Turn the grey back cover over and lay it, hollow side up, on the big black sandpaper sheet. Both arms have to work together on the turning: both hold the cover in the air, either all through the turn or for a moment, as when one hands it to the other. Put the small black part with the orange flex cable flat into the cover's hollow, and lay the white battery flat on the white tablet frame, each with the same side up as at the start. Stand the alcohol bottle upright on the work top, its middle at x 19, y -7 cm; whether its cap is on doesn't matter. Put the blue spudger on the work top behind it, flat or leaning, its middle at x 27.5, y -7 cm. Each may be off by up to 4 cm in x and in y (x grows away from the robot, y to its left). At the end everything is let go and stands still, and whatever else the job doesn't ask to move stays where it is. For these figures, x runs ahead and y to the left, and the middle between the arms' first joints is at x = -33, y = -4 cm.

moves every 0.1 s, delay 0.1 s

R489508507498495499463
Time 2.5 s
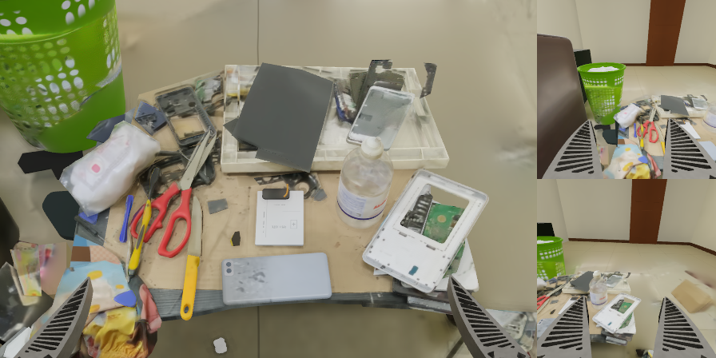C556 R568664329501535594600498499119e549620168 L438664330501534594600498500119e436615165

R478515515496490499463
R474517520496487498482
R473516521496487498500
R474516520496488498500
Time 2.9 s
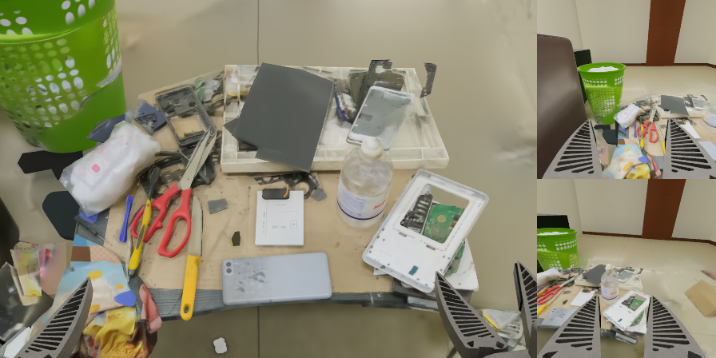C556 R558672335487541590599496515081e556631174 L438664330501534594600498500119e436615165

R475516520496488498500
R475516521496487498500
R475515521497487498500
R475515521497488498500
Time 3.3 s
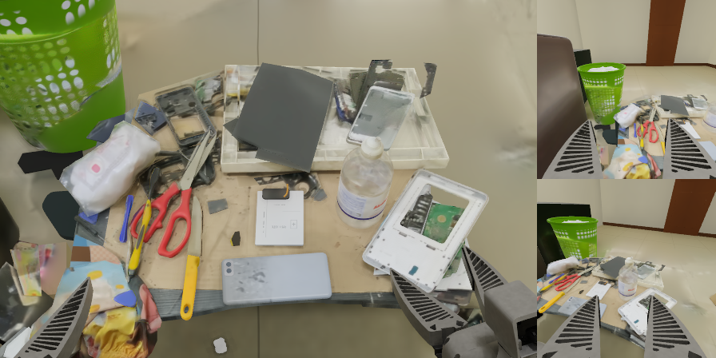C556 R547679343473547584594495533081e566645188 L438664330501534594600498500119e436615165

R474517521496488498500
R473516520496487499500
R474516520495487497500
R473517520495486496500
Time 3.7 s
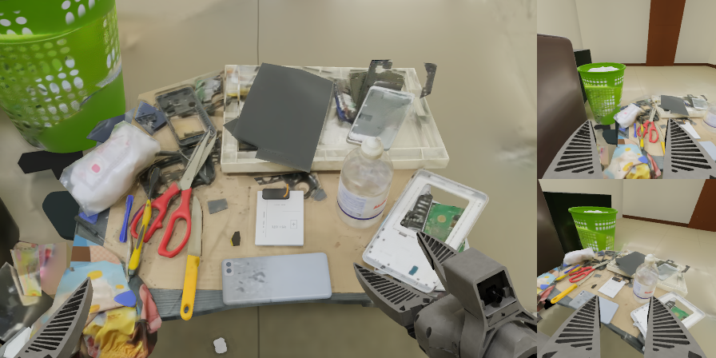C556 R537687349460554575587496549081e576654205 L438664330501534594600498500119e436615165

R478512518496488497500
R480513517496488495500
R475516516494486493500
R486510513497490495500
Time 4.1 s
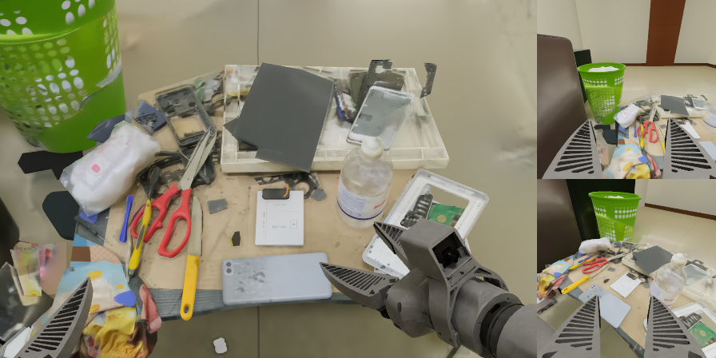C556 R526694355451562561576496565081e585658224 L438664330501534594600498500119e436615165

R490507514497490494500
R481514511494486491500
R483513514494485489500
R488509517496486488500
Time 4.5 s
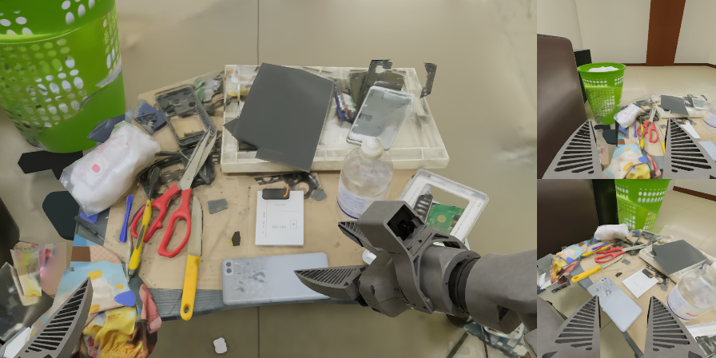C556 R518701357448572546562495578081e591657245 L438664330501534594600498500119e436615165

R490508515496487487500
R493506515496488486500
R495503515497488486500
R496501515497488486500e501470560
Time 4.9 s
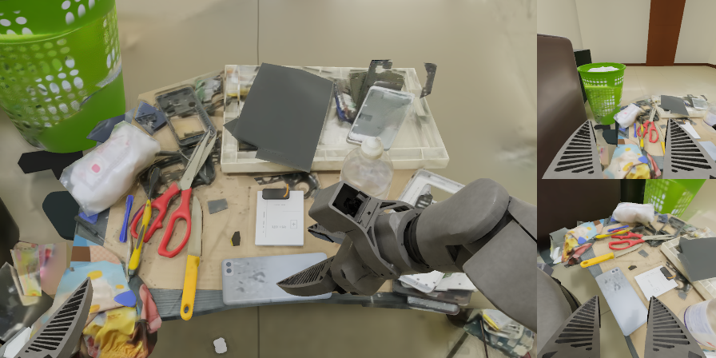C556 R511707357454584529543493590081e594649269 L438664330501534594600498500119e436615165

R497500514497489486500e496468558
R497498514498489486500
R494498512498488486500
R493498512498488486500
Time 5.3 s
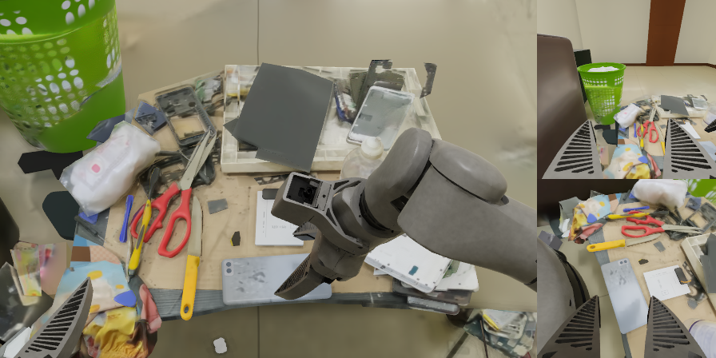C556 R509712357468594515524493597081e590639289 L438664330501534594600498500119e436615165

R492498513498489486500
R491498512498489487500
R493495511499493492500
R493495509500494494500
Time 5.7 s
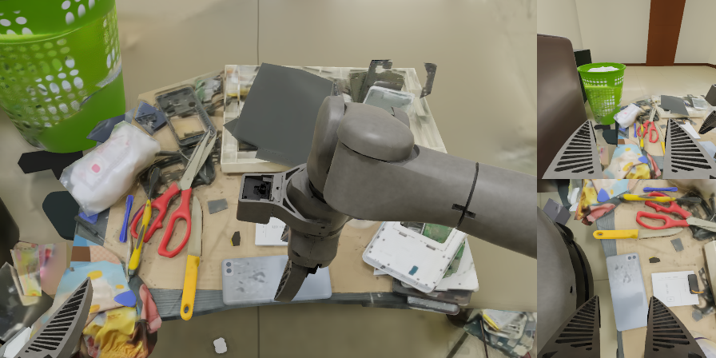C556 R507713359483598507510495599081e581629303 L438664330501534594600498500119e436615165

R494501504499493492500
R493501504498493493500
R493499506499494494500
R495500504499494494500e483480515
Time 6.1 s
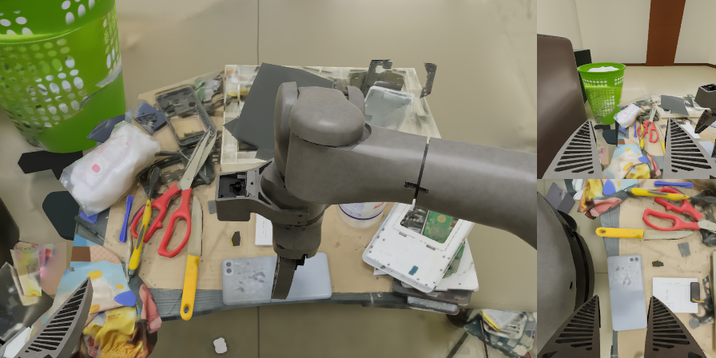C556 R506715359493600502501498600081e573623309 L438664330501534594600498500119e436615165

R494501502499494494500e482479514
R494498507500494495500
R495498505500496497500
R497499501
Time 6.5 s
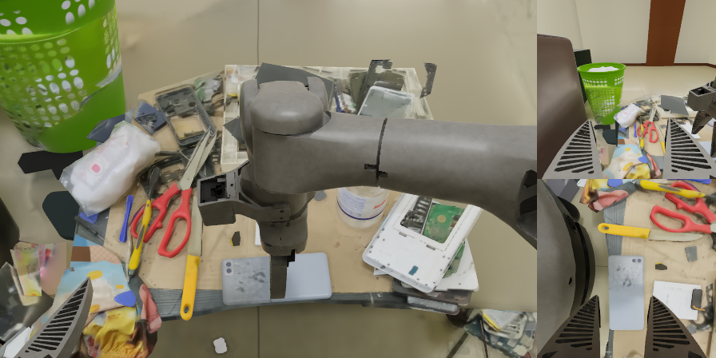C556 R504716359500600500494500600081e568618313 L438664330501534594600498500119e436615165

hold
hold
hold
R500509501
R500516502
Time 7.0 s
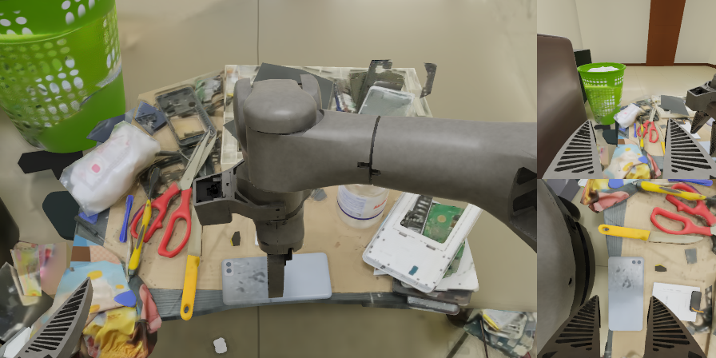C556 R504716360500600500493500600081e566618313 L438664330501534594600498500119e436615165

R500519500
R500515500
R500512500e498500500
R500511500e499498501
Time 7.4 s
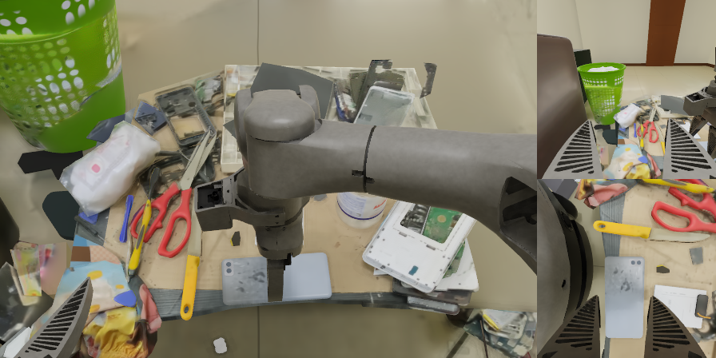C556 R504723359500600500493500600081e565620312 L438664330501534594600498500119e436615165

R499507501
R499505501
R500506499
R500508498
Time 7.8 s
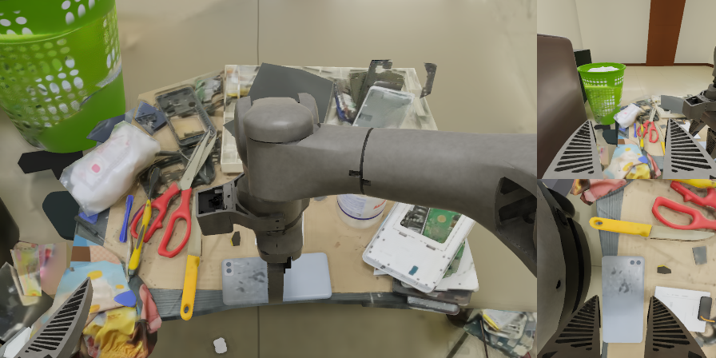C556 R504724360500600501493499600081e565620312 L438664330501534594600498500119e436615165

R500507498
R500506498
R500505498
R500505498
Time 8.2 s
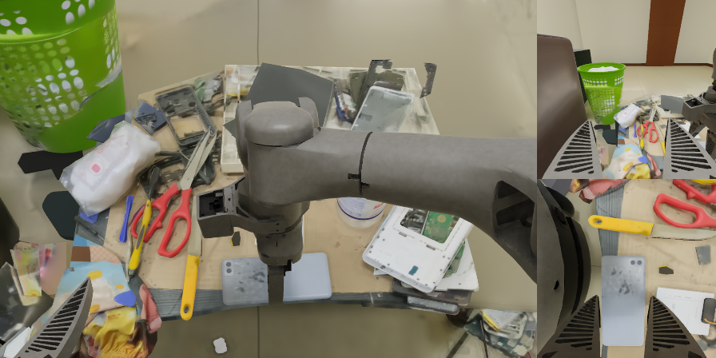C556 R504726360500600500493500600081e564621312 L438664330501534594600498500119e436615165

R500504499
R500503499
R500502499
R500502499
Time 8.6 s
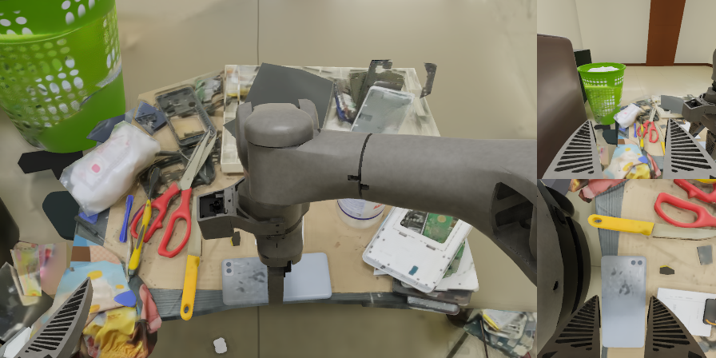C556 R504726360500600500493500600081e564621312 L438664330501534594600498500119e436615165

R500502499
R500502499
hold
hold
hold
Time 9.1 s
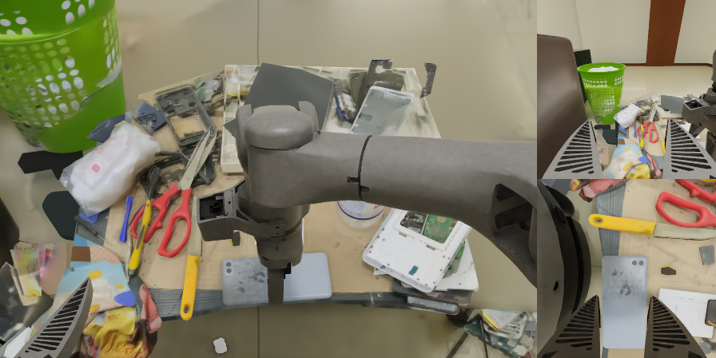C556 R504727360500600500493500600081e564621312 L438664330501534594600498500119e436615165

hold
R500500500500500500495
R499500500500500500495
R499500500500500500491
R500500500500500500491
R500495501500500500491
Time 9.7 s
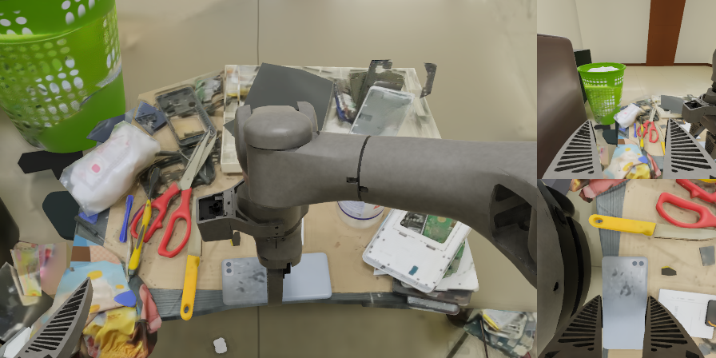C556 R504727360500600500493500600070e564621312 L438664330501534594600498500119e436615165

R500490501500500500491
R500481501500500500495
R501475501500501500495
R501482501500501500495
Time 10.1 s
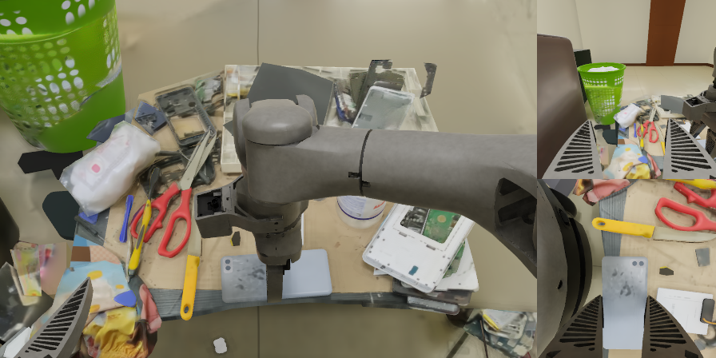C556 R504722360501600500493500600070e565619313 L438664330501534594600498500119e436615165

R500491501500501500506
R499495500
R499496500
R498496500
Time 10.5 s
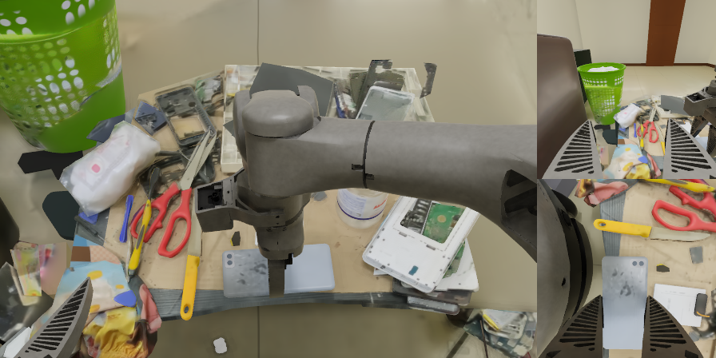C556 R504720360501600500493500600070e565618314 L438664330501534594600498500119e436615165

R498496500
R498497500
R499498500
hold
hold
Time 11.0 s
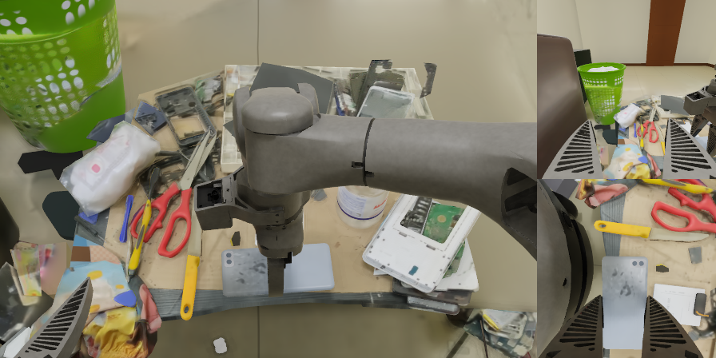C556 R504720360501600500493500600070e566617314 L438664330501534594600498500119e436616165

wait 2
R499487500498502503500 L507502503500502496477
R498474500496504505500 L514505506499503491477
R498472503493508508500 L521507509498504487493
R497476503491511510500 L524507512498505486500
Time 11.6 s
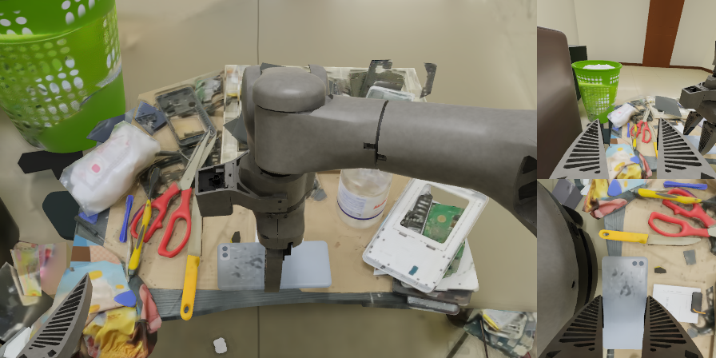C556 R502711359493600494499506600070e568614315 L443666331508535593599487496095e436620167

R498481505490512511500e511490502 L525508513499506485500
R498483503490512511500e511491502 L525508513499506484500e493524516
R500482508491512511500 L524507512499505484500e492523516
R498483506490512511500 L524506511499506485500
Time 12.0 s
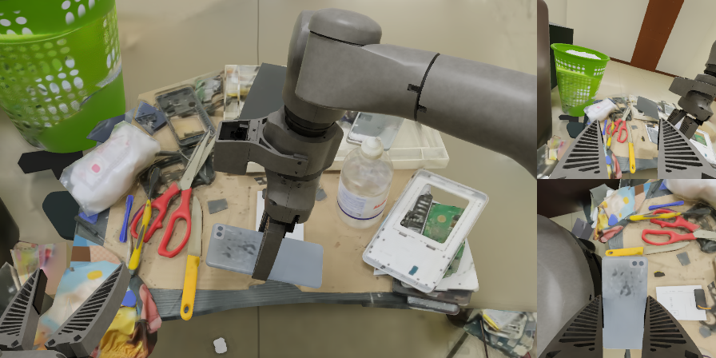C556 R499702360475595482514522597070e572612315 L453669336523533592593464489096e435629173

R498486503490513511500 L521505509498506485500
R497487501489513511500 L519504508498506485500
R498488500489512511500e509499498 L517503508499506485500
R497487501489512512500e510498498 L515503507499506485500
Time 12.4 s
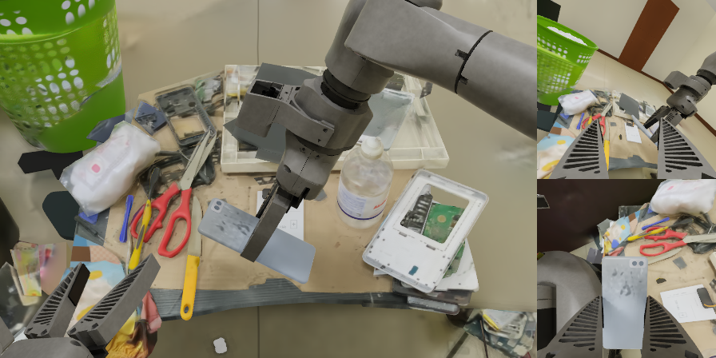C556 R496695359455585473525541588070e575612314 L461671339538529588582445483096e433637179

R500486506491512511500 L514502506499506484500
R500485505490512511500 L513501505499506484500
R498486502489512511500 L512501504498506485500
R497488501489512511500 L511501504498506485500
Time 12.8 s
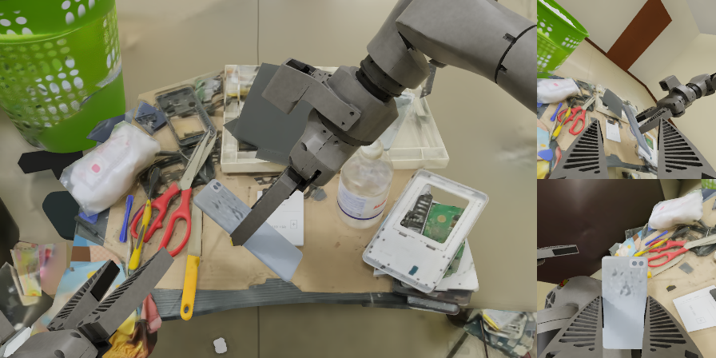C556 R495687361437572471530557576070e578613313 L466672340551520584565428478096e432643185

R497488500489513511500 L511500504499506484500
R499489500488513511500e512507493 L510500503499506484500
R500490501488513510500e512507493 L508500502498506485500
R501490504490512510500 L507500502498506485500
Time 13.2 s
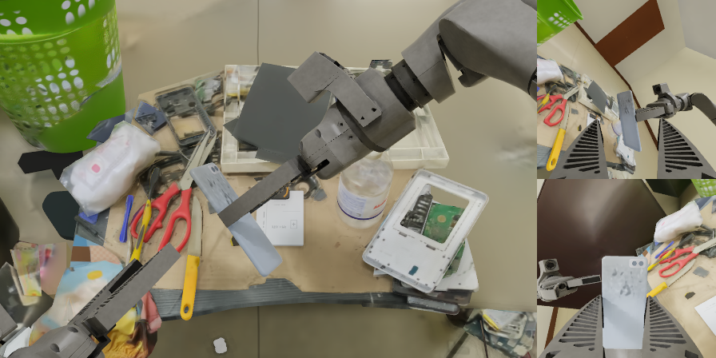C556 R492680361421555473531574560070e581617311 L470672341561510579545414475096e429648192

R499488502489512511500 L508499502498506484500
R500491500488513510500 L507499502498506484500
R500491500488513510500 L507499503499506485500
R499492498488512510500 L508498503499506485500
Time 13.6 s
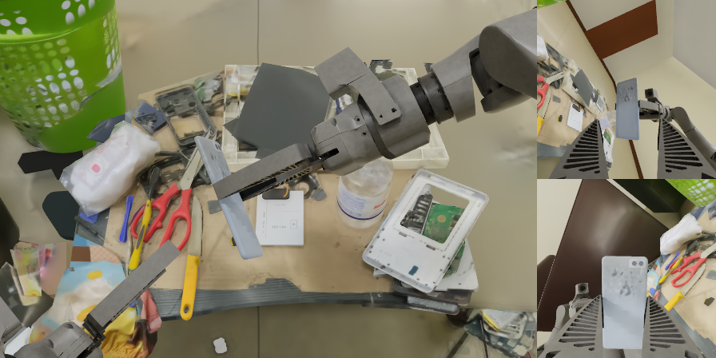C556 R490671363409537481526586543070e585622306 L473672341568497573523406475096e426652200

R499493498489511510500 L510497503498506484500
R499493497489511510500 L511497504498506484500
R499496497490510508500 L512497506499506484500
R500499496491508507500e515511483 L513496508499505484500
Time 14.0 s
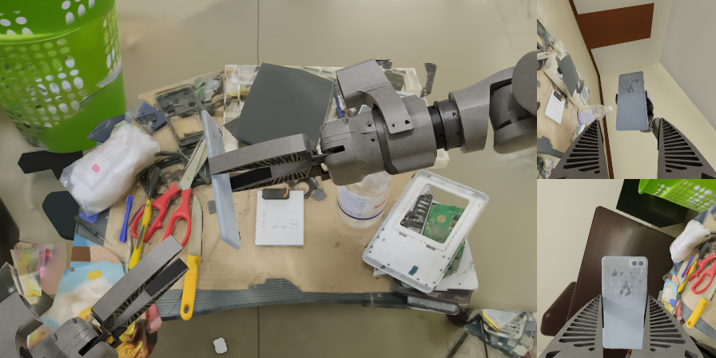C556 R488664364402520492517595527070e590627300 L478672342572483568499403476096e424656209

R501503496495504503500e511503491 L515494512499504488500
R503508499 L516492513499503492500e496505519
R501506500 L514492512500502494500e495503516
R501506500 L505499508
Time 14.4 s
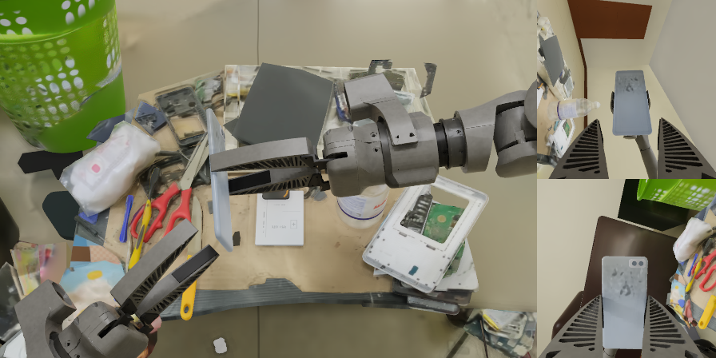C556 R488664363402517494515596522070e593629297 L485670347572474564484404478096e423659216

R501506499 L504497507
R501505500 L506496508
R501504500 L507495508
R500503500 L506495506
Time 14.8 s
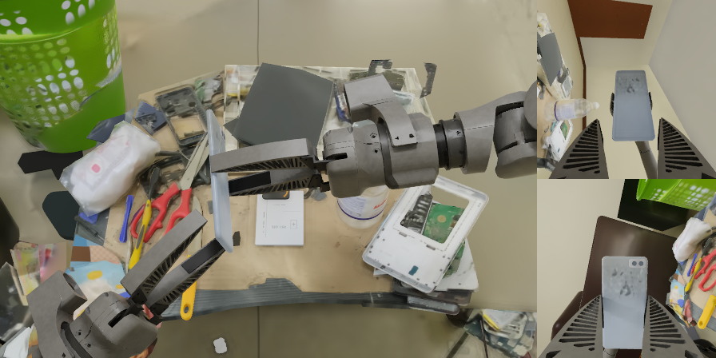C556 R488664363402517494515596522070e593629297 L487669349572474564484404478096e423659219

R500502500 L505496505
Re504495501 L504497505e496500503
Re504494501 L504497505e495499503
R501494503 L502499504
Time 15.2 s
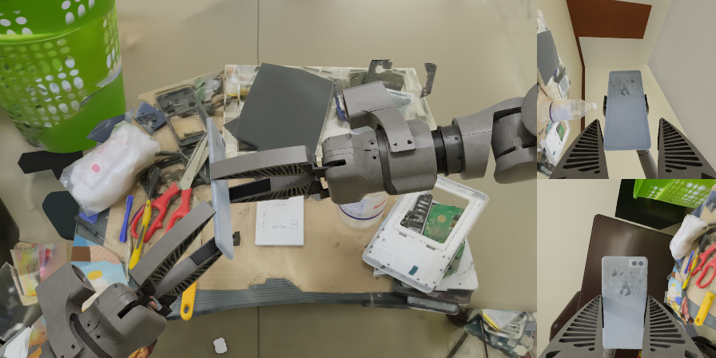C556 R489666363402518495516596522070e593629297 L489668351572473564484404478096e424660220

R499497500 L503499504
L502498503
L500498502
hold
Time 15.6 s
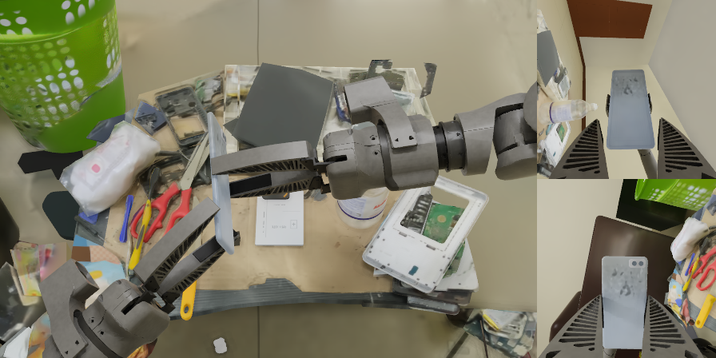C556 R488665363402517495516596522070e594628297 L489668351572474564484404478096e423660220

hold
hold
hold
hold
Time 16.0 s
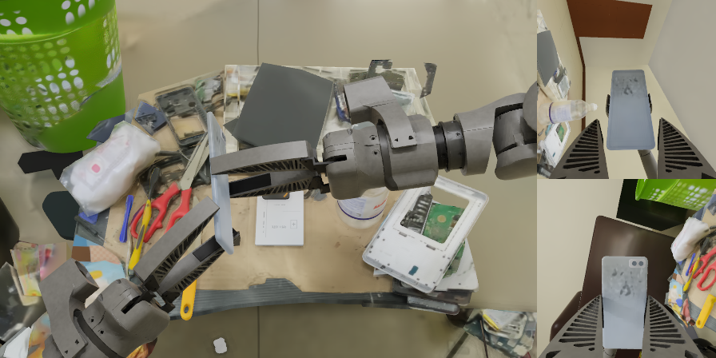C556 R488665363402517495516596522070e594628297 L489668352572473564484404478096e423660221

L500500500500500500494
L500500500500500500494
L500500500500500500488
L500500500500500500488
L500500500500500500488
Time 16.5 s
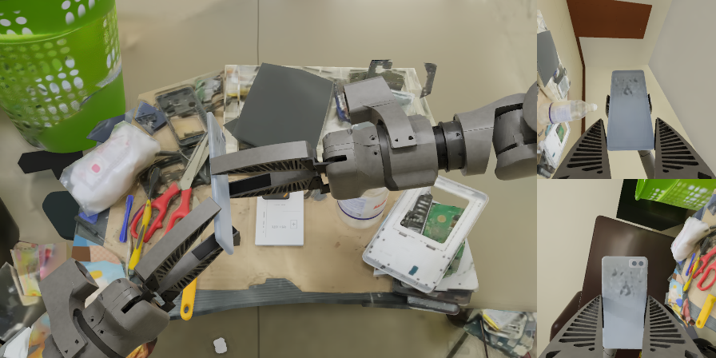C556 R488665363402517494516596522070e594628297 L489668352572473564484404478077e423660221

L500500500500500500488
L500500500500500500488
L500500500500500500488
L500500500500500500494
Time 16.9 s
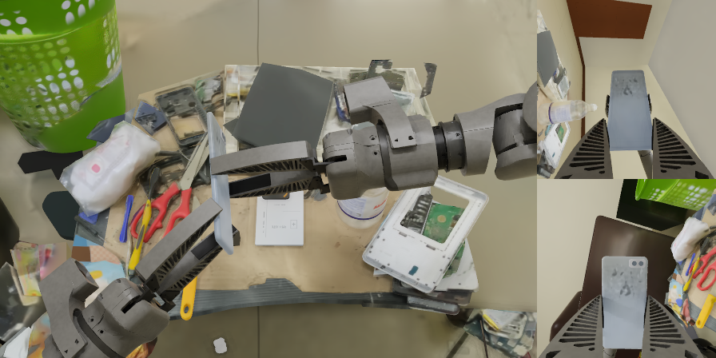C556 R488665363402517495516596522070e594628297 L489668352572473564484404478075e423660221

L500500500500500500494
L500500500500500500494
L500500500500500500504
hold
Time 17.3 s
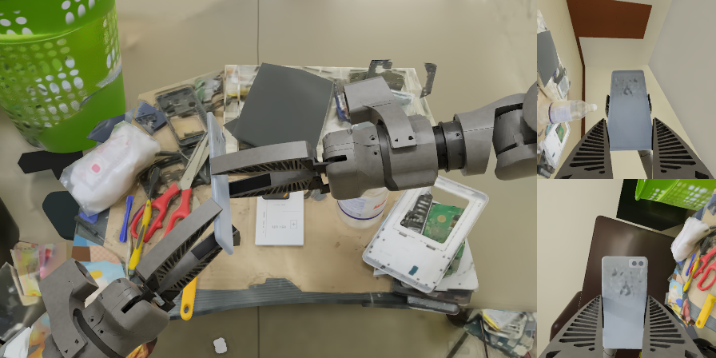C556 R488665363402517495516596522070e594628297 L489668352572473564484404478075e423660221

hold
R501500500500500500521
R501500500500500500521
R509499501500500500513
R517498501
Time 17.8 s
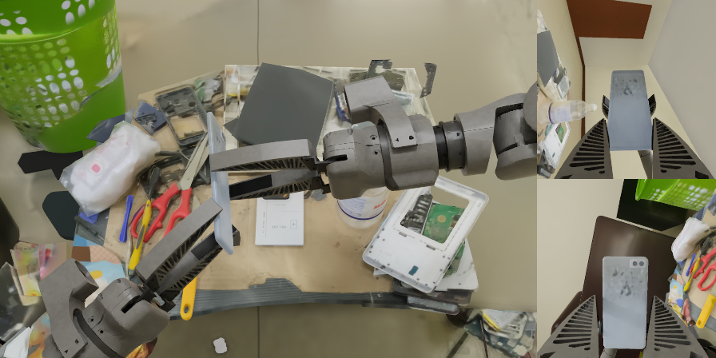C556 R489664363401516494515596522089e595627297 L489668352572473564484404478075e423660221

R526499502 L505505511500500506500
R531499502500500497500 L510511523500501511500
R530500502501501494500 L513512529501501513500
R527500502502501492500 L513513531501501514500
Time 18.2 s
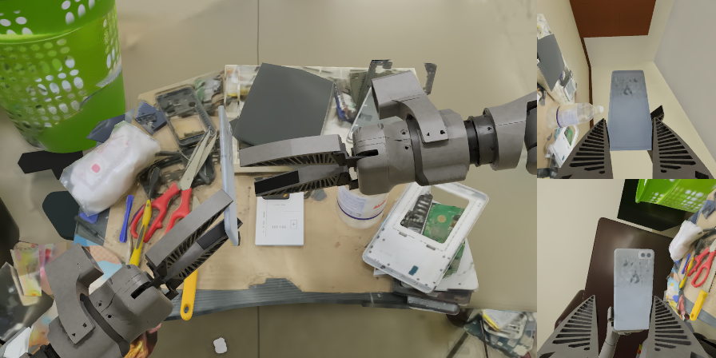C556 R500664363402520495518596523089e598624297 L493671359575482564496402478075e423661226

R521498501502501493500 L510511527501501512500
R518496502502501493500 L510510527501501513500
R518497501502501492500 L512514530500501515500
R515496501502500493500e513484497 L510509525501501512500
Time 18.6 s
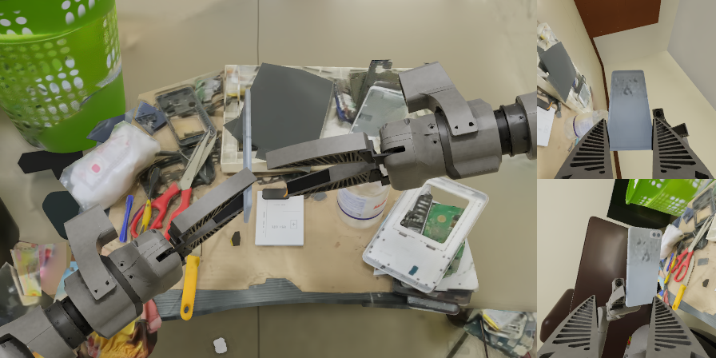C556 R507664363405531496529592525089e604620295 L497677370577497563514403478075e423662236

R515497501503500492500e514482497 L509509525501501513500
R518497503504501490500 L509515529500501517500
R513497502503501494500 L506508520501501511500
R513499500502500493500 L506506518501501511500
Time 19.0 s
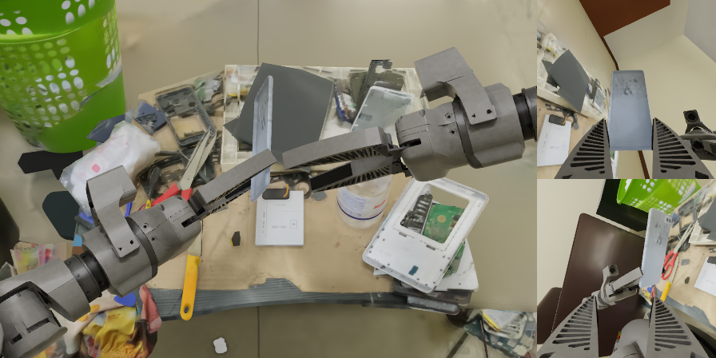C556 R513663363409541498538588528089e609614293 L501681380577510562531408477075e423661246

R516499501503501491500 L507514523500501516500
R517497501504501490500 L507512526501501519500
R518499500503501489500e511480496 L505511525501501519500
R517498501503500489500e510478498 L504510524500502518500
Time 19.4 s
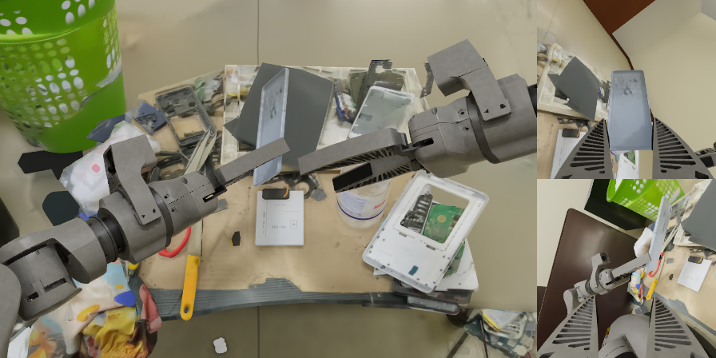C556 R519665362415553500551581530089e612609292 L503688389573529562552418477075e423660256

R517497505505500489500 L504510523500502518500e497490534
R515496504505501489500 L502511522501501519500
R516501499503501489500 L500511522501501519500
R516502499503500489500 L500511521501501519500
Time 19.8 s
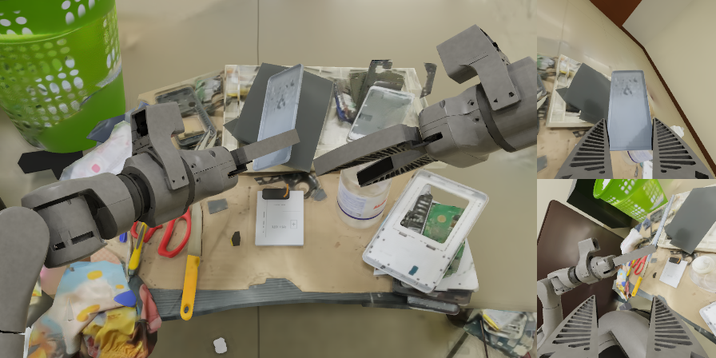C556 R525664364425565504563570534089e615603290 L505693398564548561572435476075e424656269

R516502499503500489500 L501509520500502519500
R515502499503501489500e505483498 L501509519500502519500
R515502499503501488500e505482498 L500508520501501518500e505482534
R514496506505501489500 L500509520501501518500e506480533
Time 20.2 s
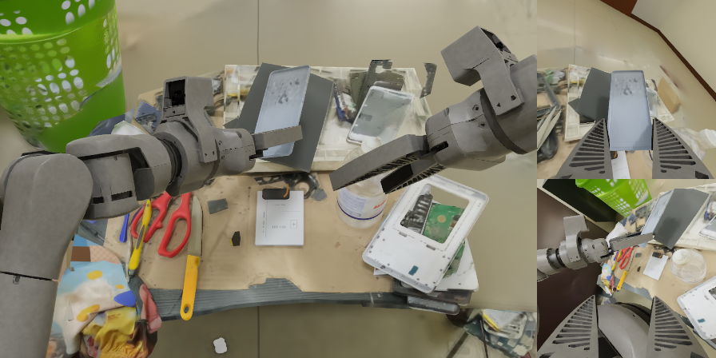C556 R531667362436577507574558535089e617599289 L506698405550563559586456474075e428651282

R513497505504500490500 L496509522501501519500
R513501502503500489500 L497509522501501519500
R513502501504500489500 L501509521500501518500
R512501500504500489500 L501512522500501518500
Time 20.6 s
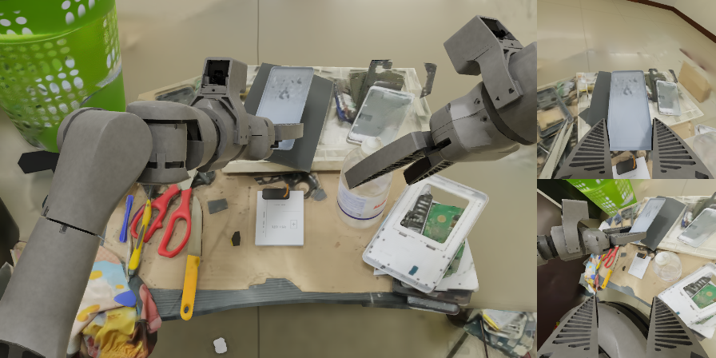C556 R537667363449585511582544537089e618594289 L505704413532574559594481473075e433642295

R513501502503501489500 L501513522500501519500
R512501503504501490500e501486501 L502516522501500513500
R509500503504500491500e501486500 L504516520501500506500e514475520
R506495505503500493500 L502515514500500503500e508481514
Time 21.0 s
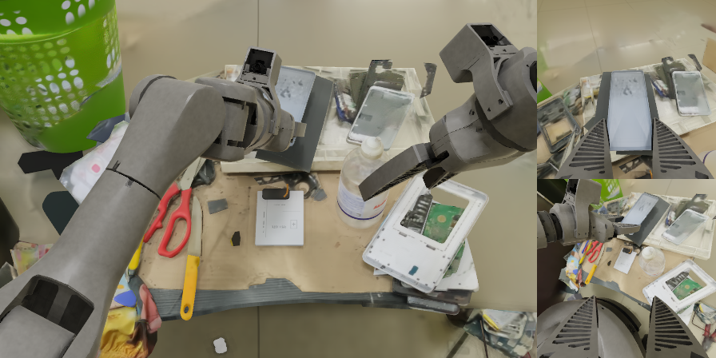C556 R542669362462591515588530538089e618591289 L507712420518579559596499472075e442633304

R508497504503500492500 L498511509
R510501502504501490500 L499512504
R511501502504501490500 L499511500
R510500502503500491500 L499508500
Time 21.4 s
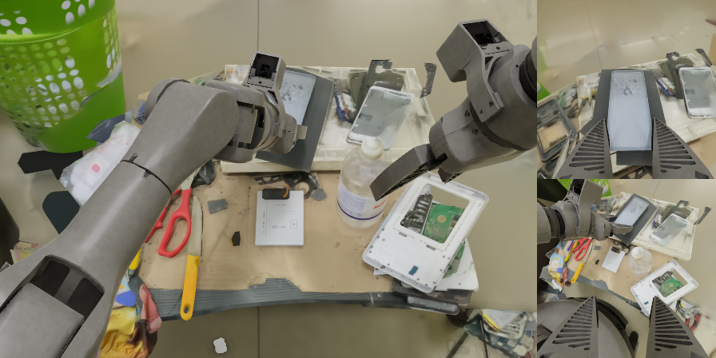C556 R546669363474595519591517538089e618588290 L507716422517579559596500472074e444630307

R506500502502500494500 L500505500
R504500502502500495500 L500504499
R505501501502500494500e499489502 L500503500
R505500501502500495500e498487502 L499503500
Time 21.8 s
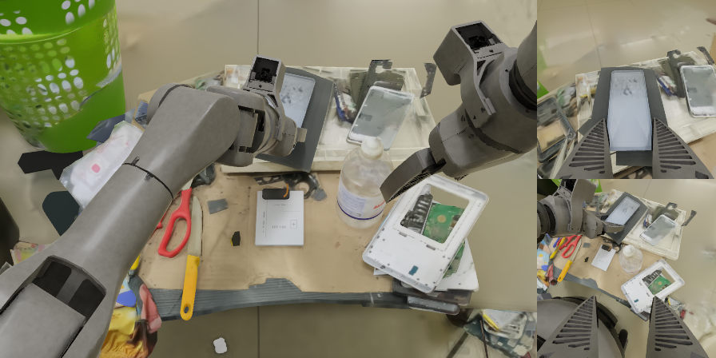C556 R550671362483596520592508537089e618586291 L507717422517579559596500472074e444630307

R503494505503500496500 L499502500
R504497504502500495500
R504500501501500495500 L499502500
R503500502502500496500 L499502500
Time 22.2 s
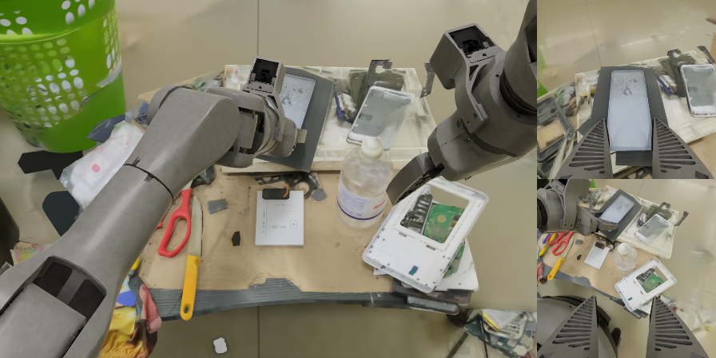C556 R551670363489597523593502537089e617582291 L507718422517579559596500472074e444630307

R501500502e500490500
Re500491500
R500494506
R500497504
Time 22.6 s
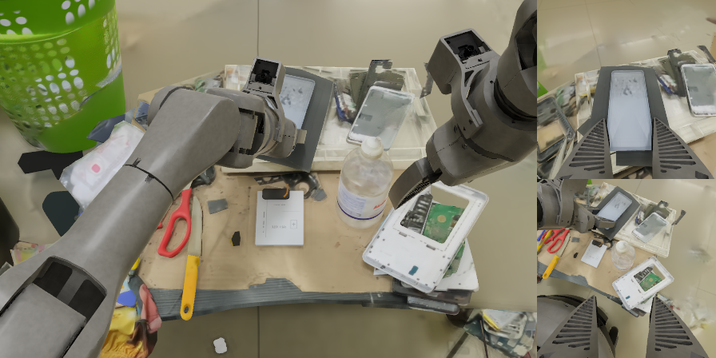C556 R552670363491597523593500537089e617580291 L507718422517579559596500472074e444630307

R500498503
hold
hold
hold
L500500500500500500514
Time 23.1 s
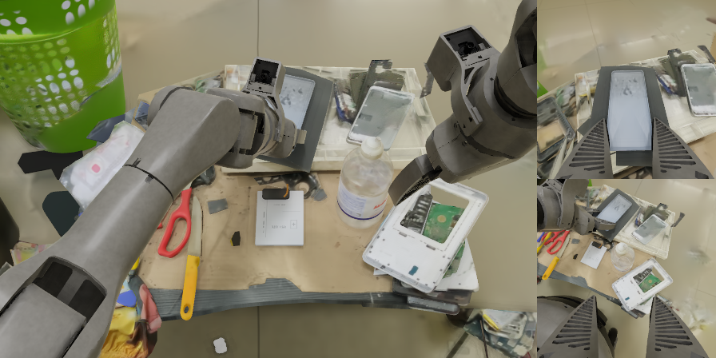C556 R552670363491597524593500537089e617580291 L507718422517579559596500472074e444630307

L500500500500500500513
L500495500500500500508
L500491500
Re500489499 L498482498
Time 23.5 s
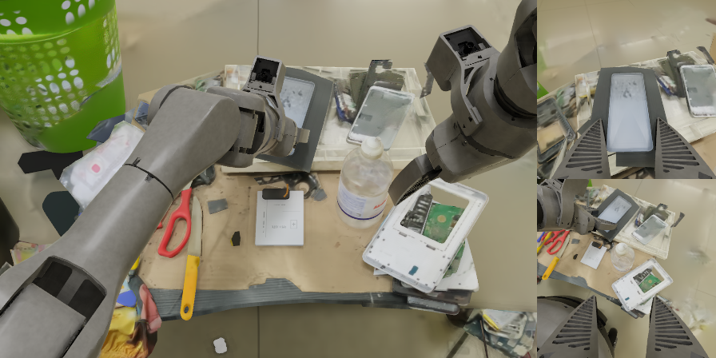C556 R552670364491597524593500537089e617579292 L507716423517579559596500472086e443630307

Re499488499 L497476497
R487503507 L485481491497501501500
R476515508 L473489484494502502500
R479515505 L475495487495502503500
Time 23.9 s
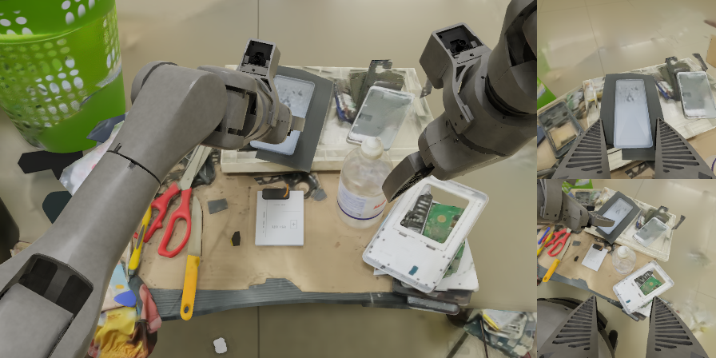C556 R547671366491596525593499538089e614578294 L501708420517581556596500471086e440630307

R478515505 L478497489496502502500
R473517507 L478496489495502501500
R469520508e477495522 L475496488495501502500
R480515505e483492515 L484496492497501501500
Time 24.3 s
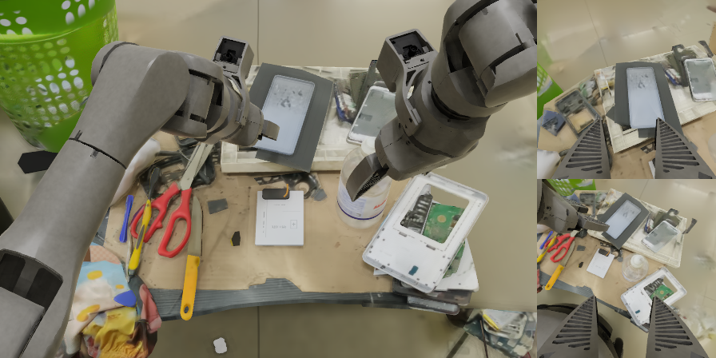C556 R536677370491596525593499538089e608578301 L492707415516585551595501469086e434628307

R482515505 L484496492497501501500e483489504
R477516510499501500500 L479496489495502502500e480485505
R473522509499502500500 L467493493496501503500
R481516506 L481495493497501501500
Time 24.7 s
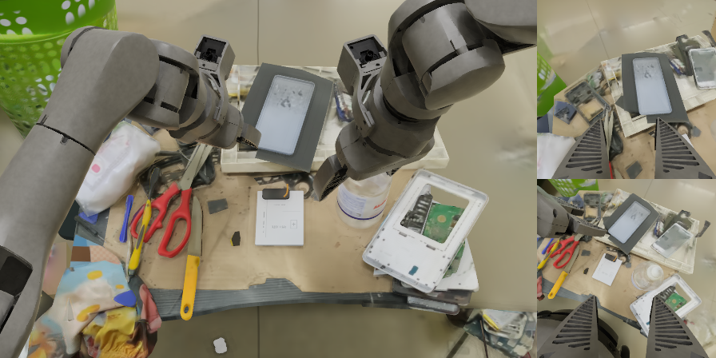C556 R527682373491596525593500537089e600579308 L484706411515588545594501466086e428625308

R484518507500503500500 L484496491497501501500
R481521513500505500500 L480495489496502501500e479478505
R478525514501505499500e472504515 L469493492496501503500
R486518509501503499500e480498510 L475492499498500502500
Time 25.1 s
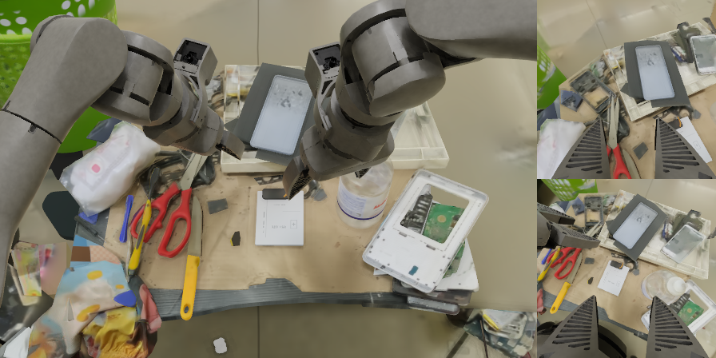C556 R518689378492596526595500532089e592583313 L478705407515590540593500464086e421620309

R490520511501505499500 L479494495497501502500
R490524517502508499500 L478496489496501502500
R488531518502510499500 L470492492496501502500
R493522511501506499500 L479494495497501502500e487477503
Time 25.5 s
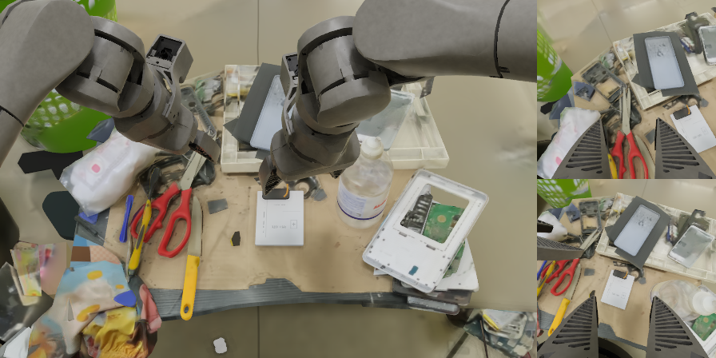C556 R512697384495595529597499522089e583587317 L470705402514593534592500462086e416612310

R494521514502507499500 L479492496497500502500
R495523519503510499500e478508506 L478491495497500501500
R495524517503510500500e477508505 L479493492497501501500
R498519516503508499500 L482494494498501501500
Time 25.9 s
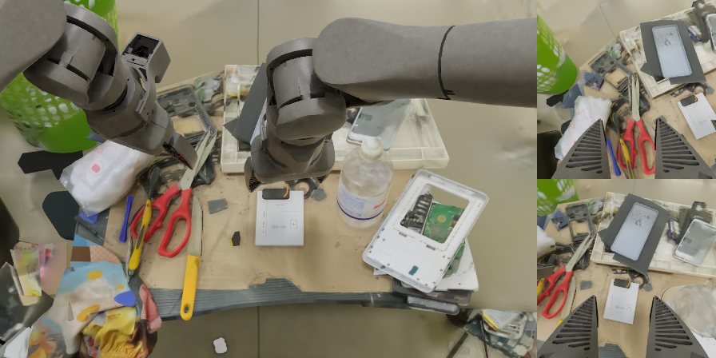C556 R508705389498595532599499511089e575592319 L462703400512595530592501461086e412605310

R500516513502507499500 L487495495498501501500
R503514511502505498500 L491496495e495482502
R502511510502504499500 L493495497498501500500e496482502
R502508509502503499500 L492491503
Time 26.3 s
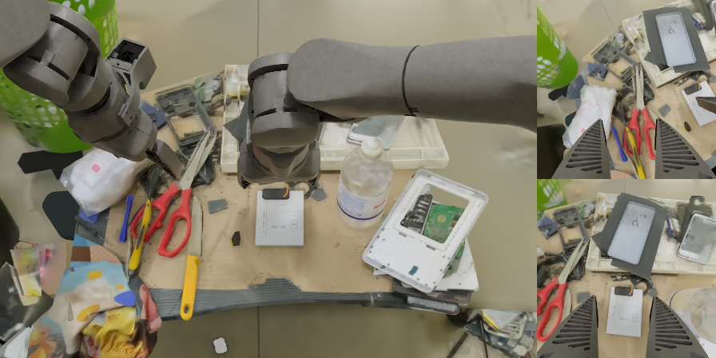C556 R506711392501594534600498503089e570597319 L458703397512596527592500460086e409600310

R503506508501503499500 L494494501
R503504508 L495498497
R503504508502502499500 L497499497499500500500e499484503
R503504507 L498499497e501481504
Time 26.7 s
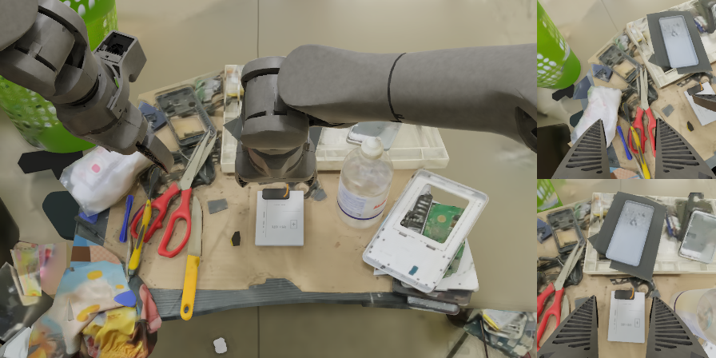C556 R506713394502594534600498499089e567599319 L456704395511596525591500459086e408597310

R503504508502502499500e493496501 L496489507501500500500
R503503509e494496501 L498493503
R505499509 L499498500
R506497508 Le501494501
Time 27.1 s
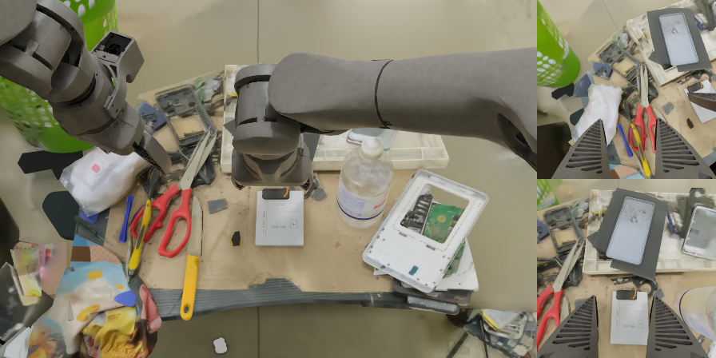C556 R505715394503594534600498497089e565600319 L455702397511596526591500460086e408593311

R506498507 Le501494501
R506498507 L502495503
R506498507 L501499500
R505498506 L500501498
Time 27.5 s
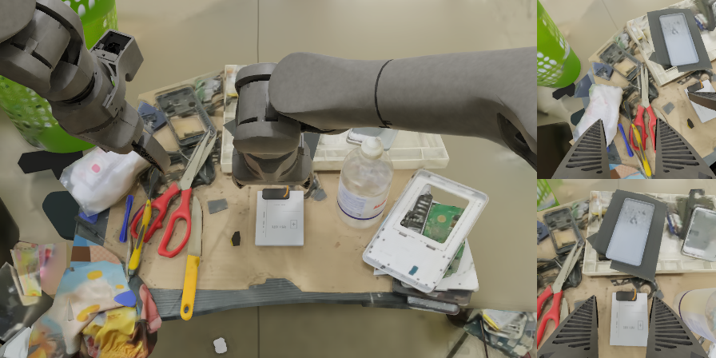C556 R505715395503594535600497497089e565599319 L455701397511596526591500459086e408592311

R503499504 L500501498
R502499502
hold
hold
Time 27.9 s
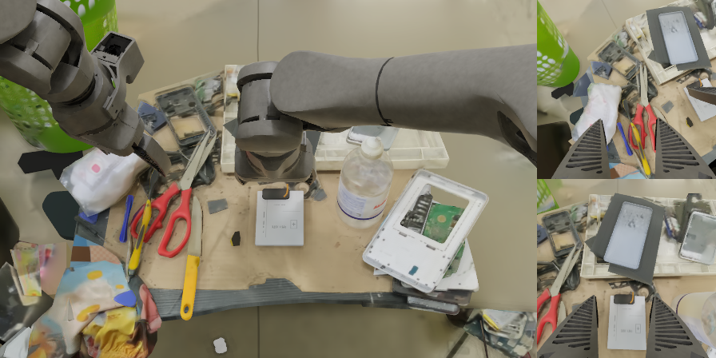C556 R506714396504593536600497497089e565599319 L455701396511596525591500459086e408592311

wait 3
R500509500500501499495
R499516501500501498495
R499519499499500498491
R499514497499500498491
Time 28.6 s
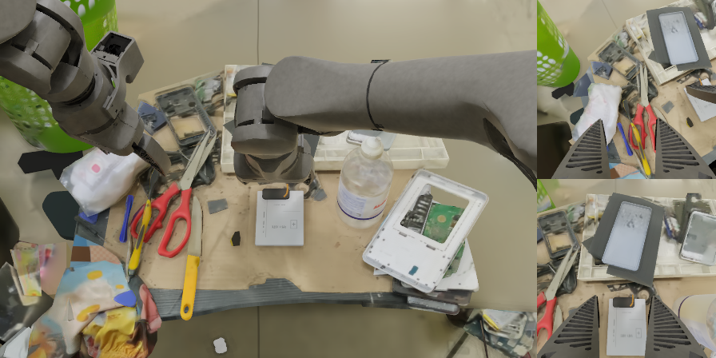C556 R506718397506593536600496496081e562601319 L455701396511596525591500459086e408591311

R500512498499500499491
R501511498500499499491
R501511498500499499491
R500509499500499500491
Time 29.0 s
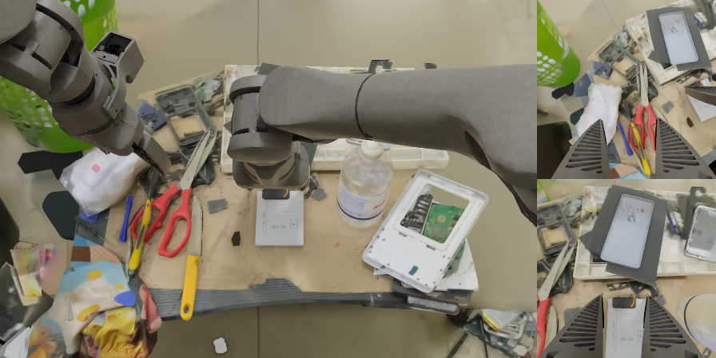C556 R506721397506593536600495496065e560604319 L455701396511596525591500459086e408591311

R501508500500500500491
R502508500500500499491
R501507500500500499495
R500506499
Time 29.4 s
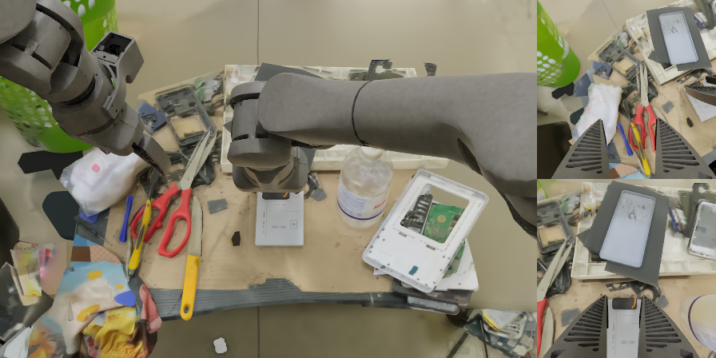C556 R506723398507593536600495495052e559606318 L455701396511596525591500459086e408591311

R501505498
R501505498
R501504498
R501504498
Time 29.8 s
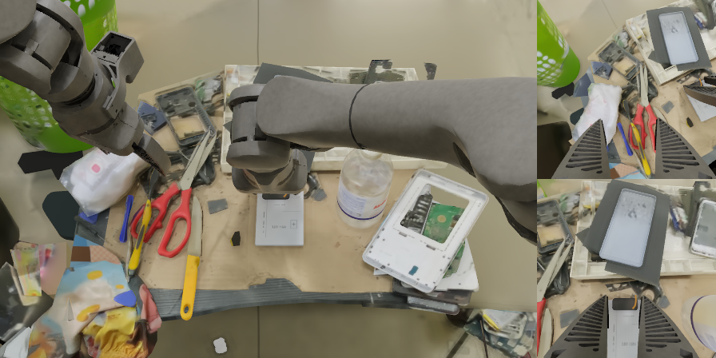C556 R506724397507593536600495495052e559607318 L455701396511596525591500459086e408591311

R501503498
R501503499
R501502499
R501502498
R501502498
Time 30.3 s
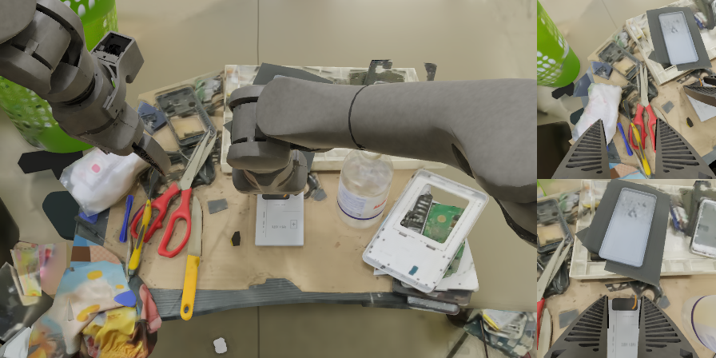C556 R506724398507593536600495495052e558607318 L455701396511596525591500459086e408591311

R501502498
hold
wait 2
R500500500499500500495
R500500500499500500495
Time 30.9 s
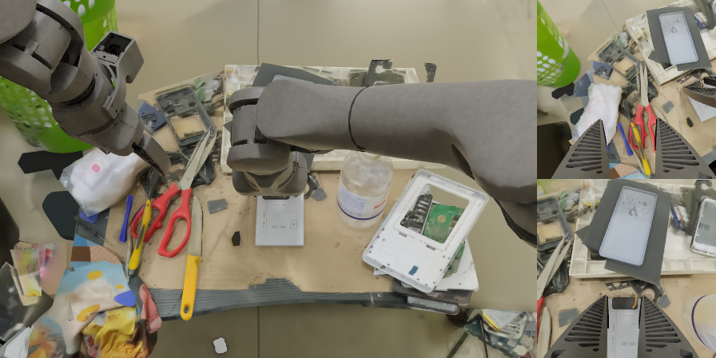C556 R506725397507593536600494496050e558607318 L455701396511596525591500459086e408591311

R499500501500500500491
R499500500500500500491
R500495500500500500491
R500490500500500500491
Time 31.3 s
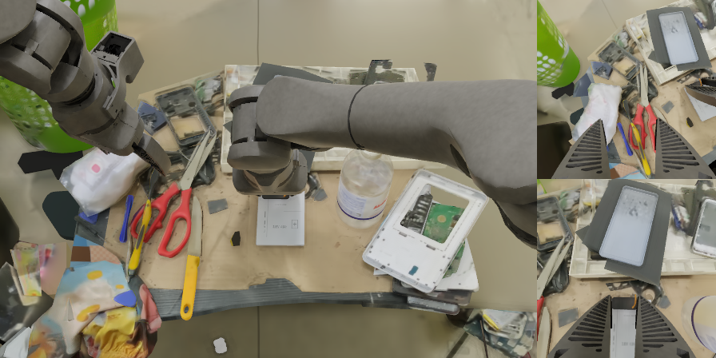C556 R506725397507593535600494497040e559606318 L455701396511596525591500459086e408591311

R500479501500500501491
R499468503501501501495
R497475506501501501495
R496487506501501501495
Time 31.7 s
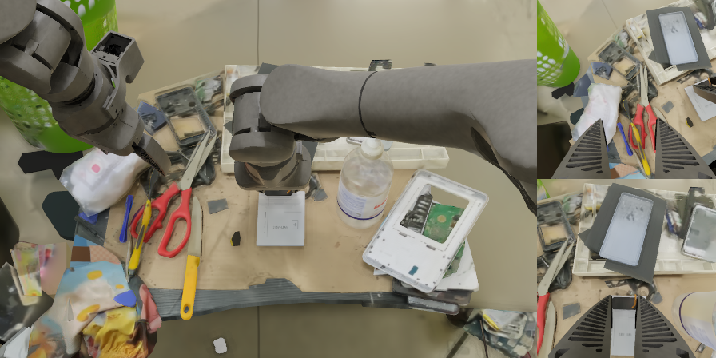C556 R507718396507593535600494497039e561602319 L455701396511596525591500459086e408591311

R497494503500501501506
R496495503
R496495503
R496495502
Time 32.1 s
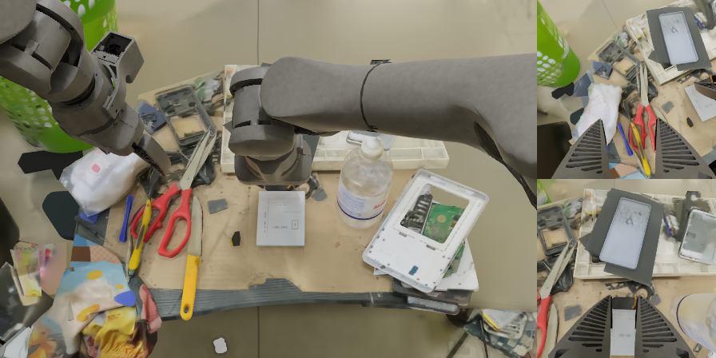C556 R507717397507593535600494496039e561602319 L455701396511596525591500459086e408591311

R497497501
R498498501
hold
hold
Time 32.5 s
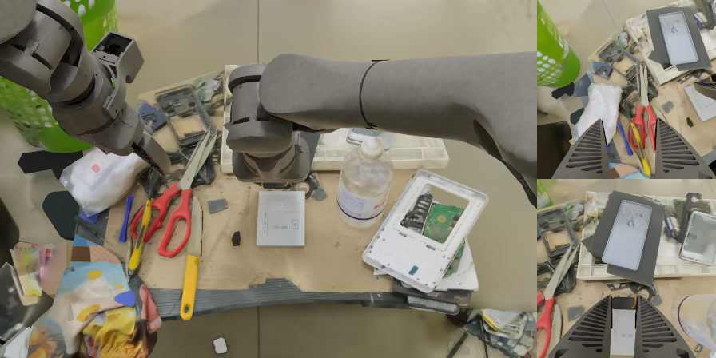C556 R506716397507593535600494496039e561601319 L455701396511596525591500459086e408592311

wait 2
R500491512501501500500 L499502500500498500494
R500482525502501500500 L497504499499497500494
R500484522 L498505499499497500488
R499492524508505500500 L498507498499496500488e502493502
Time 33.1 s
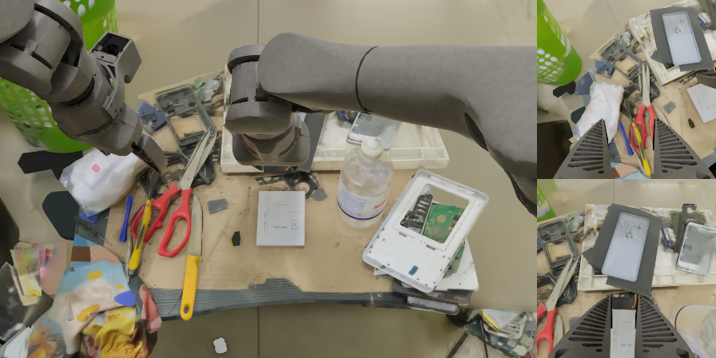C556 R507711404507593537600494495039e558602319 L454702396510596525593500462074e408591311

R499497531514509500500 L498509497499495500488e502493502
R500503531516511500500 L493504504500492500488
R502508527516511499500 L493507502500492500488
R503509523514510499500 L494512498499492501488
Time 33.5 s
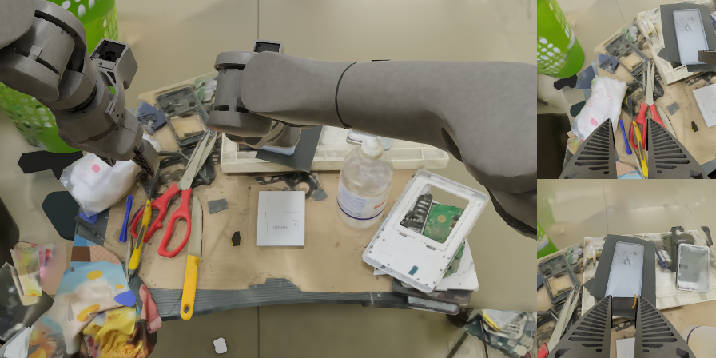C556 R506709417513583554598498479039e554606318 L452706396508597525596500471052e409591312

R502509519512508499500 L495513496498492500488
R502513510507504499500 L496513497498492500488
R501518501 L495513497499492500492e503501502
R501513499 L498509498499495500500e502498502
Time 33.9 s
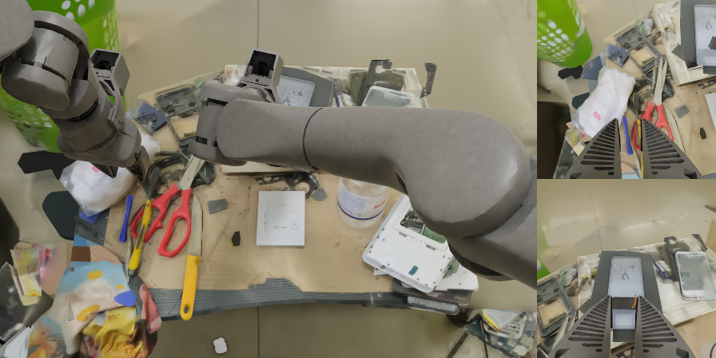C556 R506713422518577562596500472039e548613315 L450712393505597523598500482033e409593312

R501509498 L496503502500495500500
R501508499 L497505500500494500500
R502507499 L498507498499495500500
R502506499 L498507498499496500500
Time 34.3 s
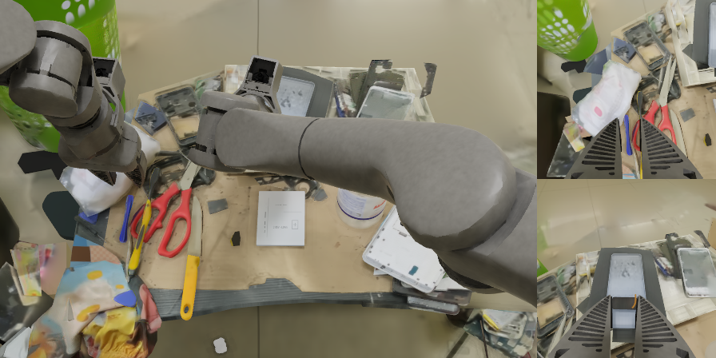C556 R506715422518577561596500471039e547615313 L448713394503597523599500489033e410594312

R502505500 L498507499499496500500
R502505500 L499507498499497500500
R501505499 L500505498499498500500
R501505499 L499505498499497500500e502497502
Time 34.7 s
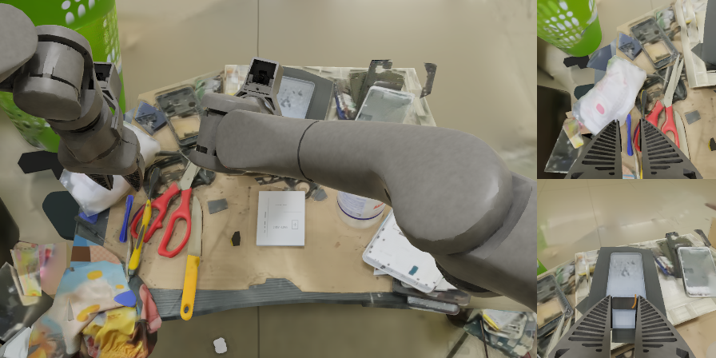C556 R506716422518577562596501471039e546616313 L447715394501598522600500493033e411595312

R502504499 L499506499500496500500e502496502
R502504499 L499501503501497500500
R502504499 L499499502
R502503500
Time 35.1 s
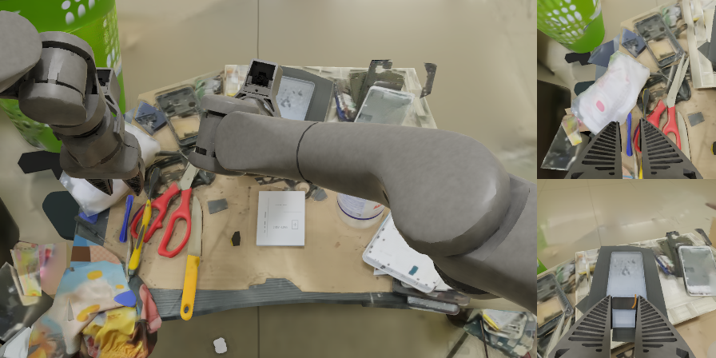C556 R506716422518577562596500472039e546617313 L447717393500598522600500497033e411594313

R501502500
hold
hold
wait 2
R500500500500500500514 L500503500500500500494
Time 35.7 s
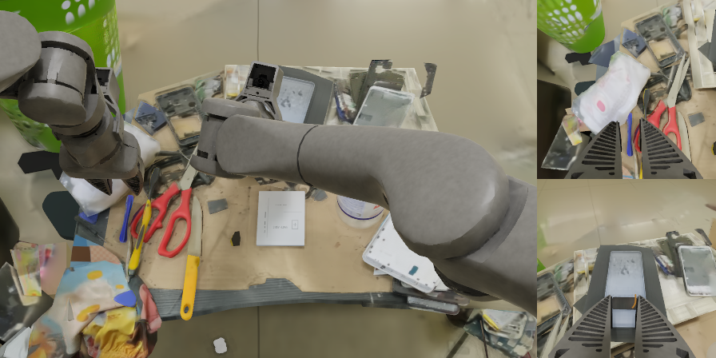C556 R506717422518577562596500472039e546617313 L447717393500598522600500497033e411594313

R500499500500500500510 L501507500500500500494
R500495500500500500505 L501510500500500500493
R500490500 L501512500
R502479494498500501500 L501512499
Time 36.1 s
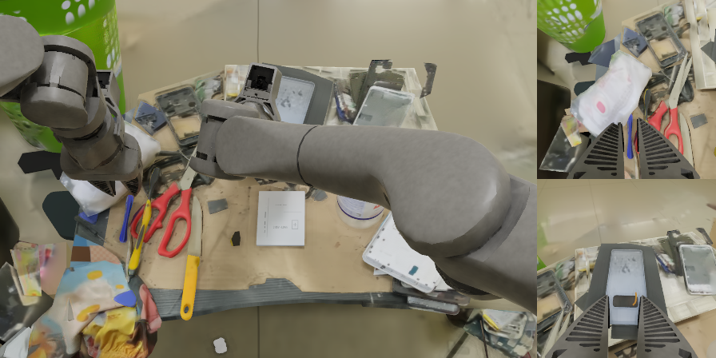C556 R506716421518577561596499473049e548614314 L447719394500598522600500498022e412595313

R501471487496499501500 L502511498
R501480478491497502500 L502513498
R502493471488495503500 L502515498
R500500500500500500500 L500500500
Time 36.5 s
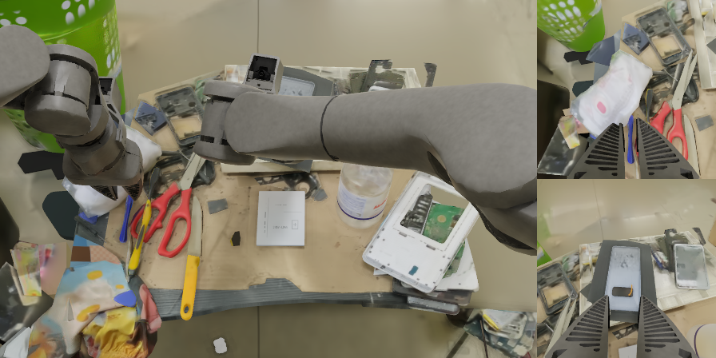C556 R506711411514584553598498478049e555607318 L447722394500598522600500498022e413596313

R500500500500500500500 L500500500
R498503491497499500500 L500499499
R501500493 L500497498
R500497500 L500498499
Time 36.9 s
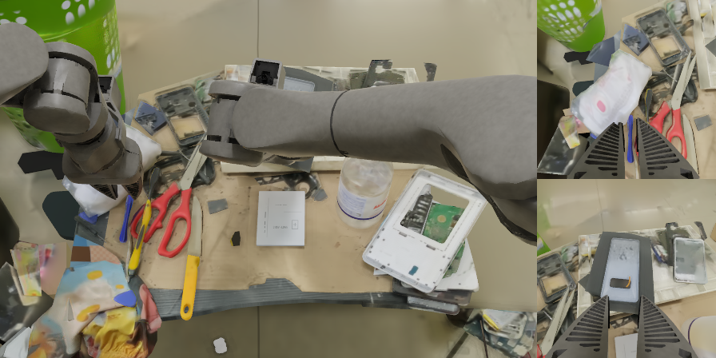C556 R506712411514584553598497479049e556606318 L447721393500598522600500498022e413596313

R500497500
R499498500
R499498500
R499498500
R499498501
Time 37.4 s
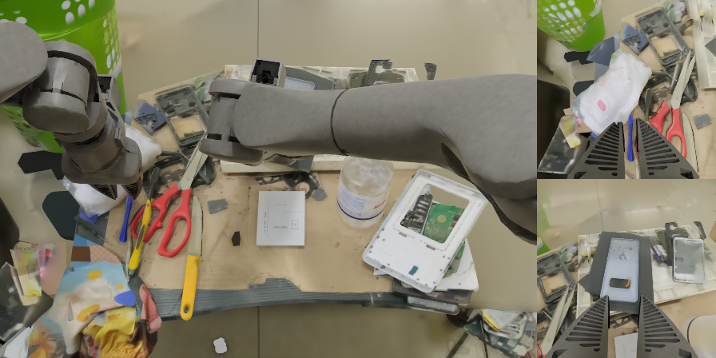C556 R506712411514584553598497478049e556605318 L446720393500598522600500498022e413596313

hold
hold
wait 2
R500502490496498501533 L501496496501500500494
R501504479492496502533 L501492493501500500494
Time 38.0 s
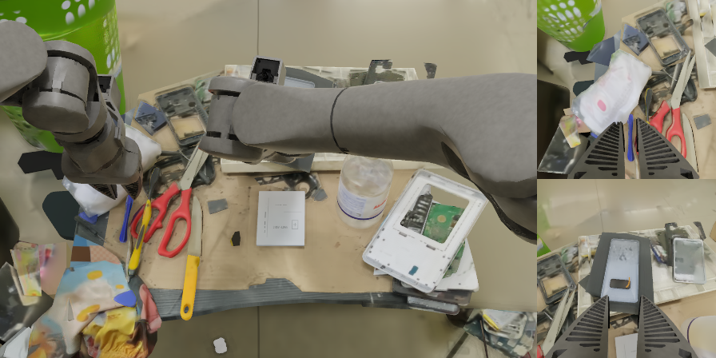C556 R506712410513585551598497479063e558604318 L447719393500598522600500497018e411596312

R502505471488494503518 L499494491503500500500
R502505469487493503500 L498497491505501500500
R502503480492495502500 L497501493504501500500
R502503483493496502500 L496502496503500500500
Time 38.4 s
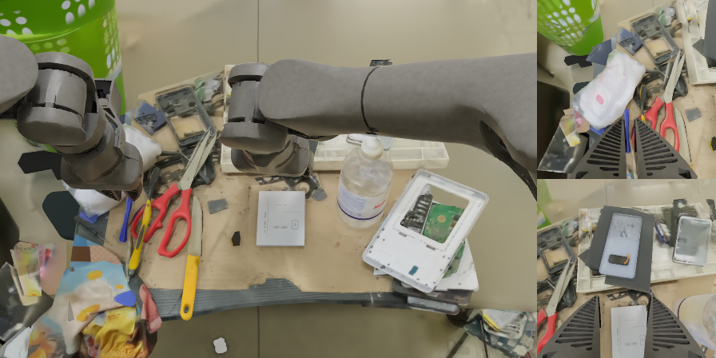C556 R507714399507592538599498487080e563601319 L448717390501596527600500495015e405595308

R501503480492496502500 L497501497503500500500e490496494
R501503482492497501500 L497502496503501500500e491495494
R500503485494497501500 L499498500504501499500
R500502493497498501500 L498498501
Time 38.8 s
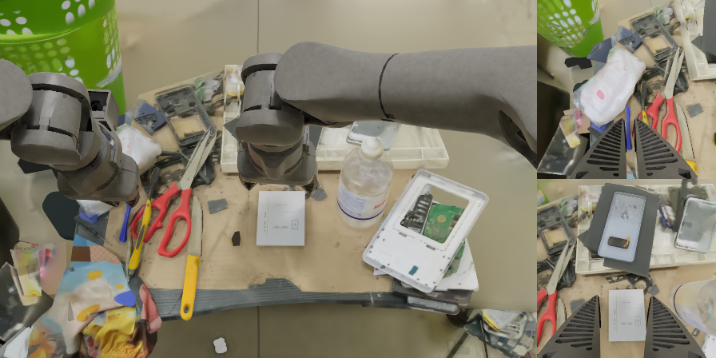C556 R507715392504596529600498492080e565600319 L448717389502595531600500494015e401595306

R500501493497499501500 L498501499
R500501492497499501500 L499502499501500500500
R501501493497498501500 L499502498
R500501494497498501500 L499502498502500500500
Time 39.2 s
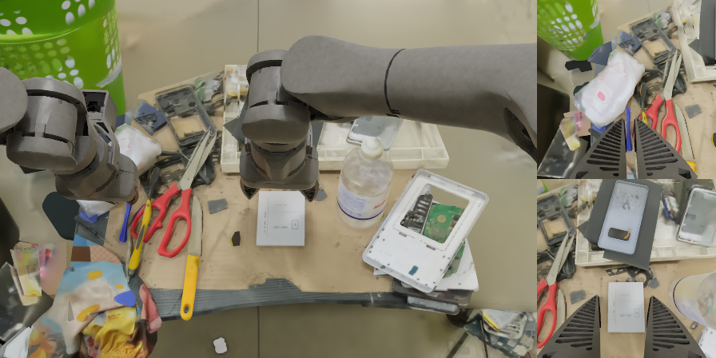C556 R507716389502597525600499494080e566600319 L447717389503595532600499494015e400595305

R500501495e503506499
R500501495498499501500e503506498 L499501498e499494500
R504506492497499500500 L498501499e500493501
R503505494 L501495504502500500500
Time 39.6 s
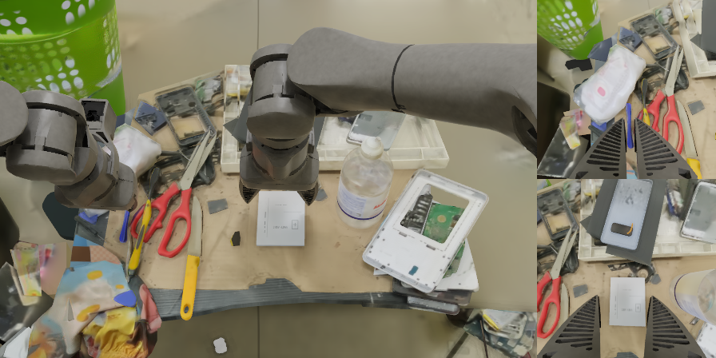C556 R507715387501598522600500496080e567600319 L447718388502594533600500494015e399595304

R501503496
R500503497 L498503497
R500502499 L498502498
R500502499
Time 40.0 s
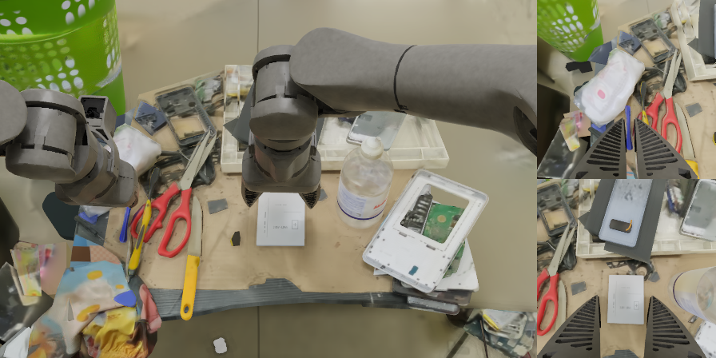C556 R507716386501598521600500496080e567601319 L447718388502594534600500494015e398594304

R500502499
R500502499
R500502499
hold
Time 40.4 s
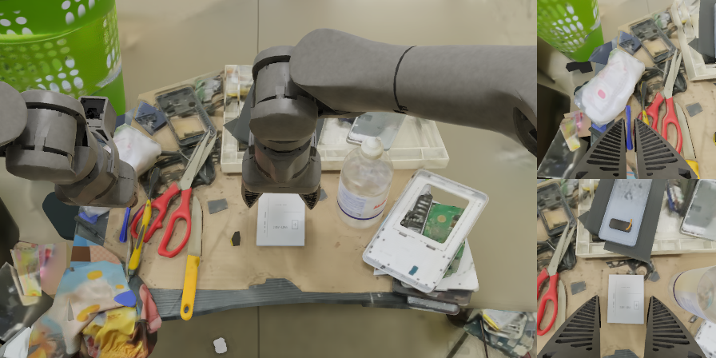C556 R507716386501598521600500496080e567601319 L447717388502594534600500494015e398594304

hold
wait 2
R501505497499502500500 L500504501
R501511493499505500500 L499509502
R500513492500506500500 L500512502
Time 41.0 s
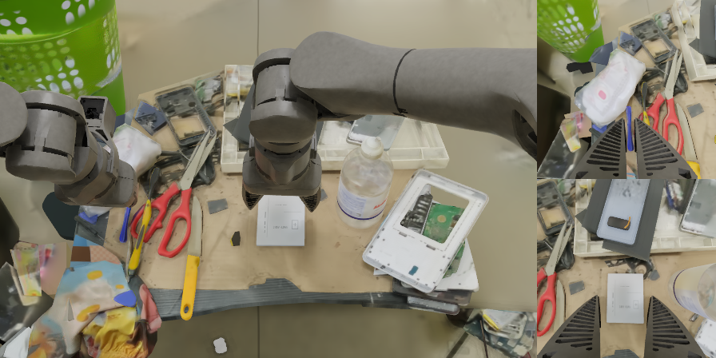C556 R508718385502598521600500492080e567602319 L447718389502594535600500494015e399594304

R499513491500506500500 L501512500
R501509494500504500500 L502508499
R501508497 L502509500
R501509498 L501510501
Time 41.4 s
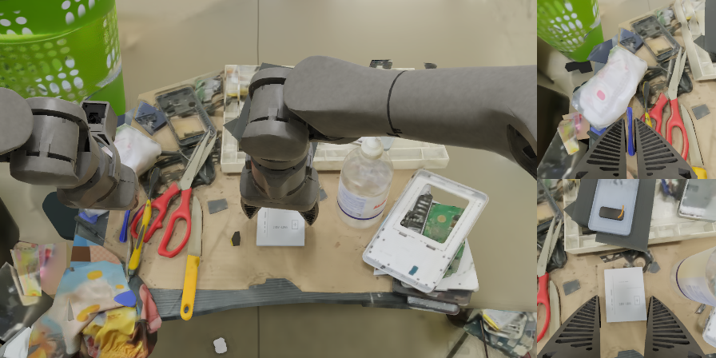C556 R507722383503598521599500487080e567605318 L447722390502594535600500494015e400596305

R501509500 L501510500
R501507501 L501508499
R502507501 L502507499
R503508500 L502507499
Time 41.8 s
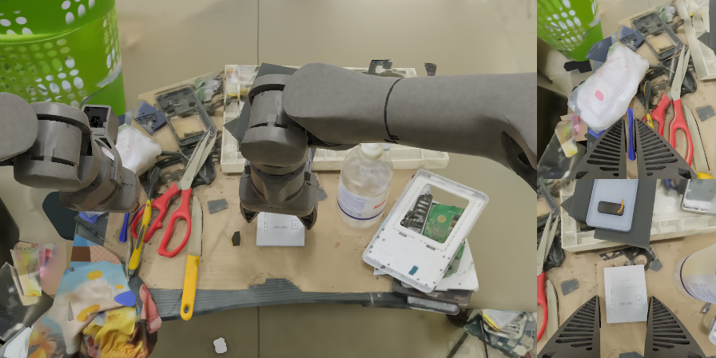C556 R507724383502598520599501486080e566606318 L446724390502594535600500494015e401597306

R503507500 L502507499
R503505500 L501506499
R503505501 L501505499
R503504501 L501504499
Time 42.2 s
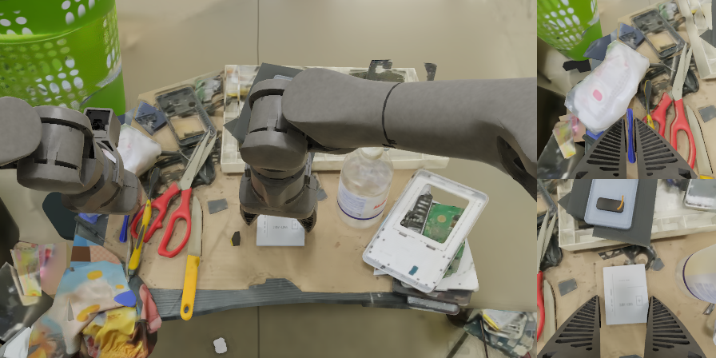C556 R507726383502598521599501486080e566607317 L447726390502594535600500494015e402598306

R503504500 L501504499
R503503499 L501503499
R503502499 L501502499
R502502499 L501502499
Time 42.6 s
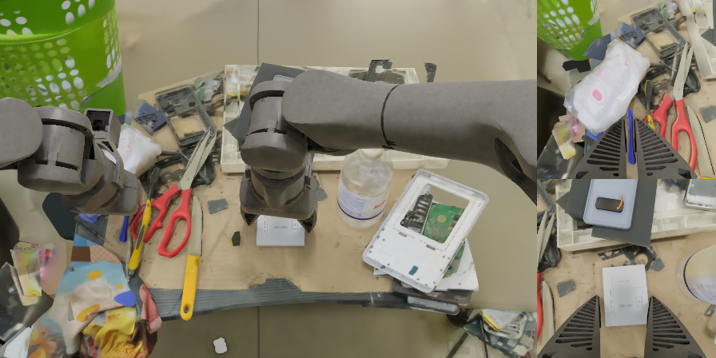C556 R507726383502598521599501486080e566608317 L447726390502594535600500494015e402598306

R502502500e501505498 L501502498
L501502498
L501502499
L501502499
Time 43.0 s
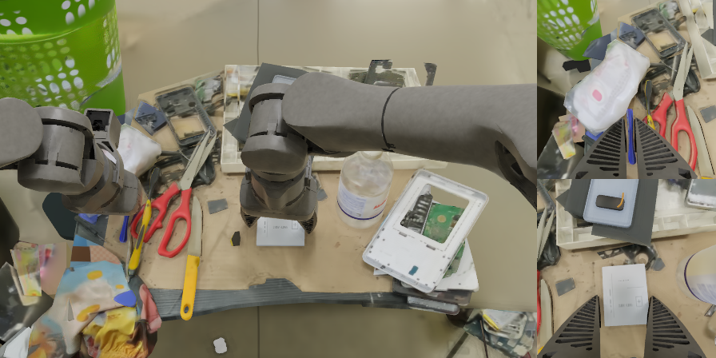C556 R507727383503598521599500487080e566608317 L447726390502594535600500494015e402598306

L501502498
L501502498
L501502499
L501502499
L501502498
L501502498
L501502499
L501501499
L501500498
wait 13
R502500501500500500495 L500500500500500500495
R502500501500500500495 L500500501500500500495
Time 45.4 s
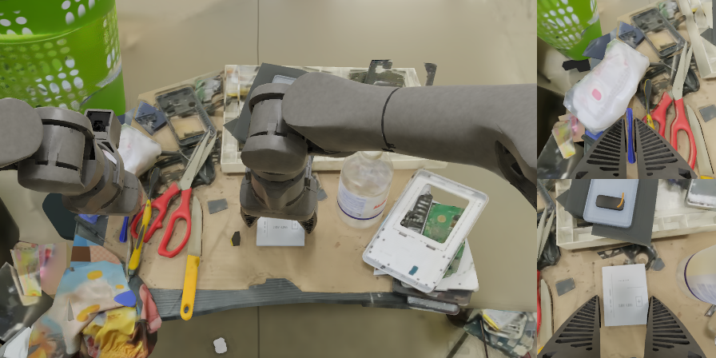C556 R507727383503598521599500487079e566608317 L447726390502594534600500494012e402598306

R501498501500500500491 L500500501500500500495
R500498501500500500491 L501500500500500500495
R500492500500500500491 L501496498500500500495
R500487500500500500491 L500492496500500500495
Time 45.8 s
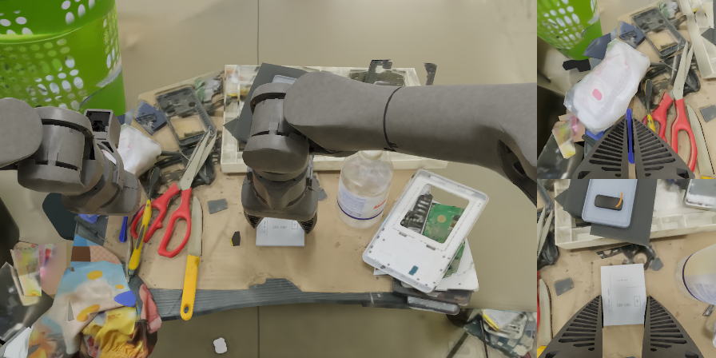C556 R508726382503598520599500487071e567607317 L447726389502594534600500494007e402597306

R500479502500500500495 L498488494500500500495
R499474504500501501495 L498485493500500500506
R497480504501501501495 L498488496
R498490503501500500506 L498491500
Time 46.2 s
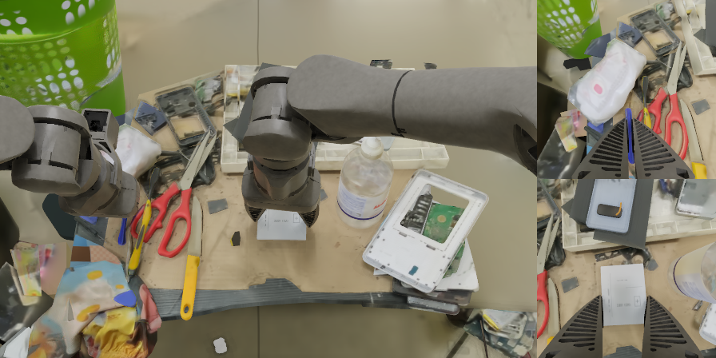C556 R508719382503598520599500487070e568604318 L447722387502594534600500494007e399596304

R498496502 L499492501
R498496503 L499493501
R498496503 L499493501
R498496503 L499493501
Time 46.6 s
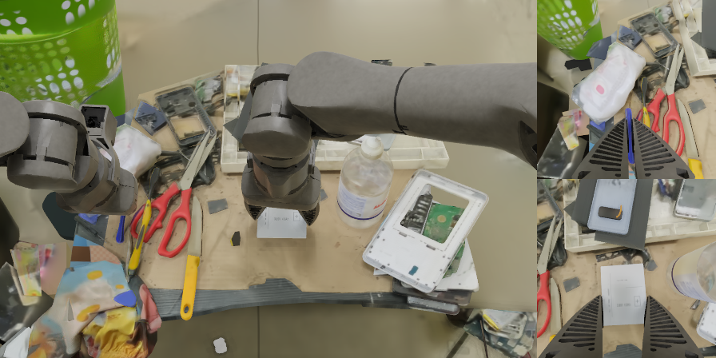C556 R508719382503598520599499487070e569603318 L447720386502594534600500494007e398595304

R498497502 L499495501
R499499502 L499497501
R500499501 L499498501
L499499502
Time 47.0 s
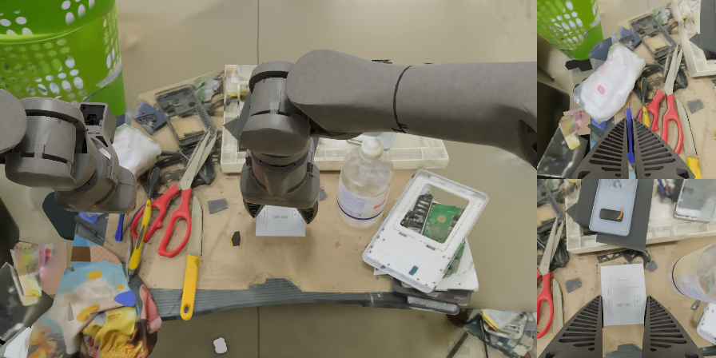C556 R508718382503598520599500487070e569603318 L447719386502594534600500494007e398594304

L499499502
hold
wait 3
R502496488500503500500
R504492476500506500500
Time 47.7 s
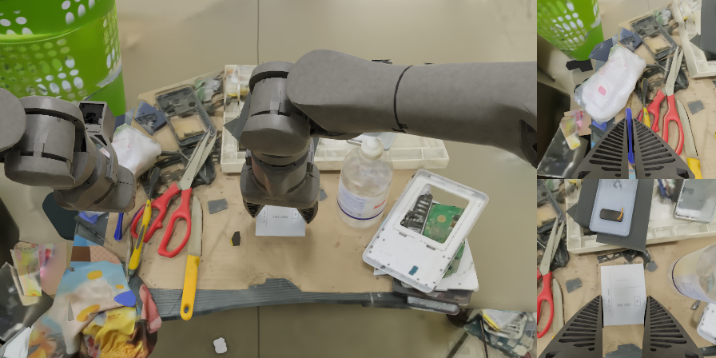C556 R508718381504598521599499486070e571603318 L447719387502594534600500494007e398594304

R505489468499509501500 L512496501
R506488466499510501500 L524493502
R506490471500508500500 L526492502
R511491475500507500500 L530494503501503499500
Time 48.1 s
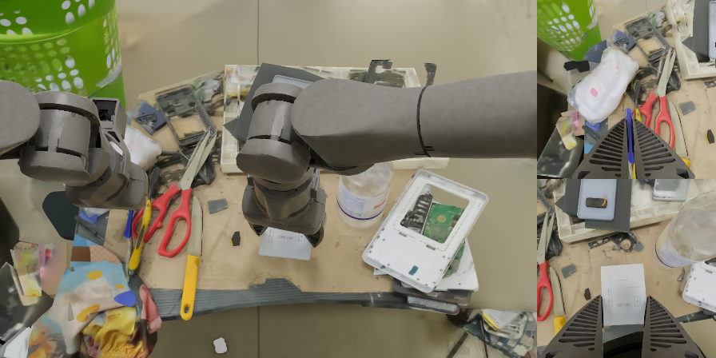C556 R510713369506598520597500474070e578599317 L453717387502594534600500493007e401594306

R517492476499508500500 L535495504501506500500
R523493476499509500500 L538496504500507500500
R514496486500506500500 L523498502500505500500
R521498490500506500500 L523501501500508500500
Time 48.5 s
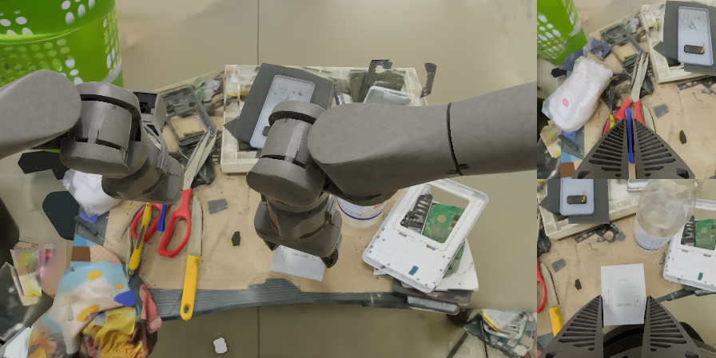C556 R515710361507598520594501465070e585595315 L466715388505594534599499486007e407594310

R531499489499507499500 L530503502500512500500e520494512
R533499490499508499500 L533503502500512500500e522494513
R534498494499508500500 L532500506501512500500
R538499494499507500500 L532503504501514501500
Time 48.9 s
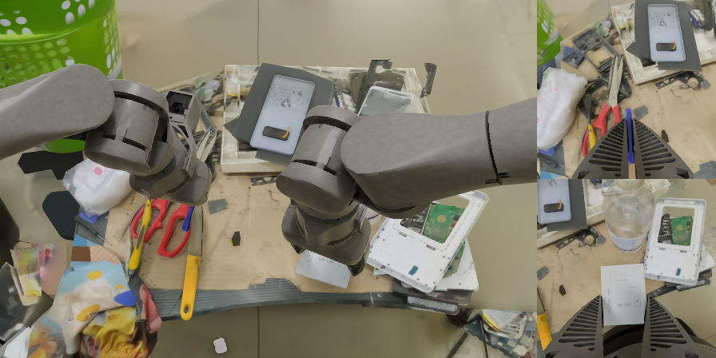C556 R527709358509598519590500456070e592593312 L478716389511594533595499470007e414593314

R534500496499506500500 L528504501500513501500
R533501499500506500500 L529504501500513500500
R536501500500507500500 L531505502500514500500
R533501499500506500500 L528504501500512500500
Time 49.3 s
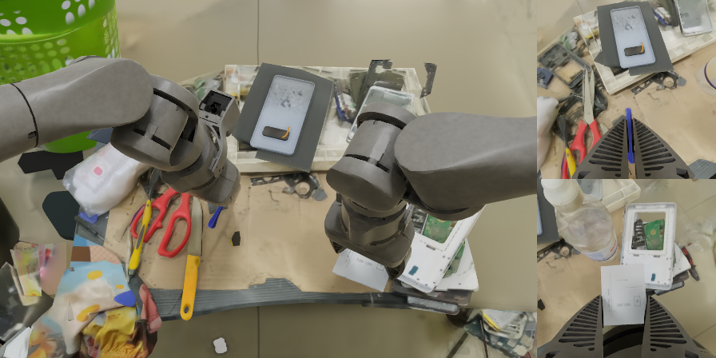C556 R541708357511598517586500448070e601591307 L490718390517594530588500452007e423592318

R530503508500504500500 L529504502500512500500
R530507515499503500500e509497493 L531505502500513500500
R527508515499503500500 L529504501500512500500
R519507514 L524503501500510501500e522504503
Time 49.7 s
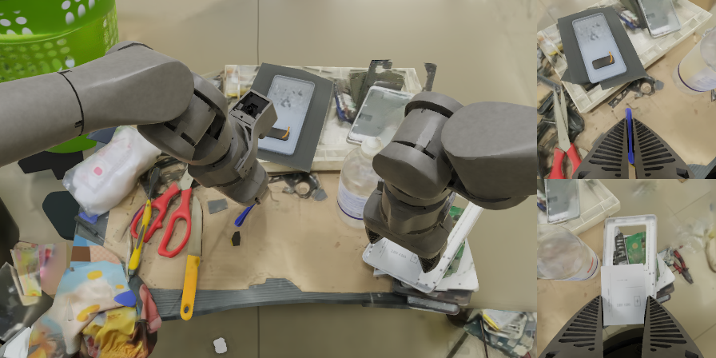C556 R552710363511598517583500444070e605591304 L501720391522594527578499438007e433592320

R514508512 L520502502500509501500e519504502
R512509510 L517506497499507500500
R508509504 L512505497499505500500
R503511499 L506507499
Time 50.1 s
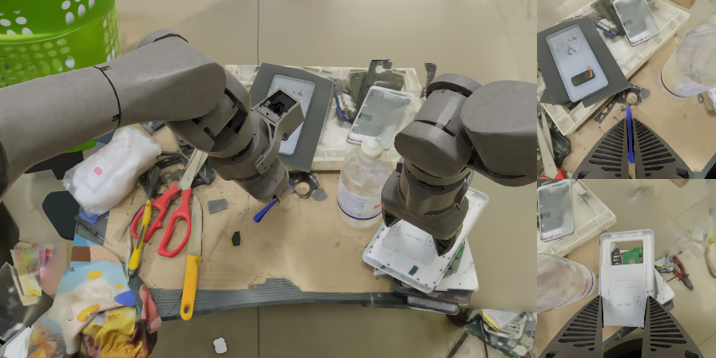C556 R556711369512598518582501443070e606591303 L508721391524594524571499430007e440593321

R500513496 L502508501
R500513495 L500509501
R501511495 L500508499
R501511495 L500507499
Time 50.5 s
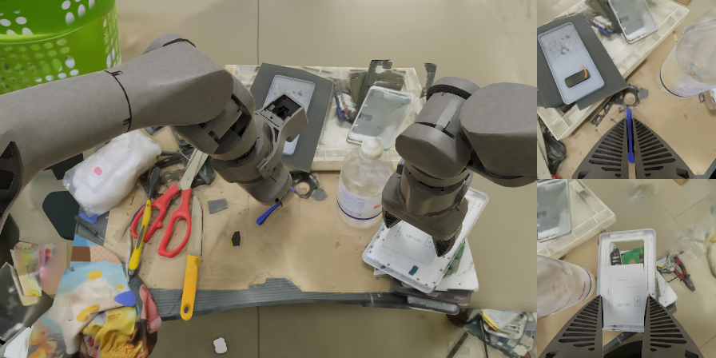C556 R556714369511598517582501443070e605592304 L508723391524594524571500430007e443594321

R501511495 L500507499
R501510495 L501507500
R502508496 L501506500
R502508496 L500505499
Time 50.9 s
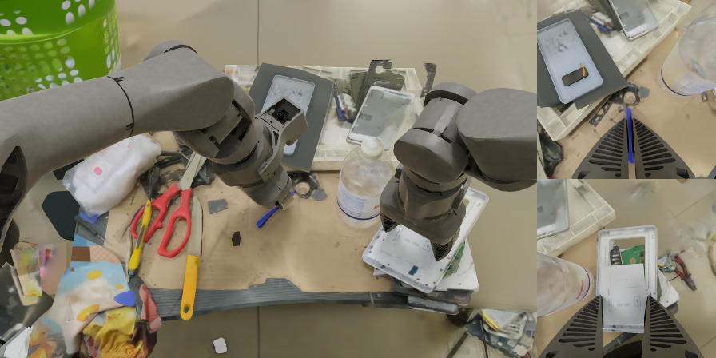C556 R556715369511598517582501443070e605593304 L508725391524594524571500430007e443595321

R502507496 L500504499
R502507496 L500504500
R502506496 L500503500
R502505496 L500502499
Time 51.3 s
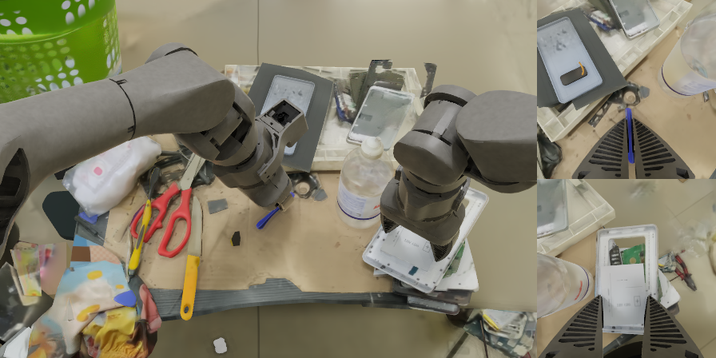C556 R556716369511598517582501443070e604594304 L508725391524594524571500430007e444595321

R501505496
R501505496
R501503498
R501502499
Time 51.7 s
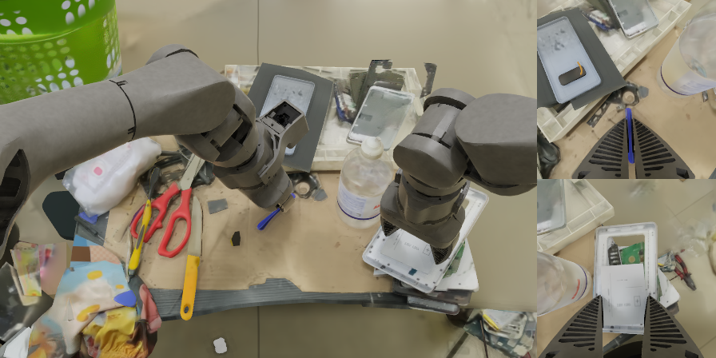C556 R556717368511598517582500443070e604594304 L509726391524594524571499430007e444595321

hold
hold
hold
hold
R500500500500500500514 L500500501501500500518
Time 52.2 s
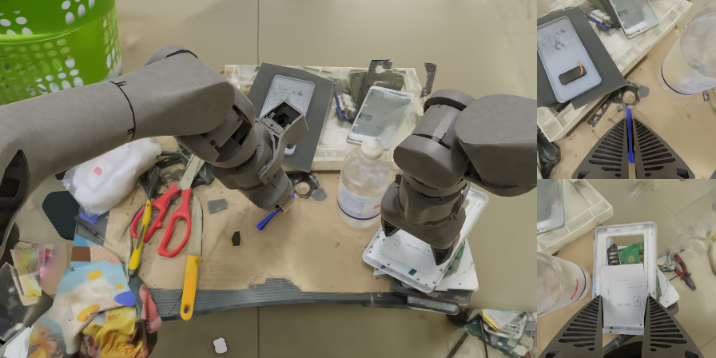C556 R557717368511598516582500443070e604594304 L508726391524594524571500430007e443596321

R500499500500500500508 L500500500501500500518
R500495500 L500495500500500500511
R500490500 L501490500
R500476500501499500500 L500484500
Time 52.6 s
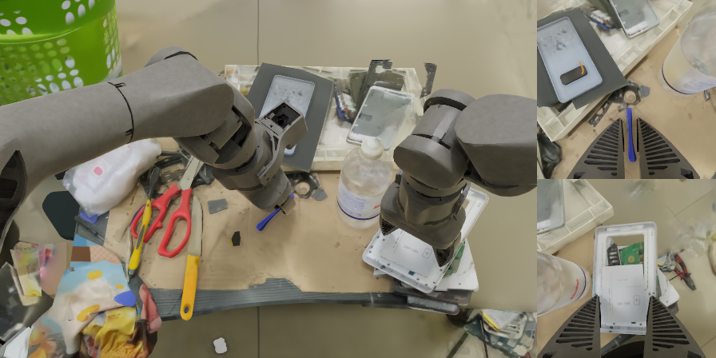C556 R557716368511598516583500444079e605593304 L508725391524594525571500429023e442595321

R499465501 L499482500
R499470502501499500500 L498486500
R497469505503494500500 L492487499
R495463506504490499500 L486485498499499501500
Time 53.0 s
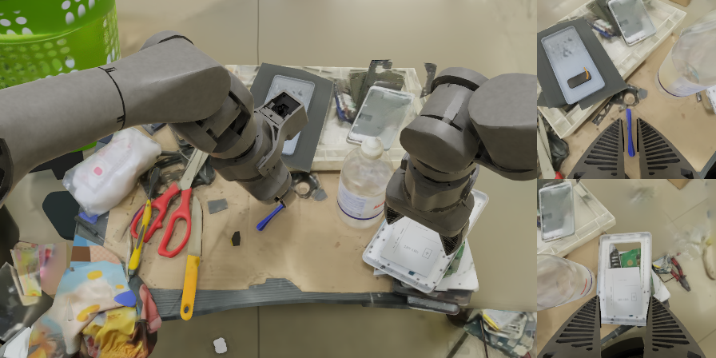C556 R556706368511598519585501447079e608588302 L507719391524594524571500429023e439592321

R497462506504489499500 L484484499
R496462507505488499500 L482485498499499501500
R496461508506486499500 L478485497498499501500
R497466507505488499500e506474491 L481487498
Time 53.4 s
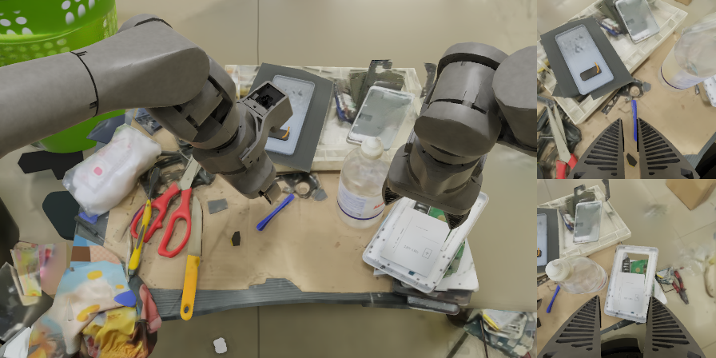C556 R554691370509596526593502464079e610580299 L500714390522595523572500430023e433588321

R494468510505487499500e503472493 L480485497498499502500
R487462517507484499500 L475483495498498502500
R490474512505489500500 L483487498e485495497
R489482512505489500500 L481488498499499501500
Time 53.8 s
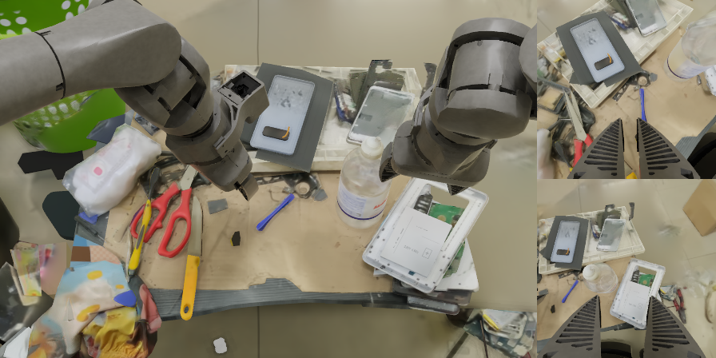C556 R551681374504594534598502481079e612572297 L492709389520596521573500432023e428585320

R485482517506485499500e495480501 L476487495498499502500
R489487512504490499500e493478502 L481489498
R490486516505491499500 L487490498
R488489518505490499500 L487490497499500501500
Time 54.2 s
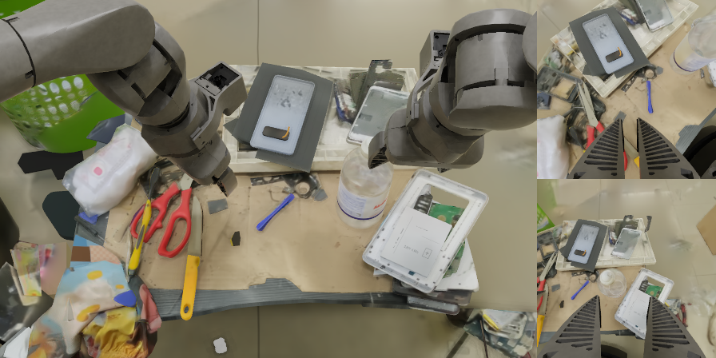C556 R546677379499592540600502497079e610567297 L485706387519596520574500432023e423582318

R489492515504491499500 L486490498e495487498
R490492512503492499500 L490491498
R491493510503493500500e494490503 L494490501500499500500
R491493510503495500500e494491503 L495493500
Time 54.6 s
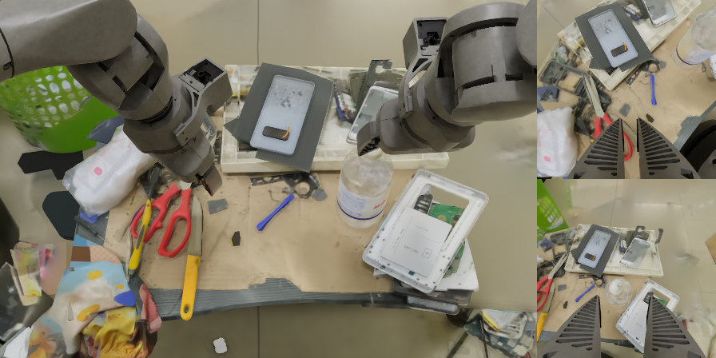C556 R542675383495590543600501509079e609566298 L481703386517597519574500433023e421579317

R495492509503496499500 L494495499
R494493509502497500500 L495495499
R494494507502497500500 L497496499e502490500
R494493507502497500500 L497496498e503489500
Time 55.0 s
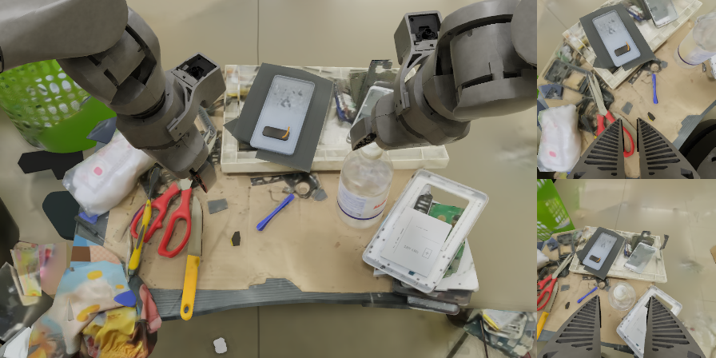C556 R541674386494589544599500514079e607564299 L477703385516597518574500433023e420577317

R493494506502497500500 L501492503
R494494507502497500500 L500494501
R495495505 L499497499
R496496503 L500498500
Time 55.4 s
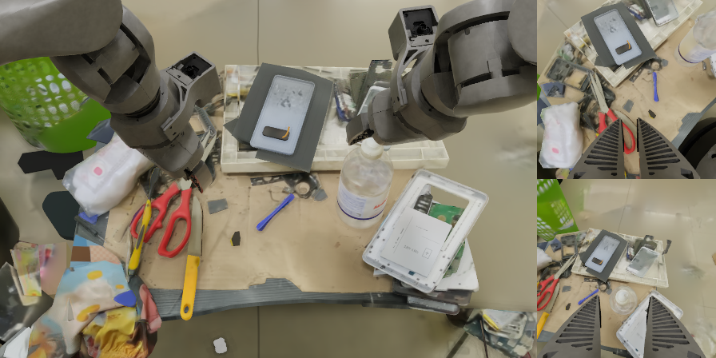C556 R540674387493589545599499517079e607564300 L477701386517597519574500433023e420575317

R497496502
R497496502
R497496502
R497496502
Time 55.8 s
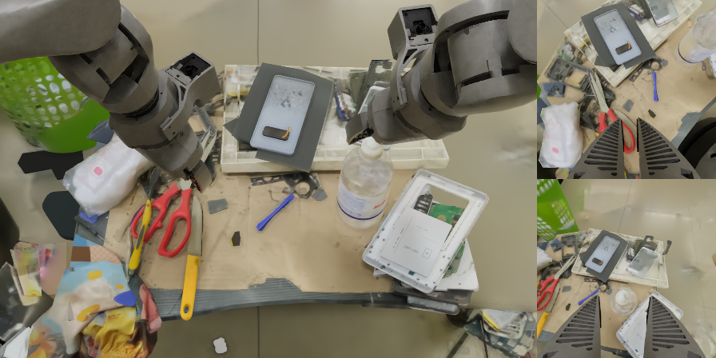C556 R540673387493589546599499517079e607564300 L477701386517597518574500433023e420575317

R498497501
R499498501
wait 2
R499507502500500500495
R499514504500500500495
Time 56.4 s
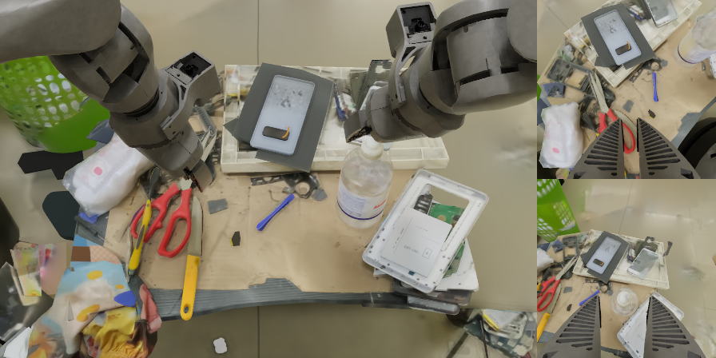C556 R539673388492589546598499518076e606564300 L477700386517597519574500433023e420575317

R498519505500500500491
R499519504500500500491
R499514502500501500491
R500512502500501500491
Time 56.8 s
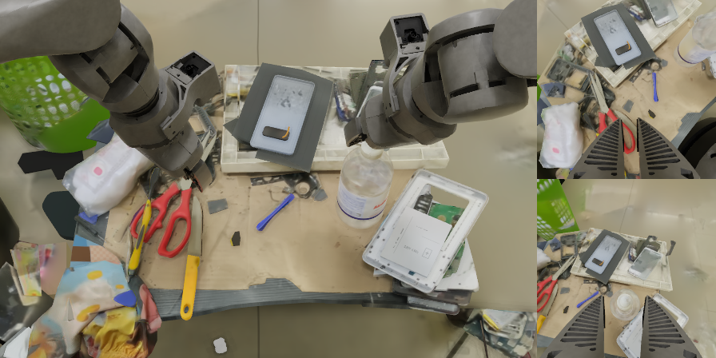C556 R538679389492588546598500518062e605567302 L477700386517597519574500433023e420575317

R501511502499501500491
R501510502499500500493
R500509501e501509501
R501509500e501509501
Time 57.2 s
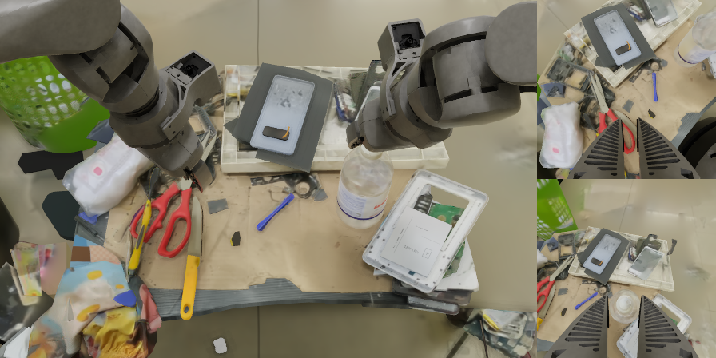C556 R538682390492588546598500518051e604569303 L477700386517597519574500433023e420575317

R503510500
R503508500
R501506500
R500505500
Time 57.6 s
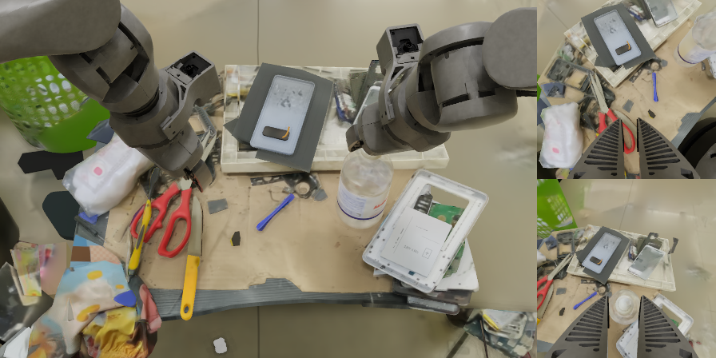C556 R539684391492589546598500518051e604570304 L477700386517597519574500433023e420575317

R500505500
R501504501
R501503501
R501502501
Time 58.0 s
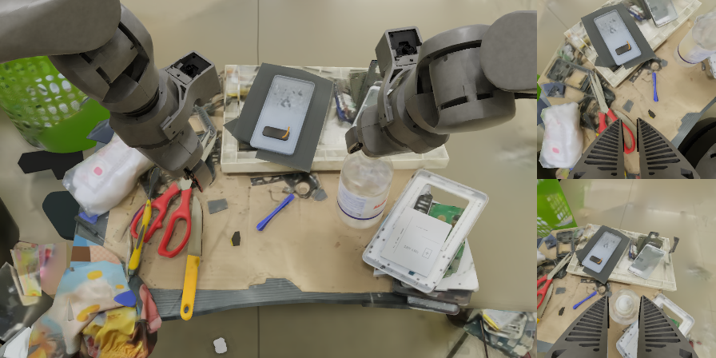C556 R538685391492589546598500518051e604571304 L477700386517597519574500433023e420575317

R501502500
R500502500
R500502500
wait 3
R501500500500501500494
R501500500500500500494
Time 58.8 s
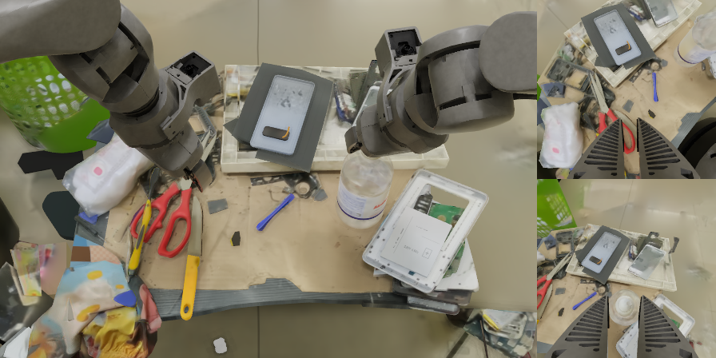C556 R538685391492588546598500518047e604571304 L477700386517597519574500433023e420575317

R501500499500500500488
R501501499500500500488
R501495499500500500488
R500490499500500500488
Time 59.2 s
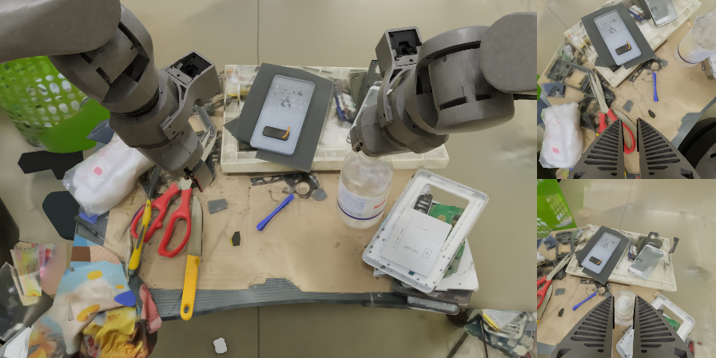C556 R538685391492589546598500518029e604571304 L477700386517597519574500433023e420575317

R500484500500500500488
R499480501500500500488
R499484502501500500494
R497490502501500501494
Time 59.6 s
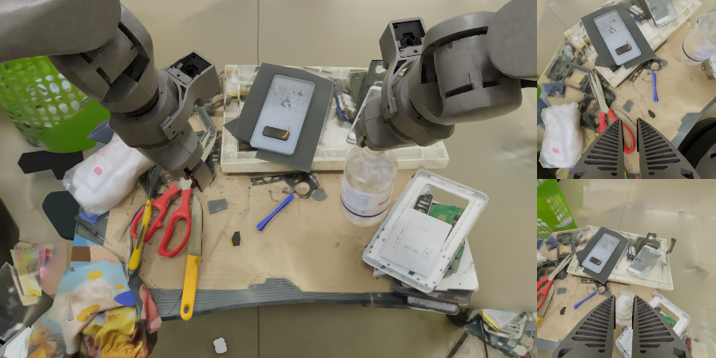C556 R539680390493589545599499517028e605569303 L477700386517597519574500433023e420575317

R497495501501500501494
R498495502501500500504
R498495503
R497495503
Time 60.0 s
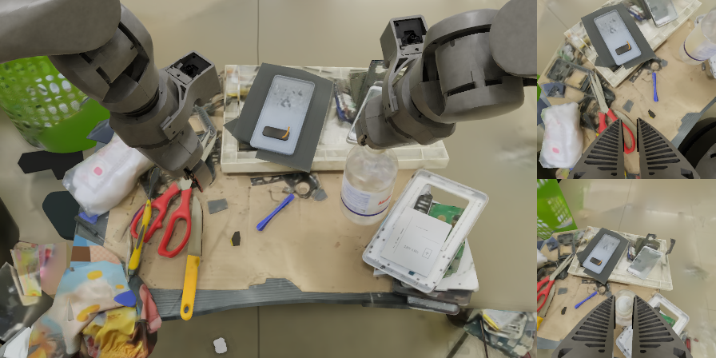C556 R539680390493589545599499517028e605568303 L477700386517597519574500433023e420575317

R497496502
R499498501
hold
hold
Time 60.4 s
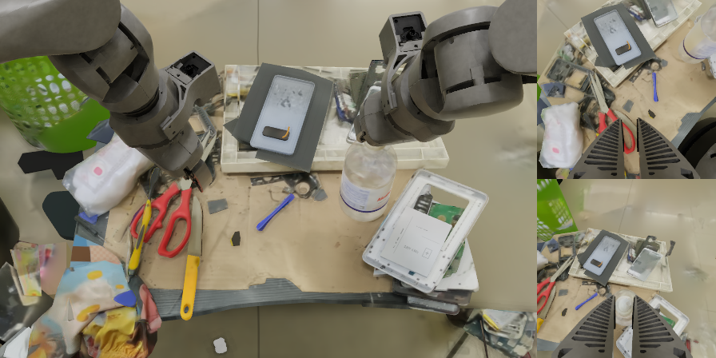C556 R539679391493588546599499517028e604568303 L477700386517597519574500433023e420575317

hold
R487498492
R475497484
R478499486
R478501485499498500500
R473501481
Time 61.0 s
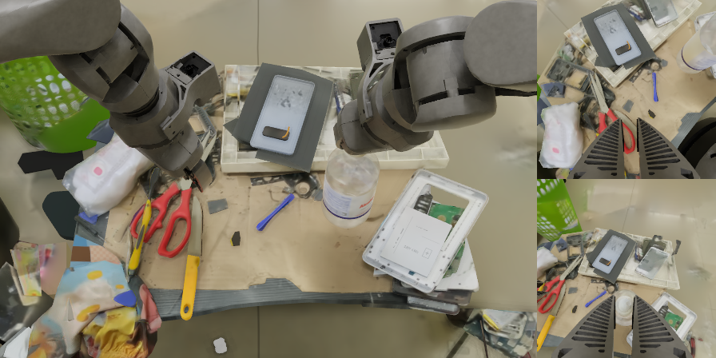C556 R530677386492588546598499517028e602567305 L477700386517597519574500433023e420575317

R473502480500498500500
R473504480500495500500
R471505479499493500500
R473505481499493500500
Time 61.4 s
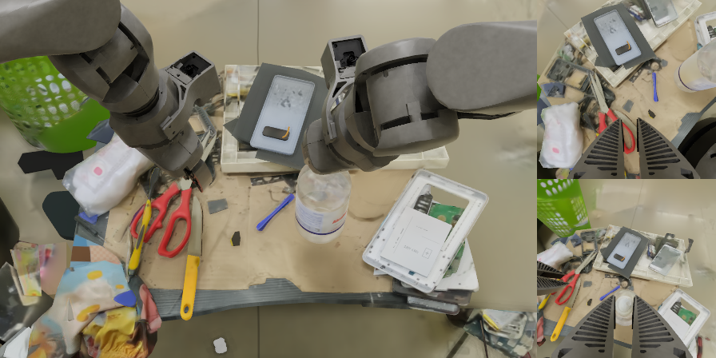C556 R518677378489588546597500523028e599566307 L477700386517597519574500433023e420575317

R477506483500493500500
R480506485500493500500
R482505487500494500500e490494505
R485504489500495500500e490493504
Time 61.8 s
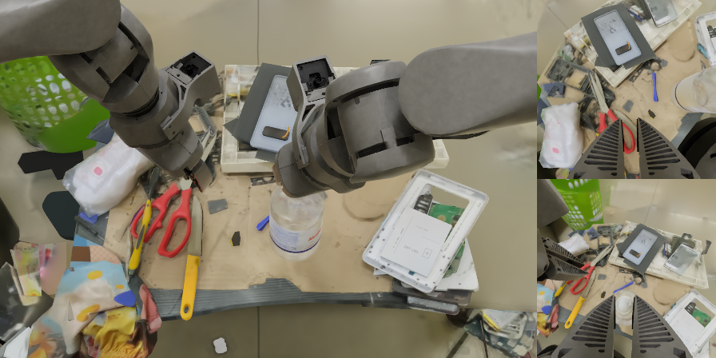C556 R509678372485588544595500532028e596566309 L477700386517597519574500433023e420575317

R493503493500497499500
R498507497
R501511499
R503512499
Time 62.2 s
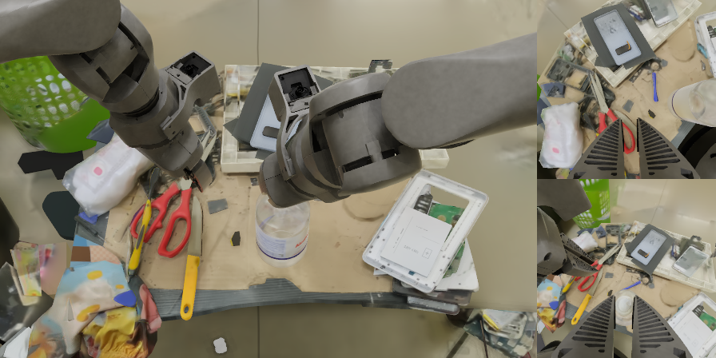C556 R507679371484588544594500534028e593565310 L477700386517597519574500433023e420575317

R503511499
R502510500
R503510500e497498501
R503509500e497496501
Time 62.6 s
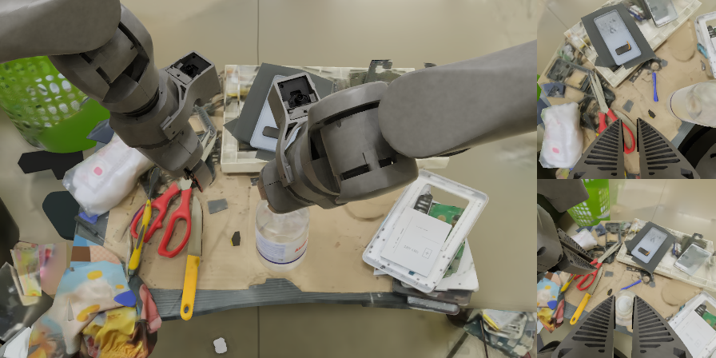C556 R507683370484588544594500534028e593566311 L477700386517597519574500433023e420575317

R502505501
R502504501
R503505500
R503505500
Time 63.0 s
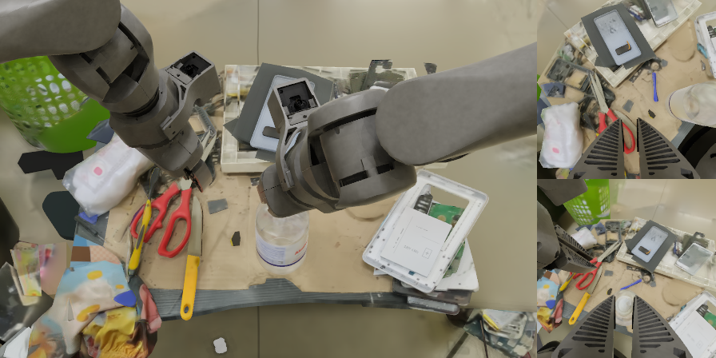C556 R507683371484588544594500534028e592565311 L477700386517597519574500433023e420575317

R503505500
R503505500
R503505499
R503505499
R502503500
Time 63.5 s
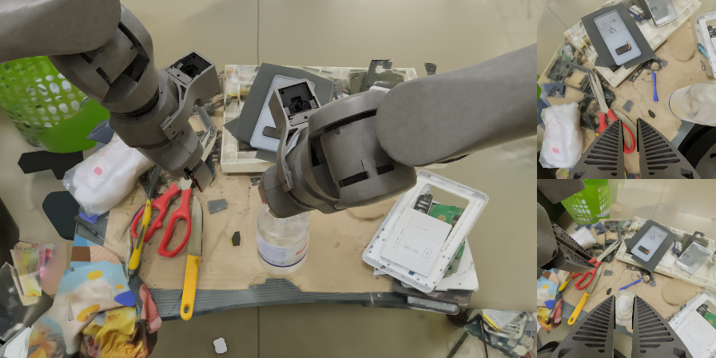C556 R507684370484588544594500534028e592566311 L477700386517597519574500433023e420575317

hold
hold
hold
hold
R500499500500500500536
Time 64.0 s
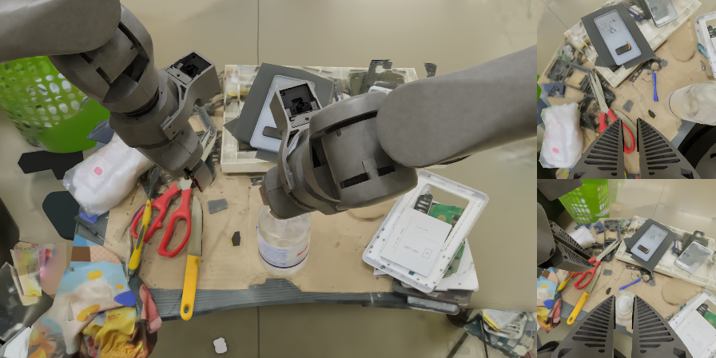C556 R508684371484588544594500534028e592566311 L477700386517597519574500433023e420575317

R500499500500500500536
R500495500500500500522
R500490500
R502482495
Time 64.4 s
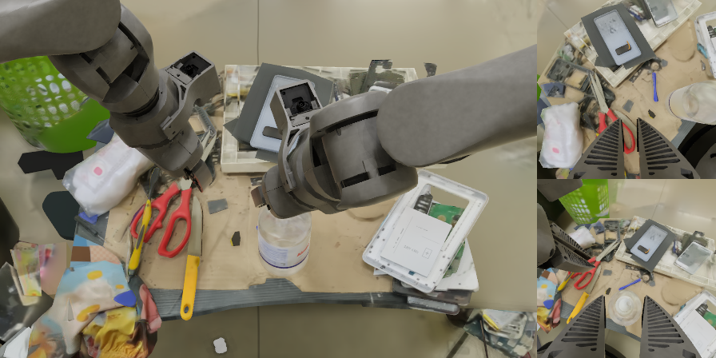C556 R508683371485588544594499534062e593564310 L477700386517597519574500433023e420575317

R502476489
R502467487
R503462487
R502464490
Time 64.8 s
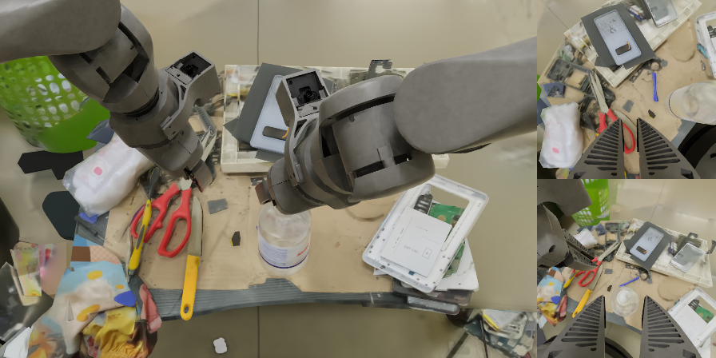C556 R510673366485589544594500534062e595559307 L477700386517597519574500433023e420575317

R502468492
R501480495
R499491498e500491496
R499497498e498494498
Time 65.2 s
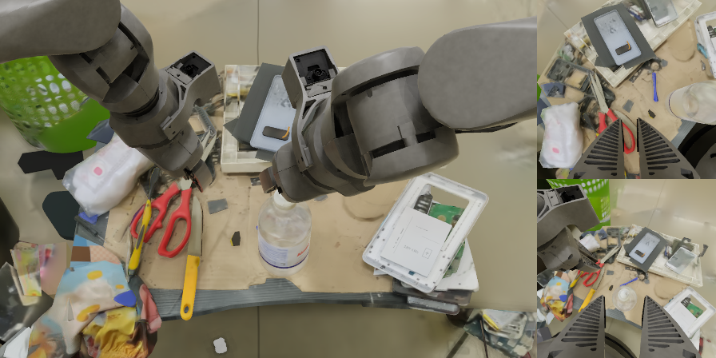C556 R510665365484588544594500534062e598555303 L477700386517597519574500433023e420575317

R500499498
R499499498
R499499498
hold
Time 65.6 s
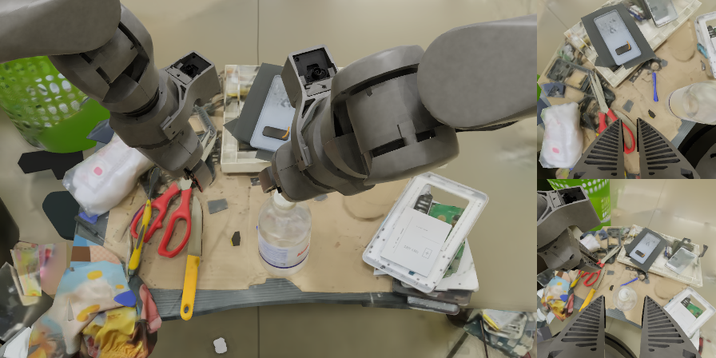C556 R510665364484588544594500534062e597554303 L477700386517597519574500433023e420575317

hold
hold
hold
hold
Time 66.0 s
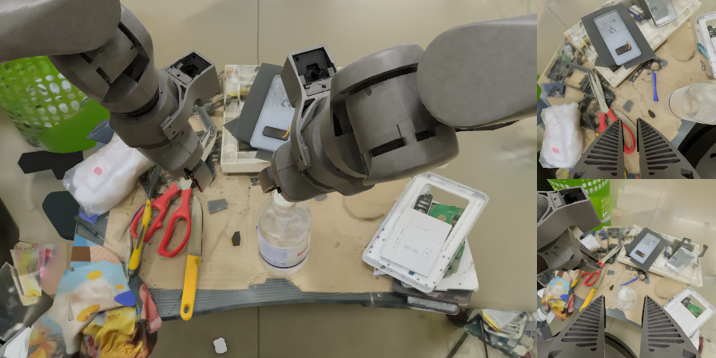C556 R510665364484588544594500534062e597553303 L477700386517597519574500433023e420575317

hold
hold
hold
hold
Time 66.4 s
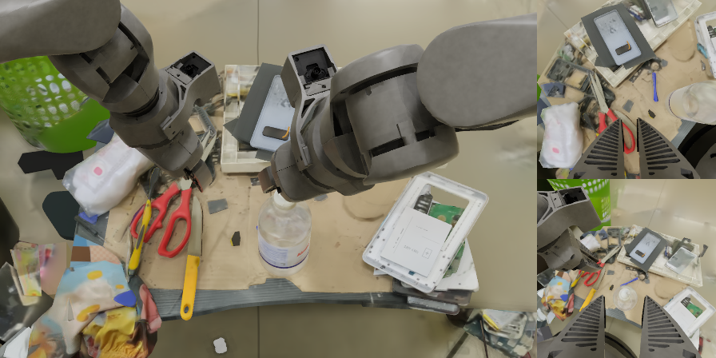C556 R510665364484588544594500534062e597553303 L477700386517597519574500433023e420575317

hold
hold
hold
hold
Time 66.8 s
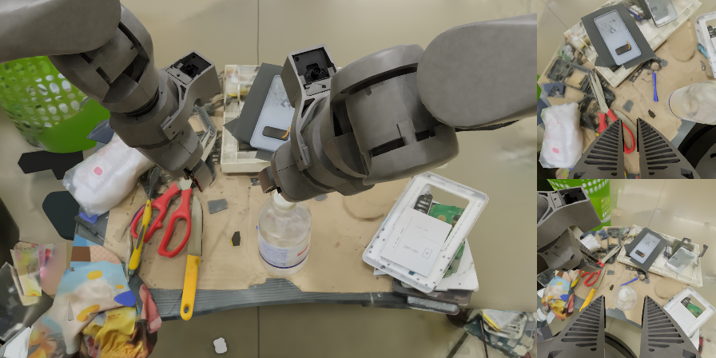C556 R510665364484588544594500534062e597553303 L477700386517597519574500433023e420575317

done
